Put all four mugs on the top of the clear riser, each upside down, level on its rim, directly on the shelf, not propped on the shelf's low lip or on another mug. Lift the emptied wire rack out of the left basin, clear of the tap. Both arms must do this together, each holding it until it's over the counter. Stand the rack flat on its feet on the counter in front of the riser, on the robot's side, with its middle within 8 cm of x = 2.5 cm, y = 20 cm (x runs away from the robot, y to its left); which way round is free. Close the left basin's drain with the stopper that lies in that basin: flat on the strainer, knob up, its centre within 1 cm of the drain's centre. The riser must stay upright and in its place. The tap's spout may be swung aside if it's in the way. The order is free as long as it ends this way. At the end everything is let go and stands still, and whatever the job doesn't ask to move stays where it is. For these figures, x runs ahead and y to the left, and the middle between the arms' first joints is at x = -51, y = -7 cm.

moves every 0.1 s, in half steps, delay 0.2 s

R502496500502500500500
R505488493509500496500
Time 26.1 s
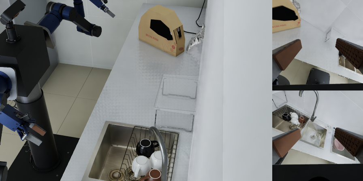C540 R411741456577562483510463408076 L463742709576562483513460409076

R508476488516502490500
R511462485525502484500
R514454481535500482500
R517446476543498479500
R519440472548494478500
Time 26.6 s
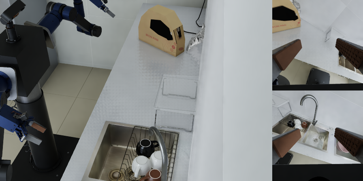C540 R412735454581558493507477403076 L463742709576562483513460409076

R518436470554490476500
R518436470560488475500
R520436469564482474500
R524436470564476474500
R528436476566470476500
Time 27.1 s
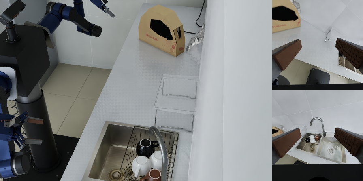C540 R417719447591535524516526405076 L463742709576562483513460409076

R529440482567464480500
R532438489565458478500
R536438497561452479500
R538438506558446482500
R538436517552442485500
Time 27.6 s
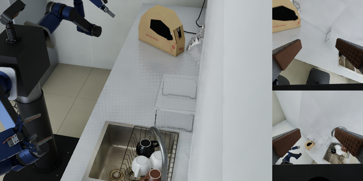C540 R425703441579490561550568447076 L463742709576562483513460409076

R536434527546440486500
R534430534540440486500
R531432539532440487500
R524432546526442488500
R518432549522444489500
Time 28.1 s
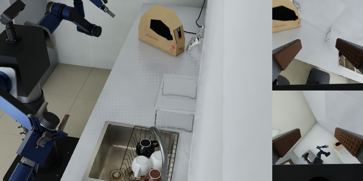C540 R434685447535450580570570513076 L463742709576562483513460409076

R513436550516448490500
R505440546511454492500
R500448541509462492500
R499458535505468495500
R499472527504478497500
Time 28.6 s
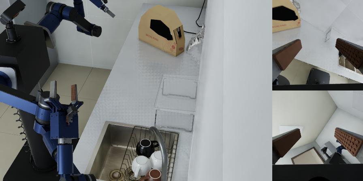C540 R438669459491436576558559557076 L463742709576562483513460409076

R501482514502488498500
R501494506
hold
hold
hold
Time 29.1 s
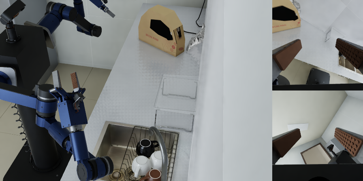C540 R438663464477434572549556567076 L463742709576562483513460409076

hold
R500498500
R498496498504494499500
R497494495506488499500
R496490491508484498500
R493486487512478498500
R493484485514474497500
R496482482516470497500
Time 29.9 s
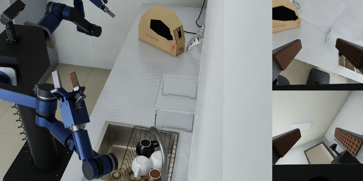C540 R437662463470431566543552574076 L463742709576562483513460409076

R497482478518464496500
R501484473520460496500
R508484470522458497500
R513486467524454497500
R519492465524450497500
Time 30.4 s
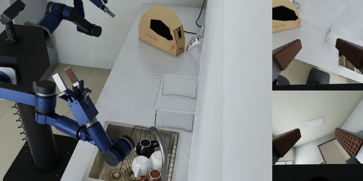C540 R437658456450423540517536592076 L463742709576562483513460409076

R532494467524446499500
R542498469527444501500
R549504471527442503500
R560510483525442503500
R572516493527438504500
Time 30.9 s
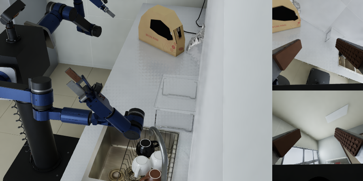C540 R445656446442419492470513594076 L463742709576562483513460409076

R578522504528438506500
R581524516526440507500
R586532531524438509500
R586538548525438511500
R585544564525438513500
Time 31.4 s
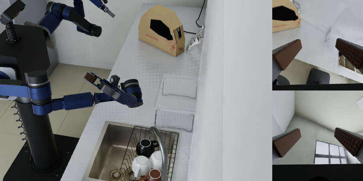C540 R466663447466425443422488561076 L463742709576562483513460409076

R578546578523440514500
R568552590520442516500
R558556600518444517500
R545558607518446519500
R531560608514450519500
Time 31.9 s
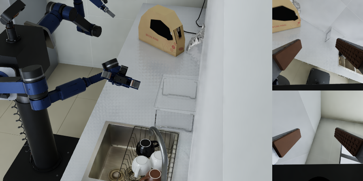C540 R487676467516440422405468506076 L463742709576562483513460409076

R519564610512454520500
R507564611512456520500
R493564606510458520500
R484562597506462521500
R478560588504466520500
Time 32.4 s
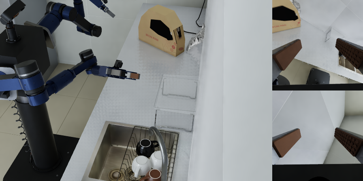C540 R493694497560457432421453460076 L463742709576562483513460409076

R473554577504470518500
R471550565503476516500
R471544555503480514500
R474538544502482512500
R476530534500484508500
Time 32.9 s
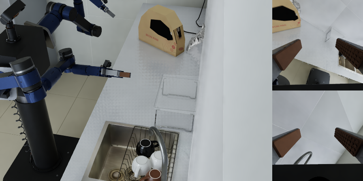C540 R486710518582473450444444439076 L463742709576562483513460409076

R483520524499490506500
R490512512
R495502505
hold
hold
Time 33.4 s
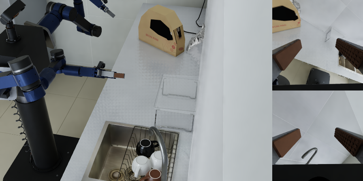C540 R481715524588478458454441434076 L463742709576562483513460409076

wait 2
R504502501500498500500
R511508504500496502500
R522516508501496506500
R533526510502496508500
R541534512500494510500
R550542514500492512500
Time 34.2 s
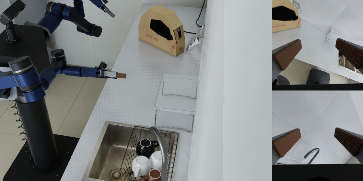C540 R484718527590481462458440432076 L463742709576562483513460409076

R558552514503490514500
R560560514503488516500
R564568515503488516500
R569574516506486517500
R570584514506484519500
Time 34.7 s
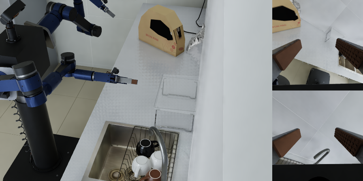C540 R499732532596493471474437427076 L463742709576562483513460409076

R570590510506486519500
R566596511508486521500
R564600511511484522500
R559602508512482520500
R553606501512482520500
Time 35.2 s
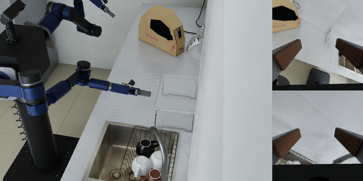C540 R518755537598513487497439420076 L463742709576562483513460409076

R547606498512484520500
R542606495514484519500
R534604495516484517500
R527598492516484517500
R519598486516484517500
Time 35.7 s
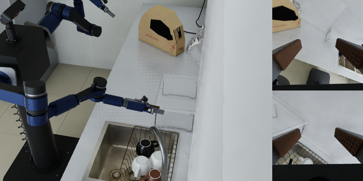C540 R530781539595530505520451415076 L463742709576562483513460409076

R514588481517484515500
R506584480517486513500
R501578475517488513500
R495574475517486513500
R492564471514488509500
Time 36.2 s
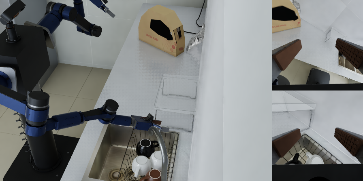C540 R534807537587542528541471414076 L463742709576562483513460409076

R487558468516488509500
R484550471516490507500
R483546467514490507500
R482538471513492505500
R479534470511492504500
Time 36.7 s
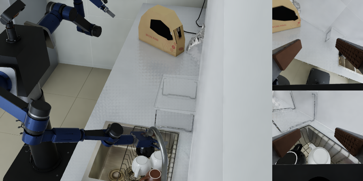C540 R531822531578543545554489416076 L463742709576562483513460409076

R480528473509492504500
R483522475509494504500
R484516481507496503500
R486514481504496501500
R489510488504498501500
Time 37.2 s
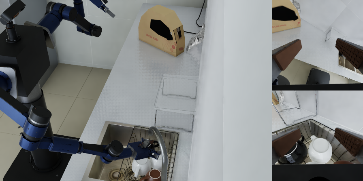C540 R526829524573541555560499420076 L463742709576562483513460409076

R494506493
hold
hold
hold
hold
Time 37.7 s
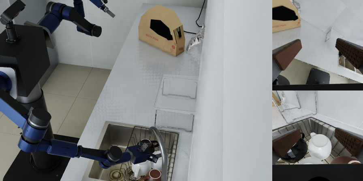C540 R524831522572540557561502421076 L463742709576562483513460409076

hold
R506514501
R519544502498502500500
R522564510496502503500
R513552514
R504522509
R500506502
hold
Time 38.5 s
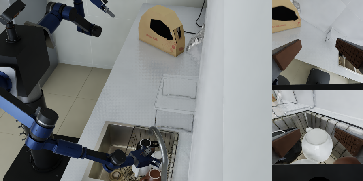C540 R528841523572541555560501420076 L463742709576562483513460409076

hold
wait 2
R500500500500502500460
R500500502500502500460
R500500500500500500460
R500500500500500500460
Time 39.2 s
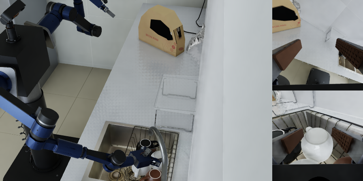C540 R528842523573542555560501420063 L463742709576562483513460409076

R500500500500500500460
R500500500500500500460
R500498500
R500494500
R500492500
R500492500
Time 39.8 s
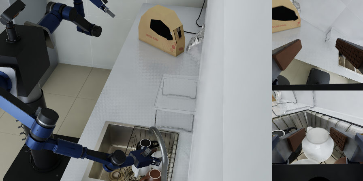C540 R528841523573542555560501420059 L463742709576562483513460409076

R500492500
R500492500
R500482502
R501474504
R500470502
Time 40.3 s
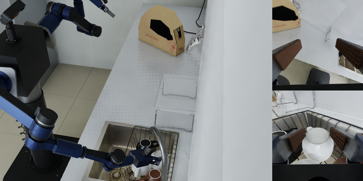C540 R528840523573542555560501420059 L463742709576562483513460409076

R498470502
R500470502
R501470504
R499472504
R498476502
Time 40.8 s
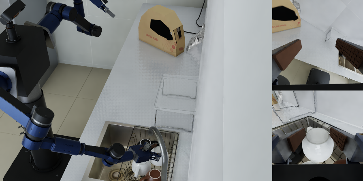C540 R528833524573542555560501420059 L463742709576562483513460409076

R500486500
R502496500
hold
hold
R501490504
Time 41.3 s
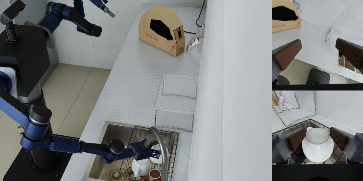C540 R527829524573542555560501420059 L463742709576562483513460409076

R500464512502502498490
R501434524503502495490
R497406533505502495490
R488388539507502492490
R476380544507502492490
R460376545505504495490
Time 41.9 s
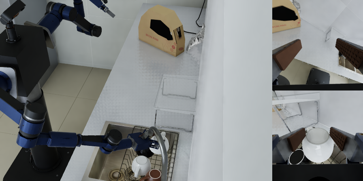C540 R527814530575538554559501419059 L463742709576562483513460409076

R444384546
R439392541504500497490
R436410536
R440430527
R451448520
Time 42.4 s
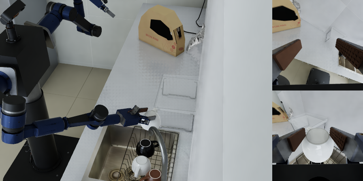C540 R514784542577534554557503418059 L463742709576562483513460409076

R471472510
R491488504
hold
hold
hold
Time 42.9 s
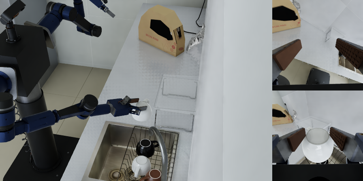C540 R504775547577534555558503418059 L463742709576562483513460409076

hold
R507500503
R529500510500504500490
R554500523500508500490
R568500543498508500490
R579500557498510500490
R583500566500512502490
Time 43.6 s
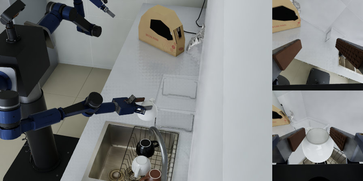C540 R513775549579534551553502415059 L463742709576562483513460409076

R575502584498512502490
R559504596499510504490
R548502594499508504490
R537504588499508504490
R523504579498508502490
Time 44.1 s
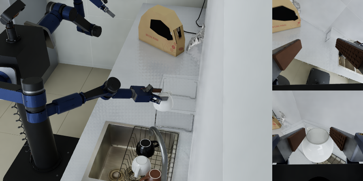C540 R534776567584536541543502410058 L463742709576562483513460409076

R510502559498506502490
R504500538
R500500518
R499500504
hold
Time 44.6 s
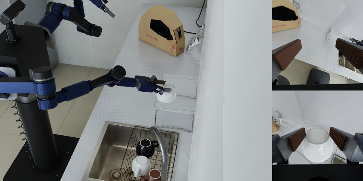C540 R538777583585539536538503408058 L463742709576562483513460409076

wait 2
R506510499
R511528496498502500490
R509534496
R502520502
R500506500
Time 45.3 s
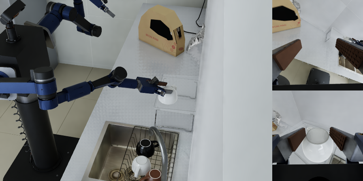C540 R540780581585539535537502407058 L463742709576562483513460409076

hold
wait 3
R502514500
R504542497498500500490
R502550498
R498528502
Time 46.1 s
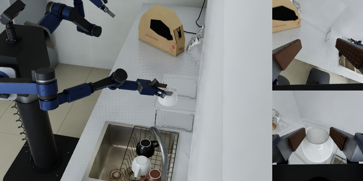C540 R540783581585539535537501407058 L463742709576562483513460409076

R498506502
hold
hold
hold
R500500500500500502519
R500500500500498502519
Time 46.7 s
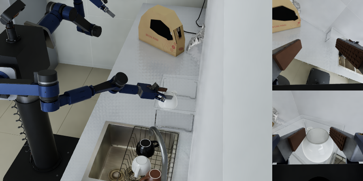C540 R541788581585540534537500407058 L463742709576562483513460409076

R500500500500500500517
R500500500500500500506
hold
hold
hold
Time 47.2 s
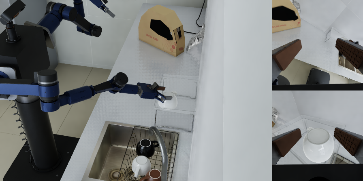C540 R540788582585540535538501407075 L463742709576562483513460409076

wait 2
R500488500
R500476500
R502470498
R502470500
R502472500
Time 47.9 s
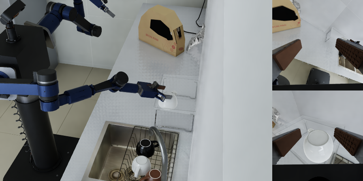C540 R540785581585540535538501407075 L463742709576562483513460409076

R500484500
R500494500
hold
hold
hold
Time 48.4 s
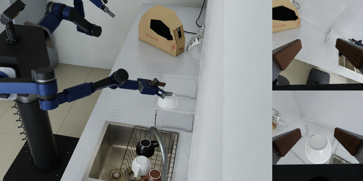C540 R541781581585540535538501407075 L463742709576562483513460409076

R498506480498500502500
R492522432495502507500
R482536383494502511500
R473542361495502513500
R466538366497502513500
R473524412498502509500
R489510466
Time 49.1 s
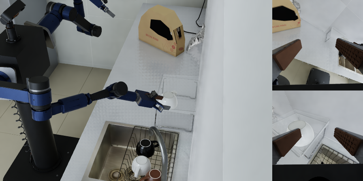C540 R535788558581549533538500407075 L463742709576562483513460409076

R498502492
hold
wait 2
R487528476497500505500
R450596418493502518500
R403662359488504531500
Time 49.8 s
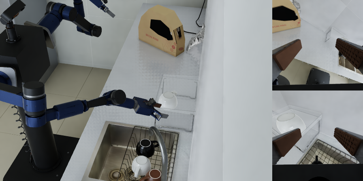C540 R533791549580551532537500407075 L463742709576562483513460409076

R366684340487504537500
R361662351491504535500
R398604401495502524500
R457540460498502509500
R492508491
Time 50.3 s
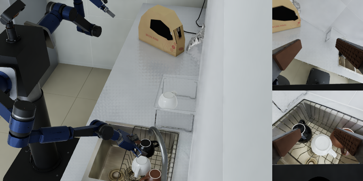C540 R506828519564573525536501407075 L463742709576562483513460409076

R500500500
hold
hold
R511520502
R528558508
R527568511
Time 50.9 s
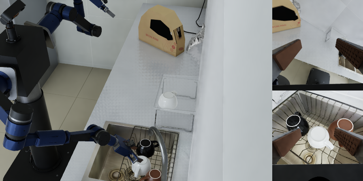C540 R502833513562575524535501406075 L463742709576562483513460409076

R508538511
R497510505
hold
hold
hold
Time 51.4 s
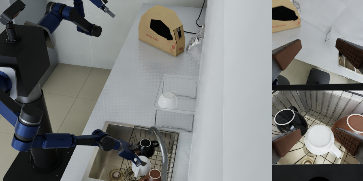C540 R505842516561575524535501406075 L463742709576562483513460409076

R502500500498500500460
R502500500498500500460
R500500502500500500460
R500500498500500500460
R500500500500500500460
R500500500500500500460
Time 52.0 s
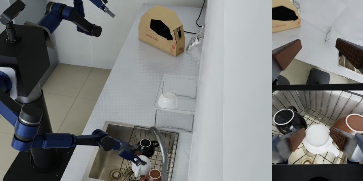C540 R505842515561575524535501406058 L463742709576562483513460409076

R500498500
R500494500
R500492500
R500492500
R500492500
R500492500
R500484500
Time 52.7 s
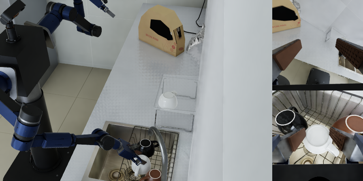C540 R505842515561575524535501406057 L463742709576562483513460409076

R500474502
R500470502
R500470502
R498470502
R498472502
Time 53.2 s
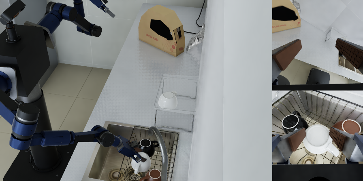C540 R505836516561576524535501406057 L463742709576562483513460409076

R500470502
R500476502
R500488502
R500496500
hold
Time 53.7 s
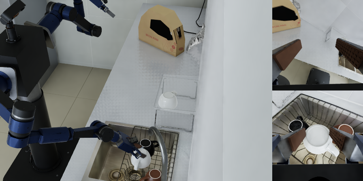C540 R505830516561575524535501406057 L463742709576562483513460409076

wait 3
R506464540503498495490
R513380620509494486490
R509320670512490479490
R500350637508490482490
R500434557504494491490
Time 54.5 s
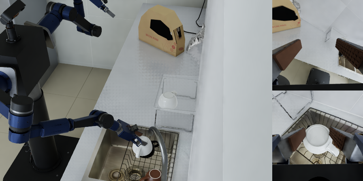C540 R506813532565570528536503407057 L463742709576562483513460409076

R499486515
hold
hold
hold
hold
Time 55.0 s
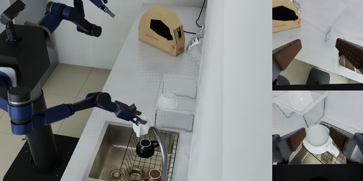C540 R505799546568565533541504409057 L463742709576562483513460409076

R493506516498500502490
R477526556497496505490
R455546605495492507490
R432562645494488509490
R414566665494486509490
R401562662494486509490
R402552645495486507490
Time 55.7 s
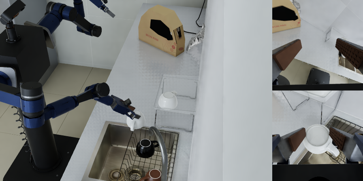C540 R495810568562571534545503411057 L463742709576562483513460409076

R419538611496490503490
R447522568496494501490
R476508530
R497502507
hold
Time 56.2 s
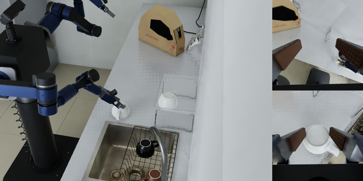C540 R475820597556575536552502415057 L463742709576562483513460409076

hold
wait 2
R500510500
R500532500
R500538498
R496520501
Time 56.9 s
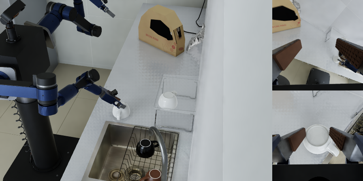C540 R476821596557574536552501415057 L463742709576562483513460409076

R498506500
hold
hold
hold
R500500500500500502519
R500500500500500502519
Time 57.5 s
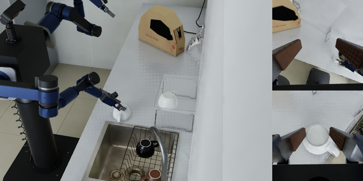C540 R476825596557574536553500415057 L463742709576562483513460409076

R498502500500500502518
R500500500500500500506
hold
hold
hold
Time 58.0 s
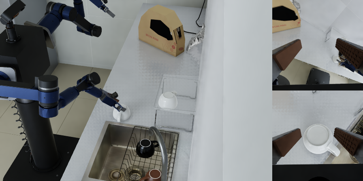C540 R476825596556575536552502415074 L463742709576562483513460409076

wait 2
R500488500
R500476500
R502472500
R502472500
R502472500
R502484500
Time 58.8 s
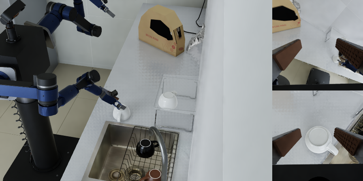C540 R476821597556575536552502415074 L463742709576562483513460409076

R502494500
R500500500
hold
R530504465502508500500
R602518371504526501500
R669538244506548501500
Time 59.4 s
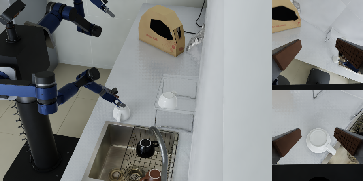C540 R477818596556575536552502414074 L463742709576562483513460409076

R610530314502534500500
R597536267500538498500
R614550145499554496500
R567532253496536499500
R529526296496528499500
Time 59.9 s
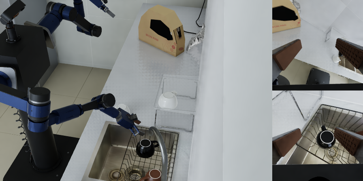C540 R505825551565573521525505403074 L463742709576562483513460409076

R522520312495526497500
R508512384496516499500
R499504486
hold
hold
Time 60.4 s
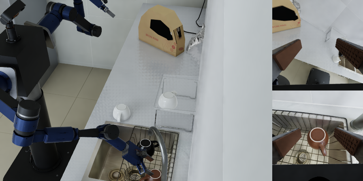C540 R518831493570572498497500400074 L463742709576562483513460409076

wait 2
L502498498498498500500
L505496493496498501500
L504496491494498501500
L505496487493496504500
L506496480491494504500
L505500476489494506500
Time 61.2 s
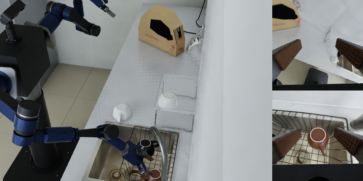C540 R518831493570572498497500400074 L464741708576562482515456411076

L506500468486496509500
L504504462484496512500
L503508454481494514500
L501512445477492517500
L498518439474492522500
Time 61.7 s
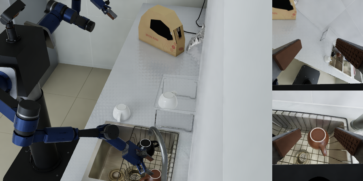C540 R518831493570572498497500400074 L466740699573565477523445420076

L492524434473492526500
L489528429470490531500
L484534424467488536500
L479538421465484540500
L477538419464480544500
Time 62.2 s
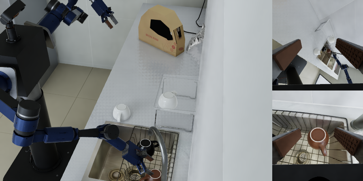C540 R518831493570572498497500400074 L465745680559571463544432441076

L477538421463478549500
L475540421462474553500
L476540423463470557500
L481536428463466559500
L482540434466462562500
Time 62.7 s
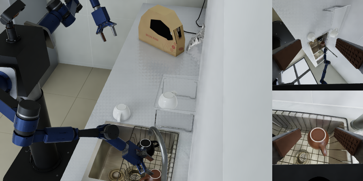C540 R518831493570572498497500400074 L459754657537575445582446480076

L489540439468460562500
L494540444470458561500
L498542453474456561500
L506544460476454562500
L512546469478456560500
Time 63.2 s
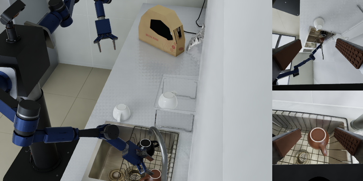C540 R518831493570572498497500400074 L456763640518570431596501527076

L515546474481456555500
L515546483484458552500
L516548488485460548500
L517548494489462543500
L514546499491468537500
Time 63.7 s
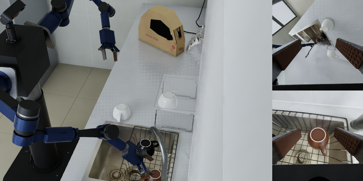C540 R518831493570572498497500400074 L460774632514564424563554557076

L510538500494474530500
L509534502495478526500
L507524503495484517500
L503514504498490509500
L500506500
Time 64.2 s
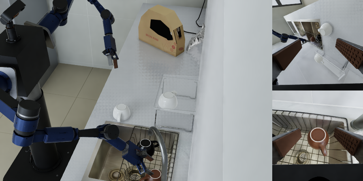C540 R518831493570572498497500400074 L464784632516562423528572564076

hold
hold
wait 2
L503496495498498502500
L514486477492490510500
L525476454481478518500
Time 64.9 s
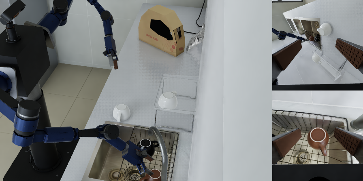C540 R518831493570572498497500400074 L464785632517562423523573564076

L536468437473470528500
L542466428469462539500
L550472424467456548500
L552484426466452554500
L547504431468448562500
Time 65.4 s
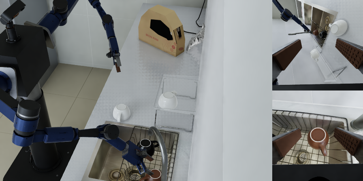C540 R518831493570572498497500400074 L474778617525550417484587548076

L540526437472446569500
L527550441476446572500
L508572449481448575500
L489588459488450572500
L473596471495454566500
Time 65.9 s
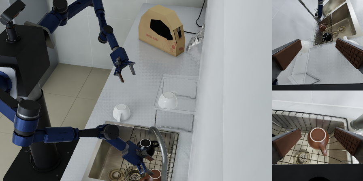C540 R518831493570572498497500400074 L487784601539548422420561498076

L456596476498458560500
L448590484504464550500
L447574493507472542500
L454554495505480532500
L473532497503488516500
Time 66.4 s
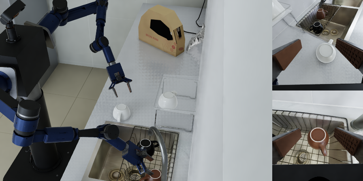C540 R518831493570572498497500400074 L479809596536569437409510459076

L489512498501496506500
hold
hold
hold
hold
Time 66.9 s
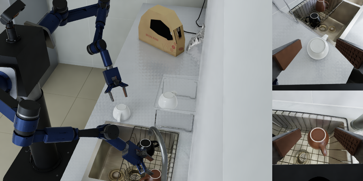C540 R518831493570572498497500400074 L474814596532574441412500452076

L505520493
L514560481502502502500
L510570480
L502538489
L498510498
hold
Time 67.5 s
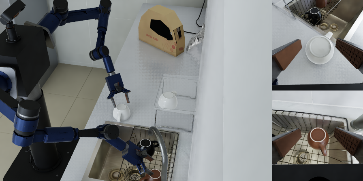C540 R518831493570572498497500400074 L476824593531575442412500453076

hold
hold
L500500500500500500460
L500500500500500500460
L500500500500500500460
L500500500500500500460
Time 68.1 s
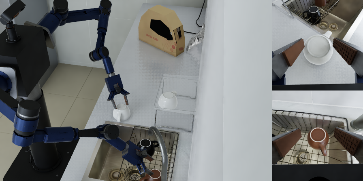C540 R518831493570572498497500400074 L476825593531575442412500453062

L500500500500500500460
L500500500500500500460
L500498500
L500494500
L500492500
L500492500
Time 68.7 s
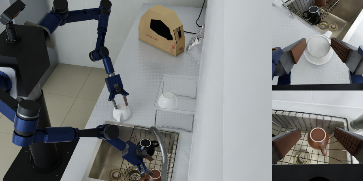C540 R518831493570572498497500400074 L476825593531575442412500453058

L500492500
L500492500
L502484500
L502476500
L500484500
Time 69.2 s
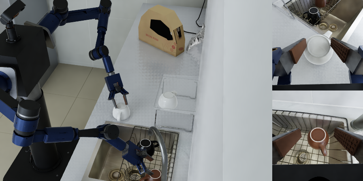C540 R518831493570572498497500400074 L476823593531575442412500453058

L500494500
hold
hold
L515490501502498498490
L551466508505494495490
L589430514506490491490
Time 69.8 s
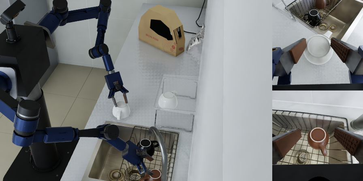C540 R518831493570572498497500400074 L476820593531575442412500453058

L612394519507484486490
L615368523507484486490
L602344520504486489490
L579338518500486492490
L551350512497490495490
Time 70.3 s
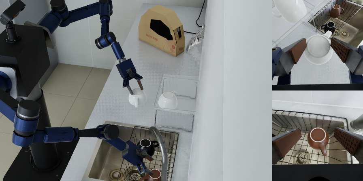C540 R518831493570572498497500400074 L501796598544576452418512444058

L526384507498496498490
L513424503
L504468499
L500494500
hold
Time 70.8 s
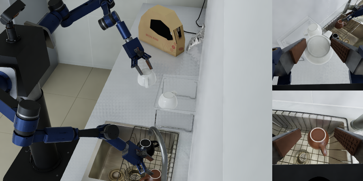C540 R518831493570572498497500400074 L511767601549574454422514439058

hold
hold
L508500500498498500490
L525502501498496502490
L548504504500494502490
L567506507499494504490
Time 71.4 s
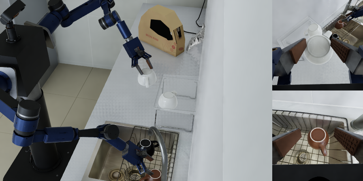C540 R518831493570572498497500400074 L512767601549574454423513438058

L586508511499490504490
L597512516499488504490
L602514518497488507490
L603516523495486507490
L604518527495486505490
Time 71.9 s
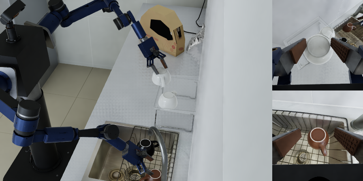C540 R518831493570572498497500400074 L534768605550575458428510431058

L599520533496488503490
L589518535496488503490
L579518535496488503490
L568516533496490501490
L553514530496492501490
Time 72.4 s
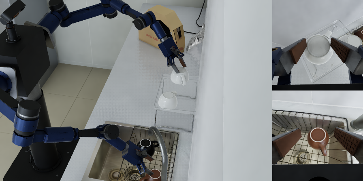C540 R518831493570572498497500400074 L561773614553576461436505423058

L537510523498494500490
L521506514
L507504505
hold
hold
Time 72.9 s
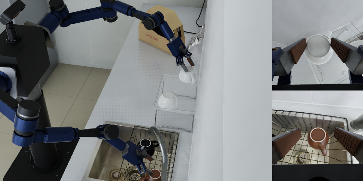C540 R518831493570572498497500400074 L572775620555575463441503420058

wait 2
L500510500
L500528500
L498532500500498498490
L498518500
L498506498
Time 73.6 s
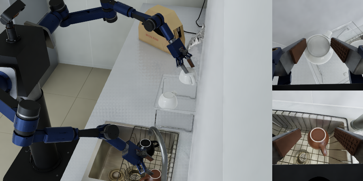C540 R518831493570572498497500400074 L572779619555575462441503420057

hold
hold
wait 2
L500518502500502502490
L503554505498506502490
L504562507498506500490
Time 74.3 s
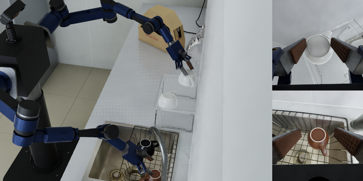C540 R518831493570572498497500400074 L572781619555575463441504420057

L500534508
L498506502
hold
hold
hold
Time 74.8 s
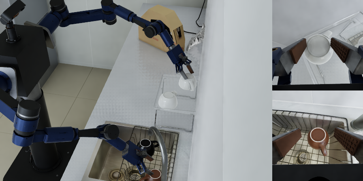C540 R518831493570572498497500400074 L573789621554574461438503421058

hold
L500500500500500500519
L500500500500500500519
L500500500500500500517
L500500500500500500506
hold
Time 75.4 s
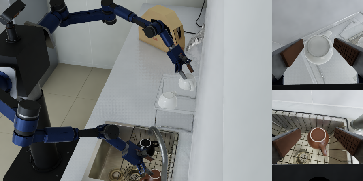C540 R518831493570572498497500400074 L573789621554574461438503421071

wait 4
L500488500
L500476500
L502472500
L502472500
L500470500
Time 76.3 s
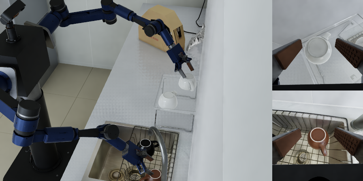C540 R518831493570572498497500400074 L572786620554574460438503422074

L500482500
L502496500
hold
hold
hold
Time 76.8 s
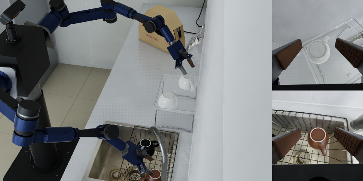C540 R518831493570572498497500400074 L573781620554574460438503421074

hold
R510522500500498500500
R530566498500494500500
R530578498500494500500
R513538493
R497512505
hold
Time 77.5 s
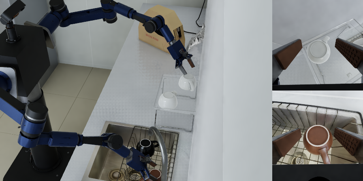C540 R522842492570572501500501400074 L573781620554574460438503421074

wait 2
R500500500500500500493
R500500500500500500493
R500500500500500500486
R500500500500500500486
R500500500500500500486
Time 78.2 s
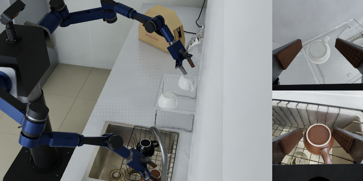C540 R522843493570572501501501400068 L573781620554574460438503421074

R500500500500500500486
R500500500500500500493
R500500500500500500493
R500496500500500500493
R500494500
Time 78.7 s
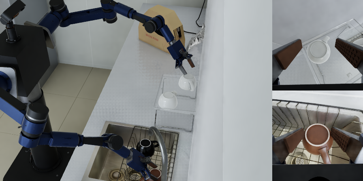C540 R522843493570572501501501400063 L573781620554574460438503421074

R502492500
R502492500
R500492500500500500486
R500492498500500500486
R500492500500500500486
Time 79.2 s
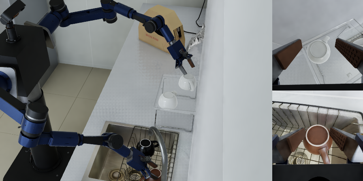C540 R522842493570572501501501400059 L573781620554574460438503421074

R500490500500500500493
R500492500500500500493
R500496500500500500493
R500498500
hold
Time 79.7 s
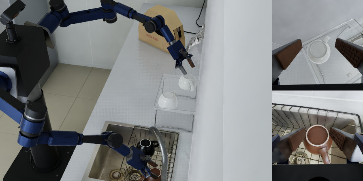C540 R522840493570572501500501400058 L573781620554574460438503421074

hold
R498488500500500500460
R496476501
R496472501
R496472501
R496472501
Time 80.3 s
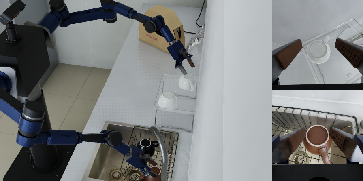C540 R521837493569572501501501400058 L573781620554574460438503421074

R496472501
R496474501
R498486498
R500496498
hold
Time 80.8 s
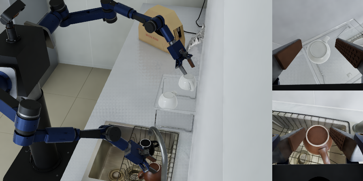C540 R520830494569572501501501400058 L573781620554574460438503421074

hold
R492492528500494498490
R469474598502478498490
R439452668506460499490
R406438706508450498490
R386434697507450496490
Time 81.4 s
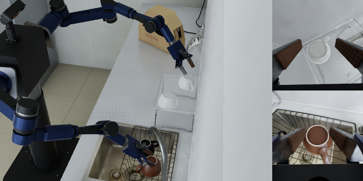C540 R515826508570571510512502401058 L573781620554574460438503421074

R388444660505456497490
R421462600504472497490
R469484537502490498490
R497496505
hold
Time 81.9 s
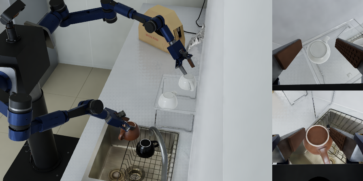C540 R490813549562569539548507412058 L573781620554574460438503421074

hold
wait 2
R496504521498496500490
R487512576498488500490
R472518639496476501490
R453522677494468501490
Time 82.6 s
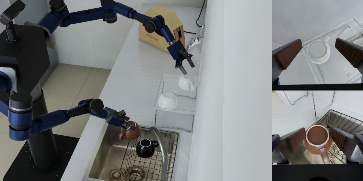C540 R490813552561569539549505413058 L573781620554574460438503421074

R440524682494470501490
R430522664496472501490
R452512604498480500490
R478504541498492500490
R495500507
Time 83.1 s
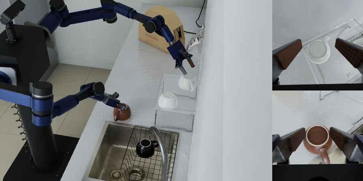C540 R476819594549571550570502428058 L573781620554574460438503421074

hold
hold
hold
R502512500500498502490
R500532500500496502490
R498536500500496502490
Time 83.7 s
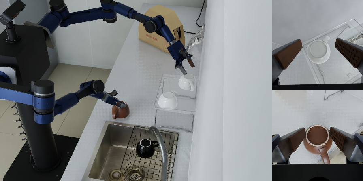C540 R475819597548572551571502430058 L573781620554574460438503421074

R500520500
hold
hold
hold
hold
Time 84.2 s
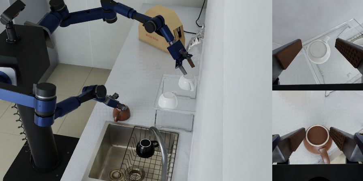C540 R476824596547572552573502432058 L573781620554574460438503421074

R500500500500500500519
R500500500500500500519
R500500498500500500517
R500500500500500500506
hold
hold
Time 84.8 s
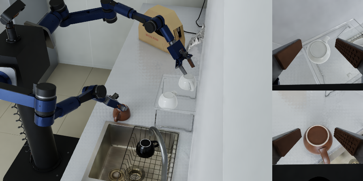C540 R476824596547572552573502432075 L573781620554574460438503421074

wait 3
R500488500
R500476500
R500470500
R502470500
R502470500
R502482500
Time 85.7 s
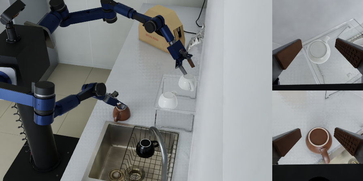C540 R475820597546572552573503431075 L573781620554574460438503421074

hold
hold
hold
R502504489498500500500
R509510463492500502500
R518516429484500501500
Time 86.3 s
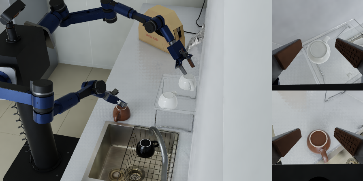C540 R476817596546572552573503431075 L573781620554574460438503421074

R522520399478498503500
R519522377475496505500
R511524365475496507500
R501522359476494511500
R493516360476492513500
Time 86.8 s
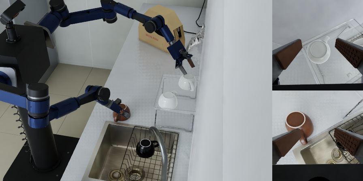C540 R479822572543582539575492435075 L573781620554574460438503421074

R481512371481490514500
R477508388484490513500
R475506409488492513500
R480502435491492508500
R488500462497496505500
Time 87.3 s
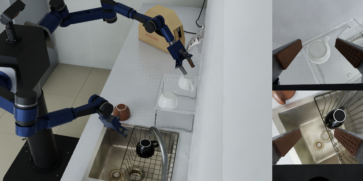C540 R475826539529592526583490445075 L573781620554574460438503421074

R495500487
R500500498
hold
hold
hold
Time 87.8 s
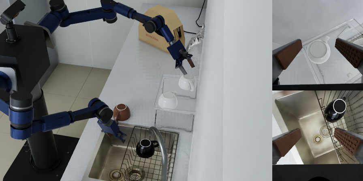C540 R473826532525594524585491447075 L573781620554574460438503421074

R501500496
R503504485498498502500
R508510470497494505500
R511514455497494505500
R511516445497494507500
R511518434498490509500
R512518428498490509500
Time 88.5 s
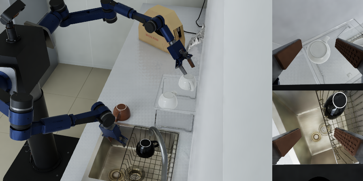C540 R474828525521595524587493452075 L573781620554574460438503421074

R510518422500490508500
R512516422501488506500
R508514423503488505500
R506510421505488505500
R506508423507488503500
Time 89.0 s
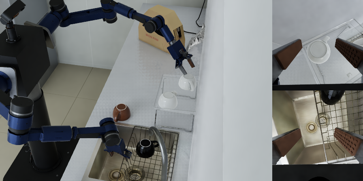C540 R477832506511596525593499464075 L573781620554574460438503421074

R506506431506488501500
R503504438506488499500
R505500446505490497500
R503500454505494497500
R501500467504496499500
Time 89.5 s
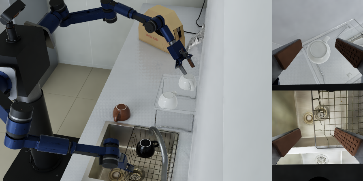C540 R478834488507595532597501476075 L573781620554574460438503421074

R502500479
R503500493
hold
hold
hold
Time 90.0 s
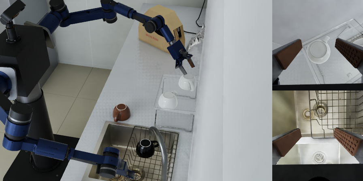C540 R479833480507594534598501478075 L573781620554574460438503421074

hold
L495502497
L485508487504504497500
L470516476505510495500
L453522463507514494500
L437524452507518492500
L420524439504522491500
L405522436502524489500
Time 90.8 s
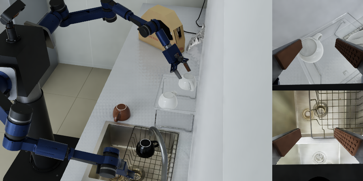C540 R479833480507594534598501478075 L564785613553574459432508427074

L390520433500526492500
L382516435498528492500
L386510442496526493500
L394508451497522496500
L419504466498516498500
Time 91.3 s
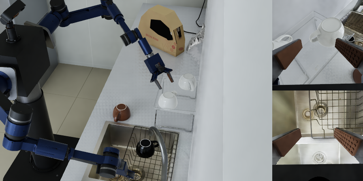C540 R479833480507594534598501478075 L537790595548569446418515445074

L449502480498510498500
L480500494
hold
hold
hold
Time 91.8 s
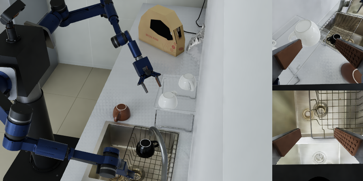C540 R479833480507594534598501478075 L522790589544567440413515454074

hold
L492510502
L468534511500504502500
L433562520499508504500
L399578525497508507500
L369582527496512509500
L354572524494516511500
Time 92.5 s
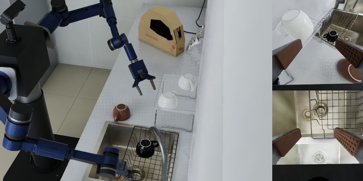C540 R479833480507594534598501478075 L511799591540567438411513457074

L357554520495514513500
L379538515494512511500
L422520510495508507500
L471508506
L494502501
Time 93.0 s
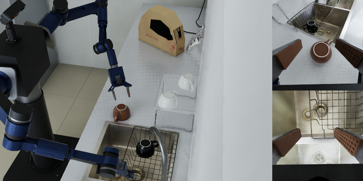C540 R479833480507594534598501478075 L478813595526567430405502467074

hold
hold
hold
L505522493
L510566480502502502500
L506576478
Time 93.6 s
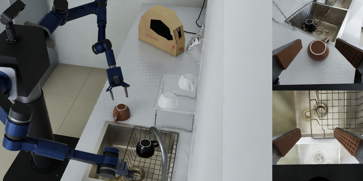C540 R479833480507594534598501478075 L474814596524567429405501468074

L502538489
L493508495
hold
hold
hold
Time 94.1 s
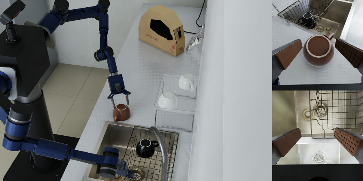C540 R479833480507594534598501478075 L476825593523568430405501469074

L500500500500500502493
L500500500500500502493
L500500500500500500486
L500500500500500500486
L500500500500500500486
L500500500500500500486
L500500500500500500493
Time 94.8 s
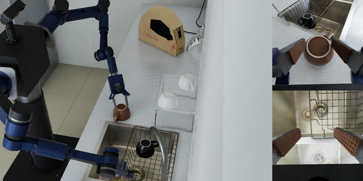C540 R479833480507594534598501478075 L476825593523568430405500469061

L500500500500500500493
L500496500500500500493
L500494500
L500494500
L500492500500500500486
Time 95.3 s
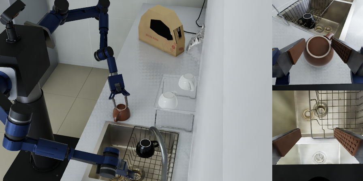C540 R479833480507594534598501478075 L475824592523568430405500469060

L500492500500500500486
L500494500500500500493
L500484500500500500493
L500476500500500500493
L502484498
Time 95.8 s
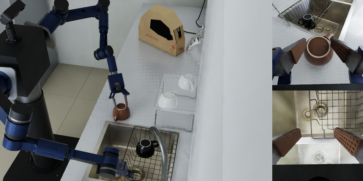C540 R479833480507594534598501478075 L475823593523568430405500469058

L502496500
hold
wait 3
L510492500502498498490
L539466500503492495490
L570432502505486493490
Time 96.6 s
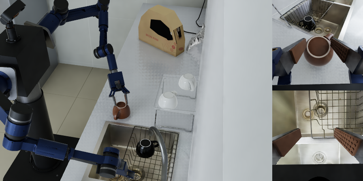C540 R479833480507594534598501478075 L476820593523568431405500468058

L590398502504480491490
L595370505504478489490
L586354511504476491490
L568338512503476493490
L544338513501480494490
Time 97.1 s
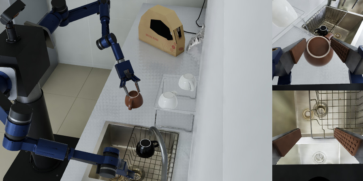C540 R479833480507594534598501478075 L496797594539569439412508453058

L520356516502482498490
L505372515500486498490
L494406511500492500490
L495440507
L496478501
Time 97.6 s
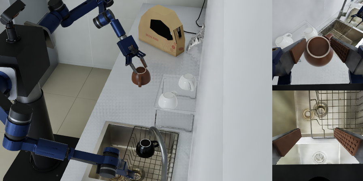C540 R479833480507594534598501478075 L503761599550570448422511439058

hold
hold
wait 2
L506500499498498500490
L521500494
L542502487498496502490
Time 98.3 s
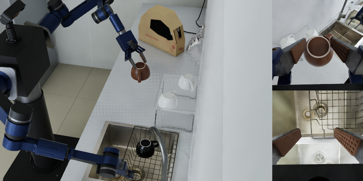C540 R479833480507594534598501478075 L503756600550570449422511438058

L561502481496492503490
L573506477496492503490
L585512474496490503490
L595518474496490503490
L601524473496490503490
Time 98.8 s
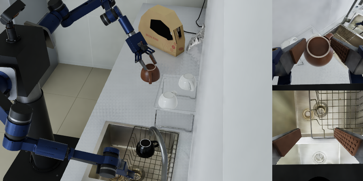C540 R479833480507594534598501478075 L519756596553569450426507433058

L601528477496486503490
L596532480496486503490
L590538483496488503490
L583540489498488502490
L576542494498488502490
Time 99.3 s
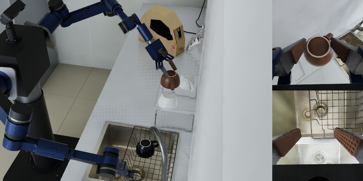C540 R479833480507594534598501478075 L546762590557568454434504425058

L565540497498490500490
L555538501498490500490
L541530502498492500490
L529524502500494500490
L515514501
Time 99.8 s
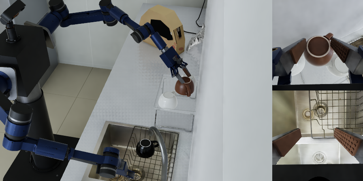C540 R479833480507594534598501478075 L564772590561568459442502418058

L504506499
hold
hold
hold
hold
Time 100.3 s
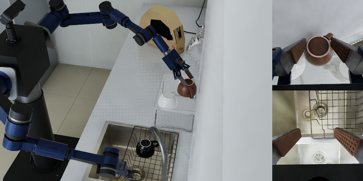C540 R479833480507594534598501478075 L567774590561568460444502417058

L500510500500498500490
L498530498500494500490
L498534498
L498518498
L498504500
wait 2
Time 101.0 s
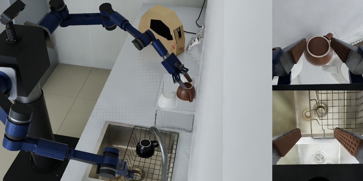C540 R479833480507594534598501478075 L566780589562568461445502416058

hold
L500520500
L500554500
L498562500
L496534501
L498508500
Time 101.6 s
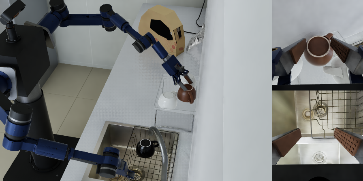C540 R479833480507594534598501478075 L567785590563568461446502416058

hold
hold
hold
L500500500500500500518
L500500500500500500518
L500500500500500500515
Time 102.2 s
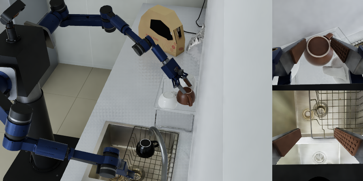C540 R479833480507594534598501478075 L567788589563568461446501416058

L500500500500500500505
hold
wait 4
L500488500
L500476500
L500470500
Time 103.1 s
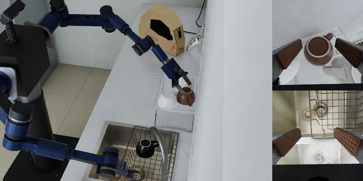C540 R479833480507594534598501478075 L567788589563568461446502416074

L500472500
L502470498
L502482500
L500494500
hold
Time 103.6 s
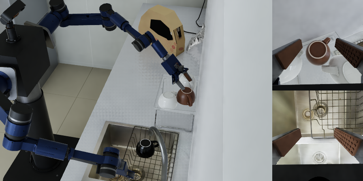C540 R479833480507594534598501478075 L567781588563568461446502416074

hold
hold
L477510468500506500500
L411534388504516499500
L334554312505528497500
L275562275505538497500
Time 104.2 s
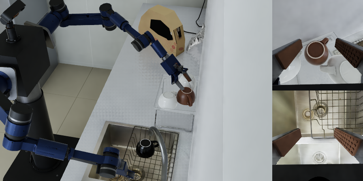C540 R479833480507594534598501478075 L562782583562568460443503418074

L278554305504536497500
L341534374502526498500
L435512452500512498500
L488502492
hold
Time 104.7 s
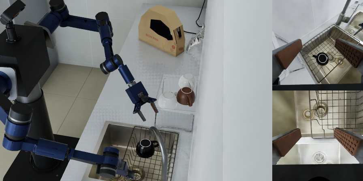C540 R479833480507594534598501478075 L516794540551568447424506435074

hold
hold
L496524501500496502500
L491580506501488506500
L477638509504482509500
L459670511505480513500
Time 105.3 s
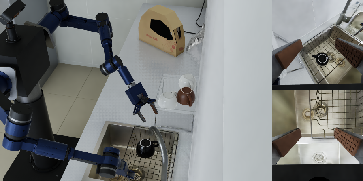C540 R479833480507594534598501478075 L516798540552568448426505433074

L451654510502482512500
L463602510502488508500
L482540504
L494508499
L500500500
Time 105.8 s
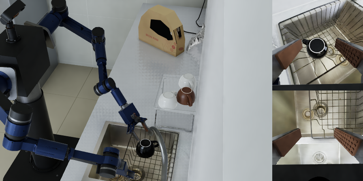C540 R479833480507594534598501478075 L507831542552573457436501423074

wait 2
L505512497
L520542490498500498500
L531562492495500497500
L520552498
L506524499
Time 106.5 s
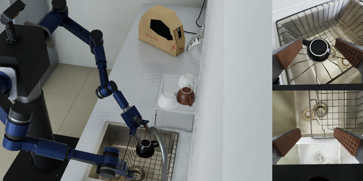C540 R479833480507594534598501478075 L511836541554572456437500423074

L498506500
hold
hold
hold
hold
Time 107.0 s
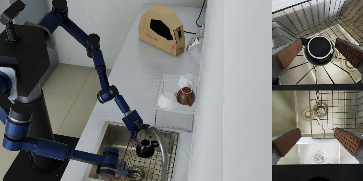C540 R479833480507594534598501478075 L512842541554572455436500423074

L502500500500500500493
L500500500500500500493
L500500500500500500486
L500500500500500500486
L500500500500500500486
L500500500500502500486
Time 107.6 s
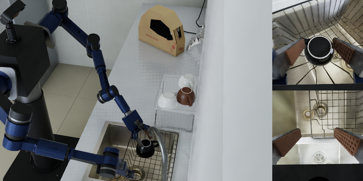C540 R479833480507594534598501478075 L512841541554572455436500423062

L500500500500500500493
L502500500500500500493
L500496498500500500493
L500494502
L500494500
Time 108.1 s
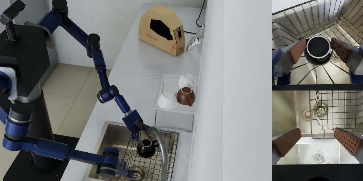C540 R479833480507594534598501478075 L512841541554572455436500423059

L500492500
L500492500
L502492500
L500490500
L500488500
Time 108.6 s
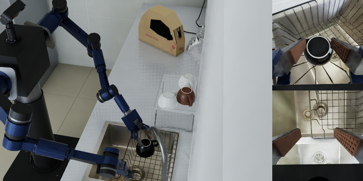C540 R479833480507594534598501478075 L511840541553572455436500423059

L502494500
hold
hold
hold
L500488498500502500460
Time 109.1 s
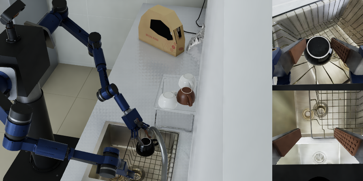C540 R479833480507594534598501478075 L511839541553572456436500423059

L501476496
L503470495
L501472496
L501472496
L501472496
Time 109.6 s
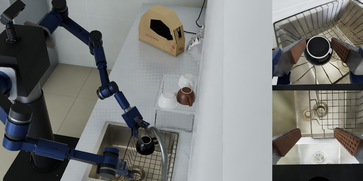C540 R479833480507594534598501478075 L511834540553572455436500423058

L503474495
L501486496
L500496498
hold
hold
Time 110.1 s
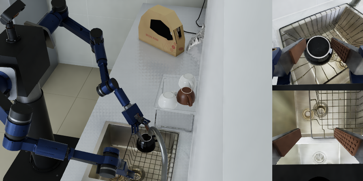C540 R479833480507594534598501478075 L512829539553572455436500423058

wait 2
L495482495502500498490
L479438488506504489490
L460384484512508477490
L446348487512510471490
L448330495511508465490
L454352504508506468490
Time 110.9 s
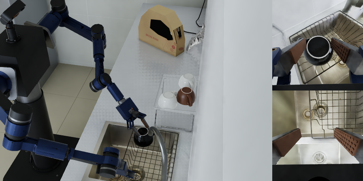C540 R479833480507594534598501478075 L505812537560568458434513426058

L468404503502504479490
L485464499500502492490
L498492500
hold
hold
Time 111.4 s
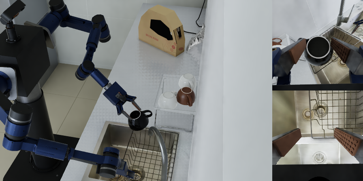C540 R479833480507594534598501478075 L497786538570558458435529430058

hold
L507496513500498500490
L525488552500490498490
L543476599502480498490
L553466636504474497490
L551456655501470494490
L545454666501470494490
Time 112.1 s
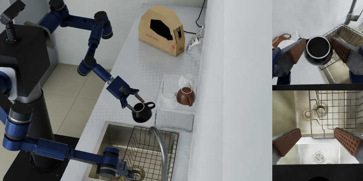C540 R479833480507594534598501478075 L503782553575557467443530424059

L532458653501474494490
L522462624501478494490
L511478573501486496490
L506490527
L503498505
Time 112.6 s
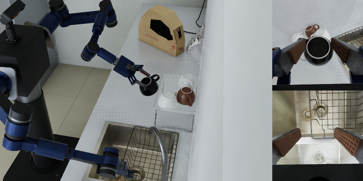C540 R479833480507594534598501478075 L512772591584553487465534413059

hold
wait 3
L516506507499498504490
L559522527493490516490
L605532554487480527490
L629526571478476533490
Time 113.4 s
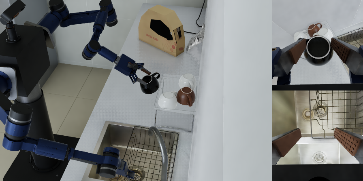C540 R479833480507594534598501478075 L515773593582555488466531411059

L632510575469476529490
L616496568470478521490
L575490548478484513490
L531494520491494504490
L505498503
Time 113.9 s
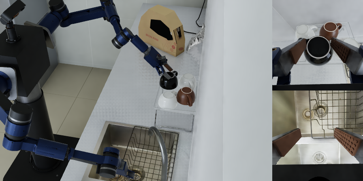C540 R479833480507594534598501478075 L544777609569571489479505402059

hold
hold
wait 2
L502510500500502500490
L502530500500508502490
L500534500503510504490
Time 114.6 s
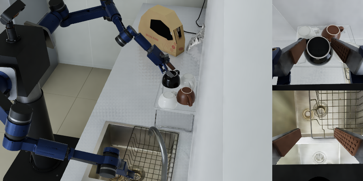C540 R479833480507594534598501478075 L548776611569572487481501402059

L500518502
L500504500
hold
hold
hold
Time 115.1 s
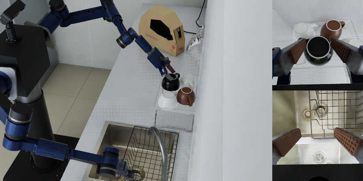C540 R479833480507594534598501478075 L548781611567573485476502403059

L500516500
L500544502
L498550502498500502490
L498528500
L500506500
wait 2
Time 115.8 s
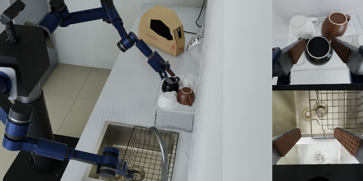C540 R479833480507594534598501478075 L548788611566573485476501403059

hold
L500500500500500500518
L500500500500500500518
L500500500500500500516
L500500500500500500506
hold
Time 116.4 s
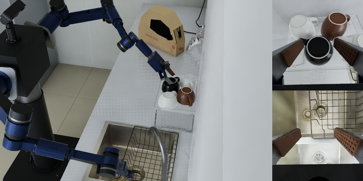C540 R479833480507594534598501478075 L548788611566573485476501403071

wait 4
L500488500
L500476500
L500470500
L500470500
L500472500
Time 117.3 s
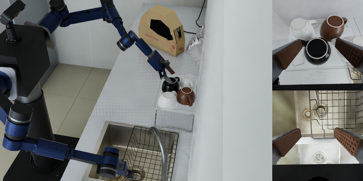C540 R479833480507594534598501478075 L548785610567573484476501403074

L500484500
L502496500
hold
hold
hold
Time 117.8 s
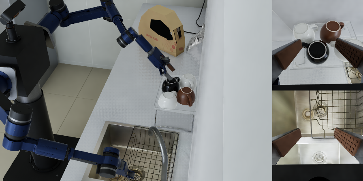C540 R479833480507594534598501478075 L548781610567573484476501403074

hold
L489506494502504502500
L457522480509516506500
L417542464517534513500
L384556455522546518500
L362562455525552521500
L346562459525558521500
L348556468521558520500
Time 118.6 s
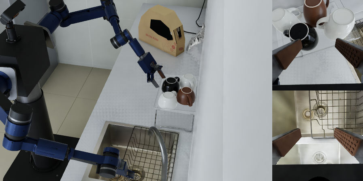C540 R479833480507594534598501478075 L528791603553582479449511415074

L359548478518552517500
L389534488513540514500
L431520494508526509500
L477506499502510502500
hold
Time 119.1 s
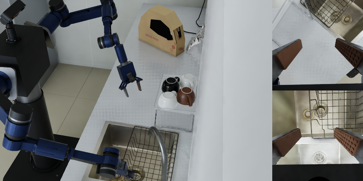C540 R479833480507594534598501478075 L493804596528593475415512449074

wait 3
L500502498
L501506494500504502500
L503514487501510504500
L506520480501512504500
L503526475501516504500
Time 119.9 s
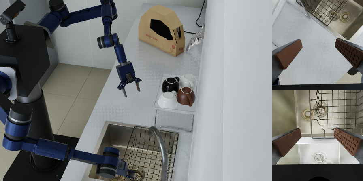C540 R479833480507594534598501478075 L492805596526593475412512454074

L504530469501520504500
L505534464499522504500
L504538462499524504500
L506540460499526504500
L506540458496528503500
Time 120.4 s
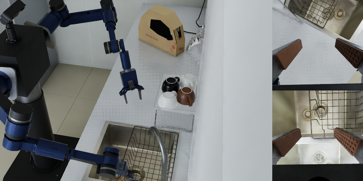C540 R479833480507594534598501478075 L493811589518594471405509469074

L505542456494526501500
L506540458494526501500
L504540458494524499500
L504536460493522497500
L504536462493522497500
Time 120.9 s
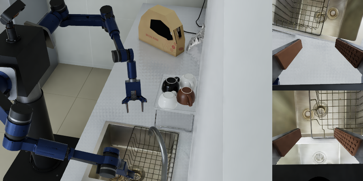C540 R479833480507594534598501478075 L495823577508593464400507497074

L505532466493520497500
L504530471493518497500
L505524474493514497500
L502520481495510497500
L501514487495508497500
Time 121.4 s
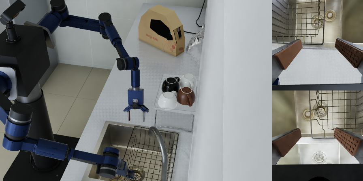C540 R479833480507594534598501478075 L497831568503590457402511517074

L500508492
L500504498
hold
hold
hold
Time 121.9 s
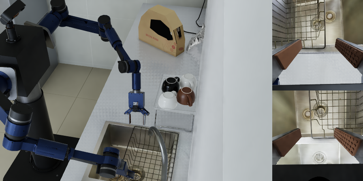C540 R479833480507594534598501478075 L497833565502589454403513521074

hold
R500508500500498498486 L501510496500500500486
R500514500500498498486 L501518494500500500486
R500516498500500500490 L499520494502502500489
R500516500 L501520496
R500512500 L501514496
R500512502 L497510496
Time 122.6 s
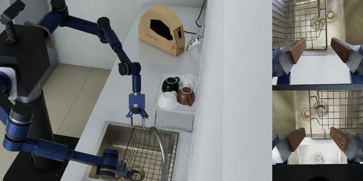C540 R479836480507594534598500479059 L498837564502589455403513522059

R501512504 L499508496
R501512504 L499508494
R501512504 L499508494
R501510504 L499508496
R501508504 L500506498
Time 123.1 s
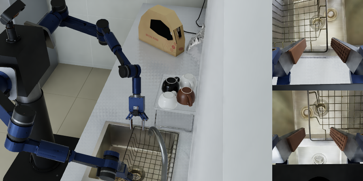C540 R479839481507594534598500479059 L498839563502589455403513522059

R501508504 L500506498
R500508502 L500506498
R500506502 L499504496
R500506502 L499504496
R500506502 L500504498
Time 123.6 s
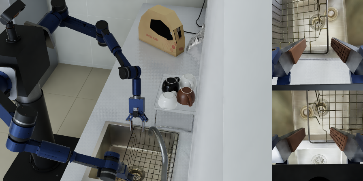C540 R479841482507594534598500479059 L498841563502589455403513522059

R498504502 L500504498
R500504502 L500504498
R500504502 L500504498
R500504502
R500504502 L498502498
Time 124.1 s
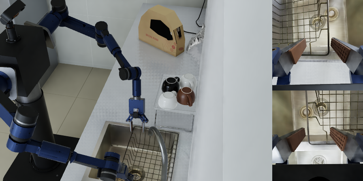C540 R479843482507594534598500479059 L498842562502589455403513522059

R500506502 L500504498
R500506502 L500504498
R498504502 L500504498
R498504502
R500504500 L500502498
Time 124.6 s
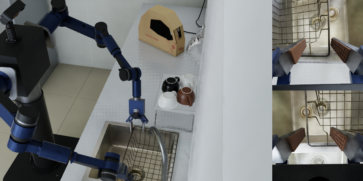C540 R480844483507594534598500479059 L498843561502589455403513522059

hold
hold
hold
hold
R500500500502500500491 L500500500500500500491
R500500500502500500491 L500500500500500500491
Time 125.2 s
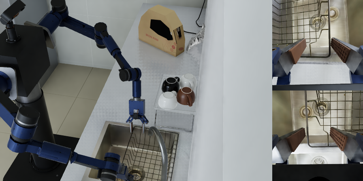C540 R479844483507594534598500479059 L498843561502589455403513522059

R500500500500500500483 L500500500500500500483
R502500500500500500483 L500500500500500500483
R500500500500500500483 L500500500500500500483
R500500500500500500483 L500500500500500500491
R500500500500500500491 L500500500500500500491
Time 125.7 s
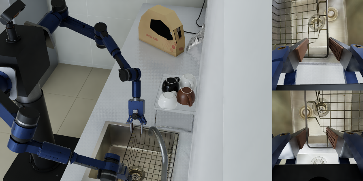C540 R480845483507594535598500479043 L497843561501589455403512522048

R500500500500500500491 L500500500500500500491
R500494500500500500491 L500494500
R500488500 L500488500
R500484500 L498484500
R502480500 L500480500
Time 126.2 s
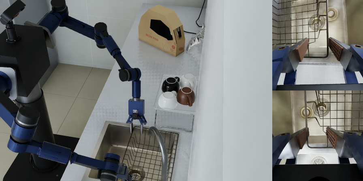C540 R479844483507594534598500479043 L497843561501589455403512522048

R502486500 L502488500
L502496500
hold
hold
R490494502 L490492502
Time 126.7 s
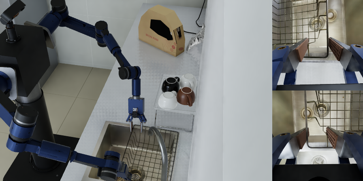C540 R479841483507594534598500480043 L497840561501589455403512522048

R480486504 L480486504
R478482504 L478482504
R480482502 L483482506
R480482502 L480482504
R478482504 L478482504
R480482504 L481482506
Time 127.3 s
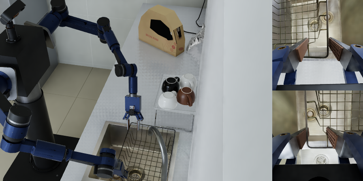C540 R475838484507594534598501479043 L492837562501589455403512521047

R484486503 L484486503
R484488501 L482488504
R480486502 L481486506
R477486505 L477484505
R478486504 L477486505
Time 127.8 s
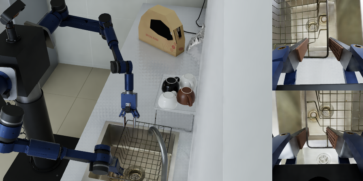C540 R469834485506594534598501480043 L486833563501589455403512521047

R478486504 L478486504
R478486503 L478484504
R476484503 L477486505
R484488501 L484490503
R484492503 L485490505
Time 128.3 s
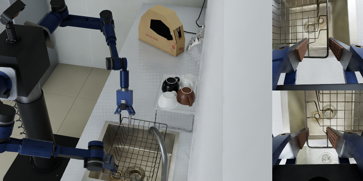C540 R463830487506594534598501480043 L480829565501589455403512521047

R479490506 L479490506
R477488505 L475488507
R477488505 L475488507
R477488505 L477488505
R477488505 L475488505500500500490
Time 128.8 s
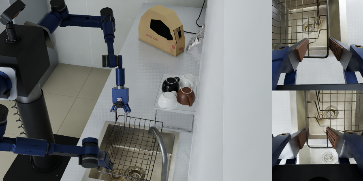C540 R457827488506594534598501480043 L475826566501589455403512521047

R477490505 L477488507
R484492503 L485492505
R484494503 L487494505
R479492508 L479492508
R477492507 L473492510
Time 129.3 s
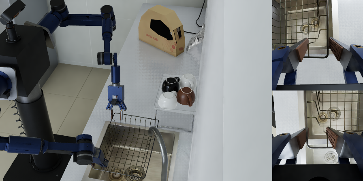C540 R452825489507594534598501480043 L469823568501589455403512521047

R477492507 L475492509
R475490509 L475492509
R475490509 L475490509
R477492507 L475490509
R485494505 L483494508
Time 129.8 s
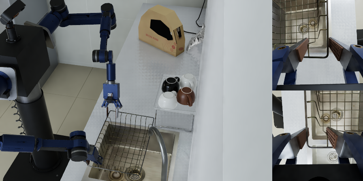C540 R445822492506594534598501480043 L462821570501589455403512521047

R493498514500498500490 L493498514
R495498524 L495498524
R493498526 L494498528
R493498526 L494498528
R494498528 L493498526
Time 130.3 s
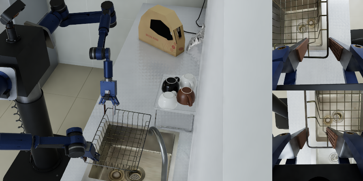C540 R442821496506594535598501480043 L459820574501589455403511520047

R494498528 L496498527
R494498528 L496498527
R497500515 L497500515
R501500516 L501500516
R503500524 L503500524
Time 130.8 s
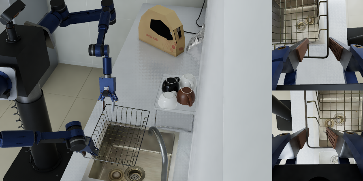C540 R440820502506594535598501480043 L457819581501589455403511520047

R504500528 L506500527
R504500528 L506500527
R504500528 L506500529
R504500530 L506500527
R504500530 L506500529
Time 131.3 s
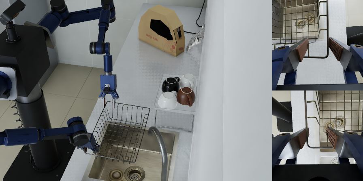C540 R441820509506594535598501480043 L458819587501589455403511520047

R502500520 L503500522
R504500520 L504500520
R505500525 L505500523
R506500527 L506500527
R506500527 L506500529
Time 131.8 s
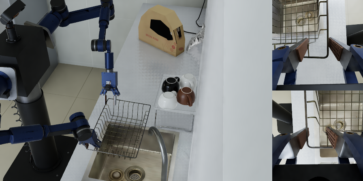C540 R442820515506594535598501480043 L459819594501589455403511520047

R506500529 L508500529
R504500530 L508500527
R504500528 L506500527
R504500518 L504500520
R504500520 L504500520
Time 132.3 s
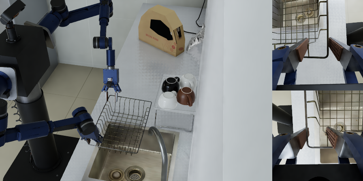C540 R444820523506594535598501480043 L461819601501589455403511520047

R505500525 L505500525
R506500527 L508500527
R504500528 L508500527
R504500528 L506500529
R506500527 L506500529
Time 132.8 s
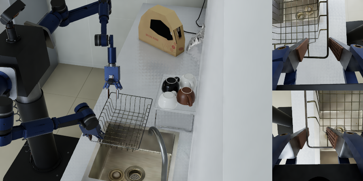C540 R445820529506594535598501480043 L462819607501589455403512520047

R506500529 L506500527
R504500522 L504500520
R504500520 L506500519
R503500526 L505500525
R504500528 L506500527
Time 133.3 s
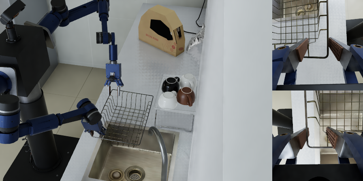C540 R446820536506594535598501480043 L464819614501589455403512520047

R506502527 L506500527
R506500527 L506500529
R504500530 L506500527
R506500529 L508500527
R504500518 L506500517
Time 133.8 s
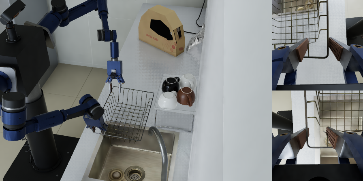C540 R448820543506594535598501480043 L465819621501589455403512520047

R504500518 L504500518
R505500523 L503500524
R504500528 L506500529
R504500528 L508500529
R506500527 L506500527
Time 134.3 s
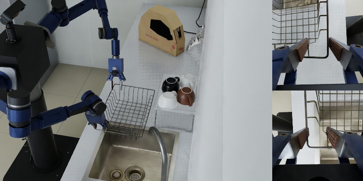C540 R449820548506594535598501480043 L466819626501589455403512520047

R506500527 L506500527
R506500529 L506500529
R504500520 L504500522
R502500520 L504500520
R503500526 L505500523
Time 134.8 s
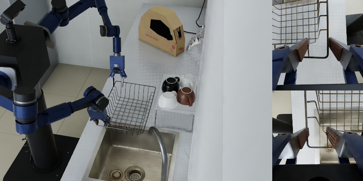C540 R450820556506594535598501480043 L468819634501589455403512520047

R506500527 L508500527
R506502527 L506502529
R506502527 L506502529
R506500529 L506500527
R504500530 L506500527
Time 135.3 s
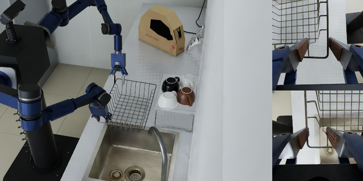C540 R452821562506594535598501480043 L469820640501589455403512520047

R502500520 L504500520
R502500520 L504500520
R505500525 L505500525
R506500527 L506500527
R506500527 L506500527
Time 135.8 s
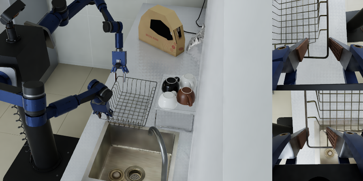C540 R453821568506594535598501480043 L471820646501589455403512520047

R504502528 L506500527
R504502528 L506502527
R504500528 L506502527
R502500520 L504500520
R502502518 L504502518
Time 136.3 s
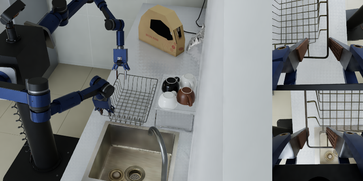C540 R455821576506594535598501480043 L472820654501589455403512520047

R504506522 L504504522
R504506522 L504506522
R500504520 L504504520
R504504518 L504504518
R504504518 L503504516
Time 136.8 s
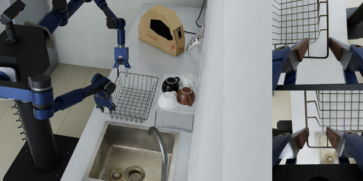C540 R456822581506594535598501480043 L473821659501589455403512520047

R501504516 L503504516
R501502514 L503502514
R502502512 L502502512
R502502510 L502502510
R502502510 L502502510
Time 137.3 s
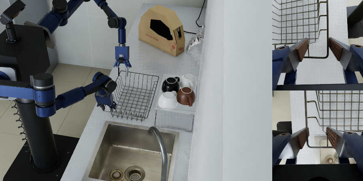C540 R456822585506594535598501480043 L474821663501589455403512521047

R502502508 L502502508
R502502508 L502502508
R501502506 L499502506
R501504504 L501504504
R501504504 L500504502
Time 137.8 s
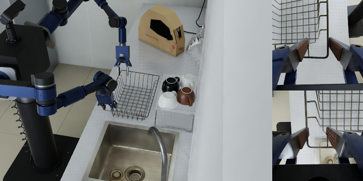C540 R457823588506594535598501480043 L475822665502589455403512521047

R498504502 L500504502
R500506502 L500504502
R500506502 L498504502
R500504502 L499506504
R500504502 L500506502
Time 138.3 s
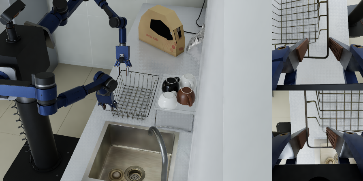C540 R457824589506594535598501480043 L475823667501589455403512520047

R500504502 L500504502
R500504502 L500504502
R500504502 L500504502
R500506502 L500504502
R500506502 L500504502
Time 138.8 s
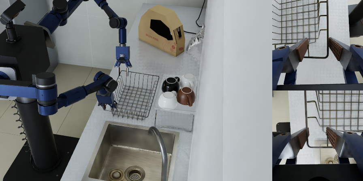C540 R457825589506594535598501480043 L475824667501589455403512520047

L500504502
hold
hold
hold
hold
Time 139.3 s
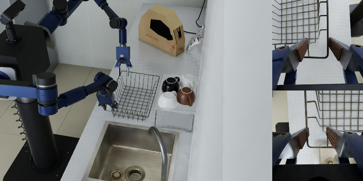C540 R458825589507594535598501480042 L476825667502589455403512520047

R500502500500500500518 L498500500500500500514
R500500500500500500518 L498500500500500500513
R500500500500500500515 L500500500500498500510
hold
hold
hold
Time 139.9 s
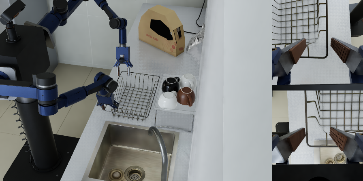C540 R458826589506594535598501480059 L475825667502589455403513521058

hold
R500488500 L500488500
R500476500 L500476500
R500482500 L502482500
R500484500 L502484500
R500476500 L500476500
R502472500 L502472500
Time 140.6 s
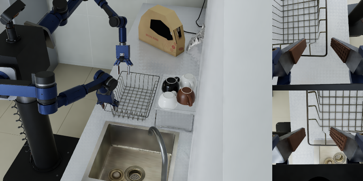C540 R458823589507594534598500480059 L475822668502589455403513521058

R502472502 L502472500
R502472502 L502472500
R500470500 L502470500
R500472500 L502472500
R502482500 L502482500
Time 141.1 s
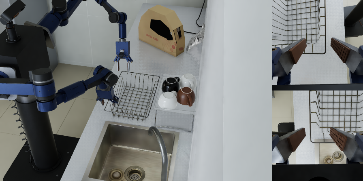C540 R458816589506594534598500480059 L475815668502589455403513521058

R502494500 L502494500
hold
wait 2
R514510477500502502500
R552540416502508502500
R581576342505514503500
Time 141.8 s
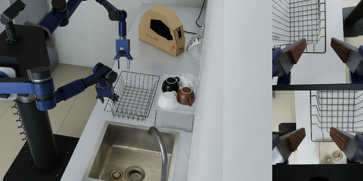C540 R458813589506594534598501480059 L476812668502589455403513521058

R579600293501518504500
R558600288499520504500
R529568353498512502500
R507530435498506502500
R500506490
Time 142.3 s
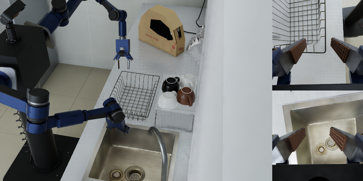C540 R475833546509593535595503469059 L476812668502589455403513521058

hold
hold
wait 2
R498520492
R495570466506502499500
R486624433509504496500
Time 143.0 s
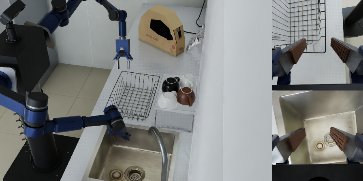C540 R476836541509594534594503467059 L476812668502589455403513521058

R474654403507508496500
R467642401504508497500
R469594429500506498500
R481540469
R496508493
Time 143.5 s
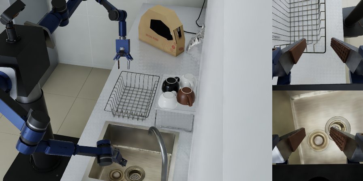C540 R471867523514591539593501464059 L476812668502589455403513521058

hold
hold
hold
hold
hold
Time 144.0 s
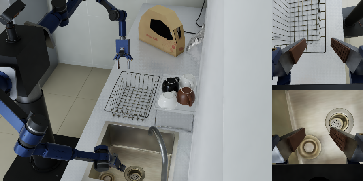C540 R470869520515591538593501463059 L476812668502589455403513521058

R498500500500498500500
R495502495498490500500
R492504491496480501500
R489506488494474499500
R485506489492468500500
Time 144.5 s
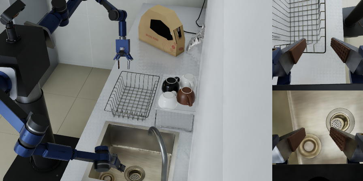C540 R469870519512592538595501468059 L476812668502589455403513521058

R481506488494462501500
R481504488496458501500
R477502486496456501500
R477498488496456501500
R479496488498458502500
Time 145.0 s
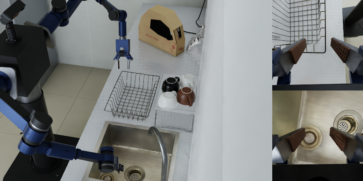C540 R464871515499594535600500504059 L476812668502589455403513521058

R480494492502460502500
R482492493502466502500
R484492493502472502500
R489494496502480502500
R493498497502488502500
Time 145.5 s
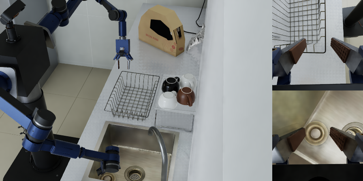C540 R459870512485593532592501540059 L476812668502589455403513521058

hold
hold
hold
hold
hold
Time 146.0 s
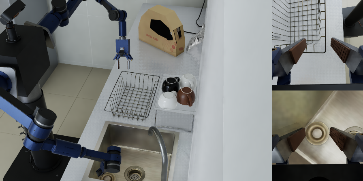C540 R458869512482593532588501547059 L476812668502589455403513521058

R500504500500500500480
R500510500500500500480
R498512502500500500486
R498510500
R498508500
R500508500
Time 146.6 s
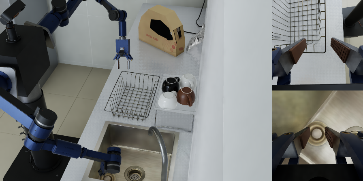C540 R458871512482593532588501547037 L476812668502589455403513521058

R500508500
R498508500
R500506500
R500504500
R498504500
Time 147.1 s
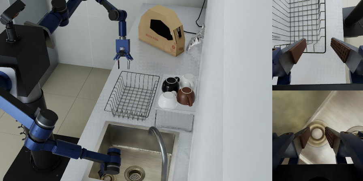C540 R457873512482593532588501547037 L476812668502589455403513521058

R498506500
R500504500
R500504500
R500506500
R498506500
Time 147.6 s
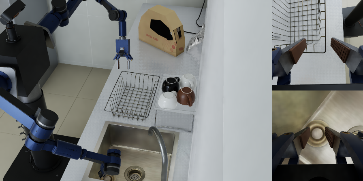C540 R457874512482593532588501547037 L476812668502589455403513521058

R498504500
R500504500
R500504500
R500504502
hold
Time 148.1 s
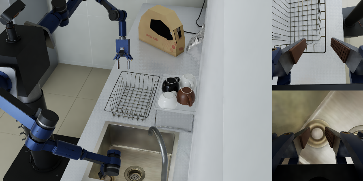C540 R457875512482593532588501547037 L476812668502589455403513521058

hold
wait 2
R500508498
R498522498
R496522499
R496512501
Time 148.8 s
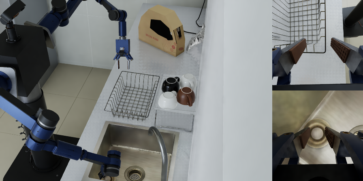C540 R457877512482593532588501547037 L476812668502589455403513521058

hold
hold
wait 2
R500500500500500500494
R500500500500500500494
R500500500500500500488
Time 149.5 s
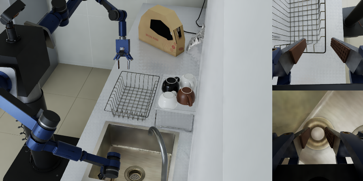C540 R457879512482593532588501547037 L476812668502589455403513521058

R500500500500500500488
R500500500500500500488
R500500500500500500494
R500500500500500500494
R500492500500500500494
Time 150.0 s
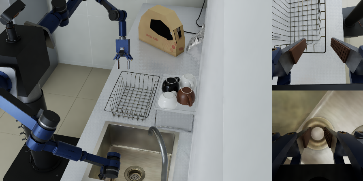C540 R457879512482593532588501547032 L476812668502589455403513521058

R500484500500500500504
R500478500
R502474498
R502484498
R502494498
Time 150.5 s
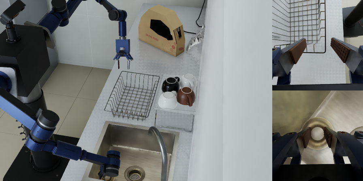C540 R457877513482593533588501547032 L476812668502589455403513521058

hold
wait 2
R502502502498502500500
R509502502496510499500
R517504505496520499500
R525504503494528499500
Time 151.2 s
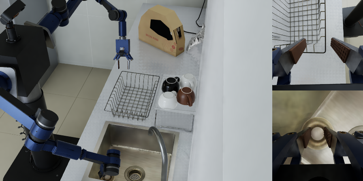C540 R457875512483593532589501545032 L476812668502589455403513521058

R530506506492532500500
R535504509492536500500
R535504511493540497500
R537502511495540497500
R535500509496538499500
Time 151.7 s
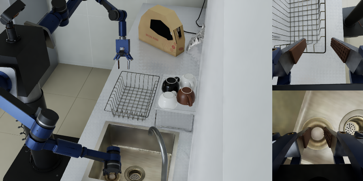C540 R465876514493595529599503515032 L476812668502589455403513521058

R531500514498534498500
R529498512499528496500
R520498508500522498500
R511498504500512500500
R504500501
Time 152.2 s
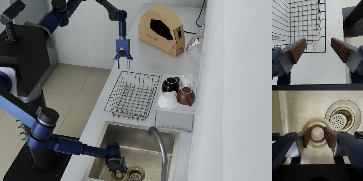C540 R474876516504596527598501482032 L476812668502589455403513521058

hold
hold
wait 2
R502500502500504498500
R509502502500510498500
R515502501500520500500
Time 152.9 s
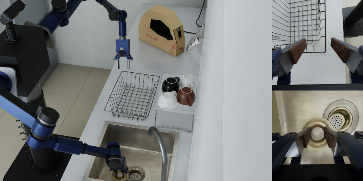C540 R475876517505596527598501478032 L476812668502589455403513521058

R521502504500530498500
R526504507501534496500
R530502508503538495500
R530500508505540497500
R533500511505540497500
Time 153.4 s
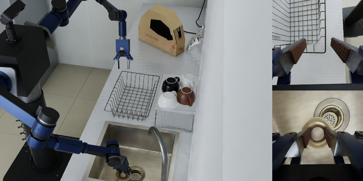C540 R480876517512596525591499458032 L476812668502589455403513521058

R531498512507538496500
R525496513507534494500
R521498512507528496500
R516498509507520496500
R509498506504514497500
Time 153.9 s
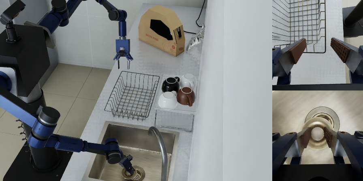C540 R488876521524594523569500428032 L476812668502589455403513521058

R503498504
hold
hold
hold
hold
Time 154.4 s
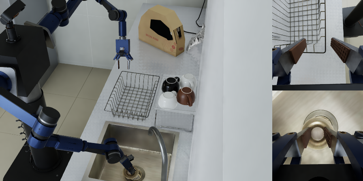C540 R490876521528593523562501421032 L476812668502589455403513521058

hold
hold
R508506500
R523516503
R531522504
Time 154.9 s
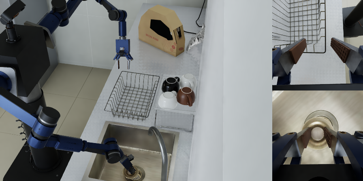C540 R490876521528593523562501421032 L476812668502589455403513521058

R524518507
R509508506
hold
hold
hold
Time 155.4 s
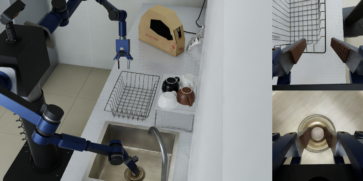C540 R496879522529593523562501421032 L476812668502589455403513521058

hold
R500500500500500500514
R500500500500500500508
R500500500500500500505
hold
hold
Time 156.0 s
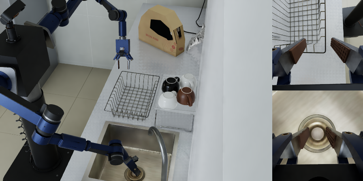C540 R496879522529593523562501421040 L476812668502589455403513521058

hold
R500492500
R500484500
R500478498
R502472498
R502470498
R502470498
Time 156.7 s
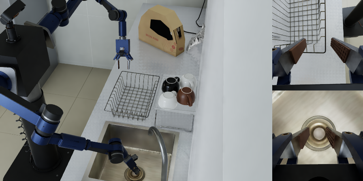C540 R495876523528593524562501421040 L476812668502589455403513521058

R502478498
R502490500
hold
hold
hold
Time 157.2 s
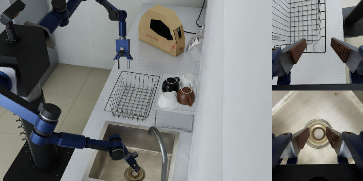C540 R495871523528593524562501421040 L476812668502589455403513521058

R502478502
R509422504502498502500
R511362506
R502322502
R487318499
R477350497
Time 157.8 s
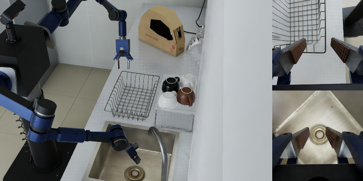C540 R495851524526593525562503422040 L476812668502589455403513521058

R488402492
R495460495
R500492500
hold
hold
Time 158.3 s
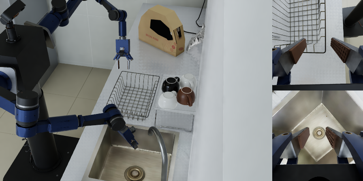C540 R492824522528593525562502422040 L476812668502589455403513521058

hold
hold
hold
hold
hold
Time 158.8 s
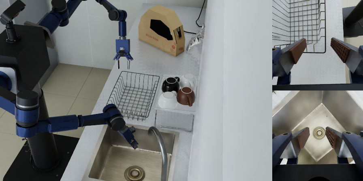C540 R492824523528593525562502422040 L476812668502589455403513521058

hold
hold
hold
hold
hold
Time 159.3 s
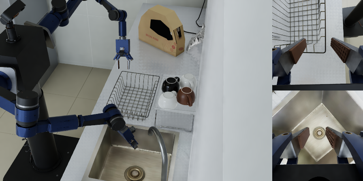C540 R492824523528593525562502422040 L476812668502589455403513521058

hold
hold
hold
hold
hold
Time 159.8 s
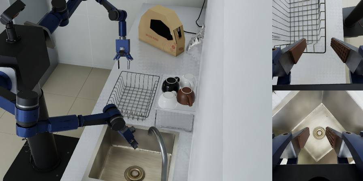C540 R492824523528593525562502422040 L476812668502589455403513521058

done
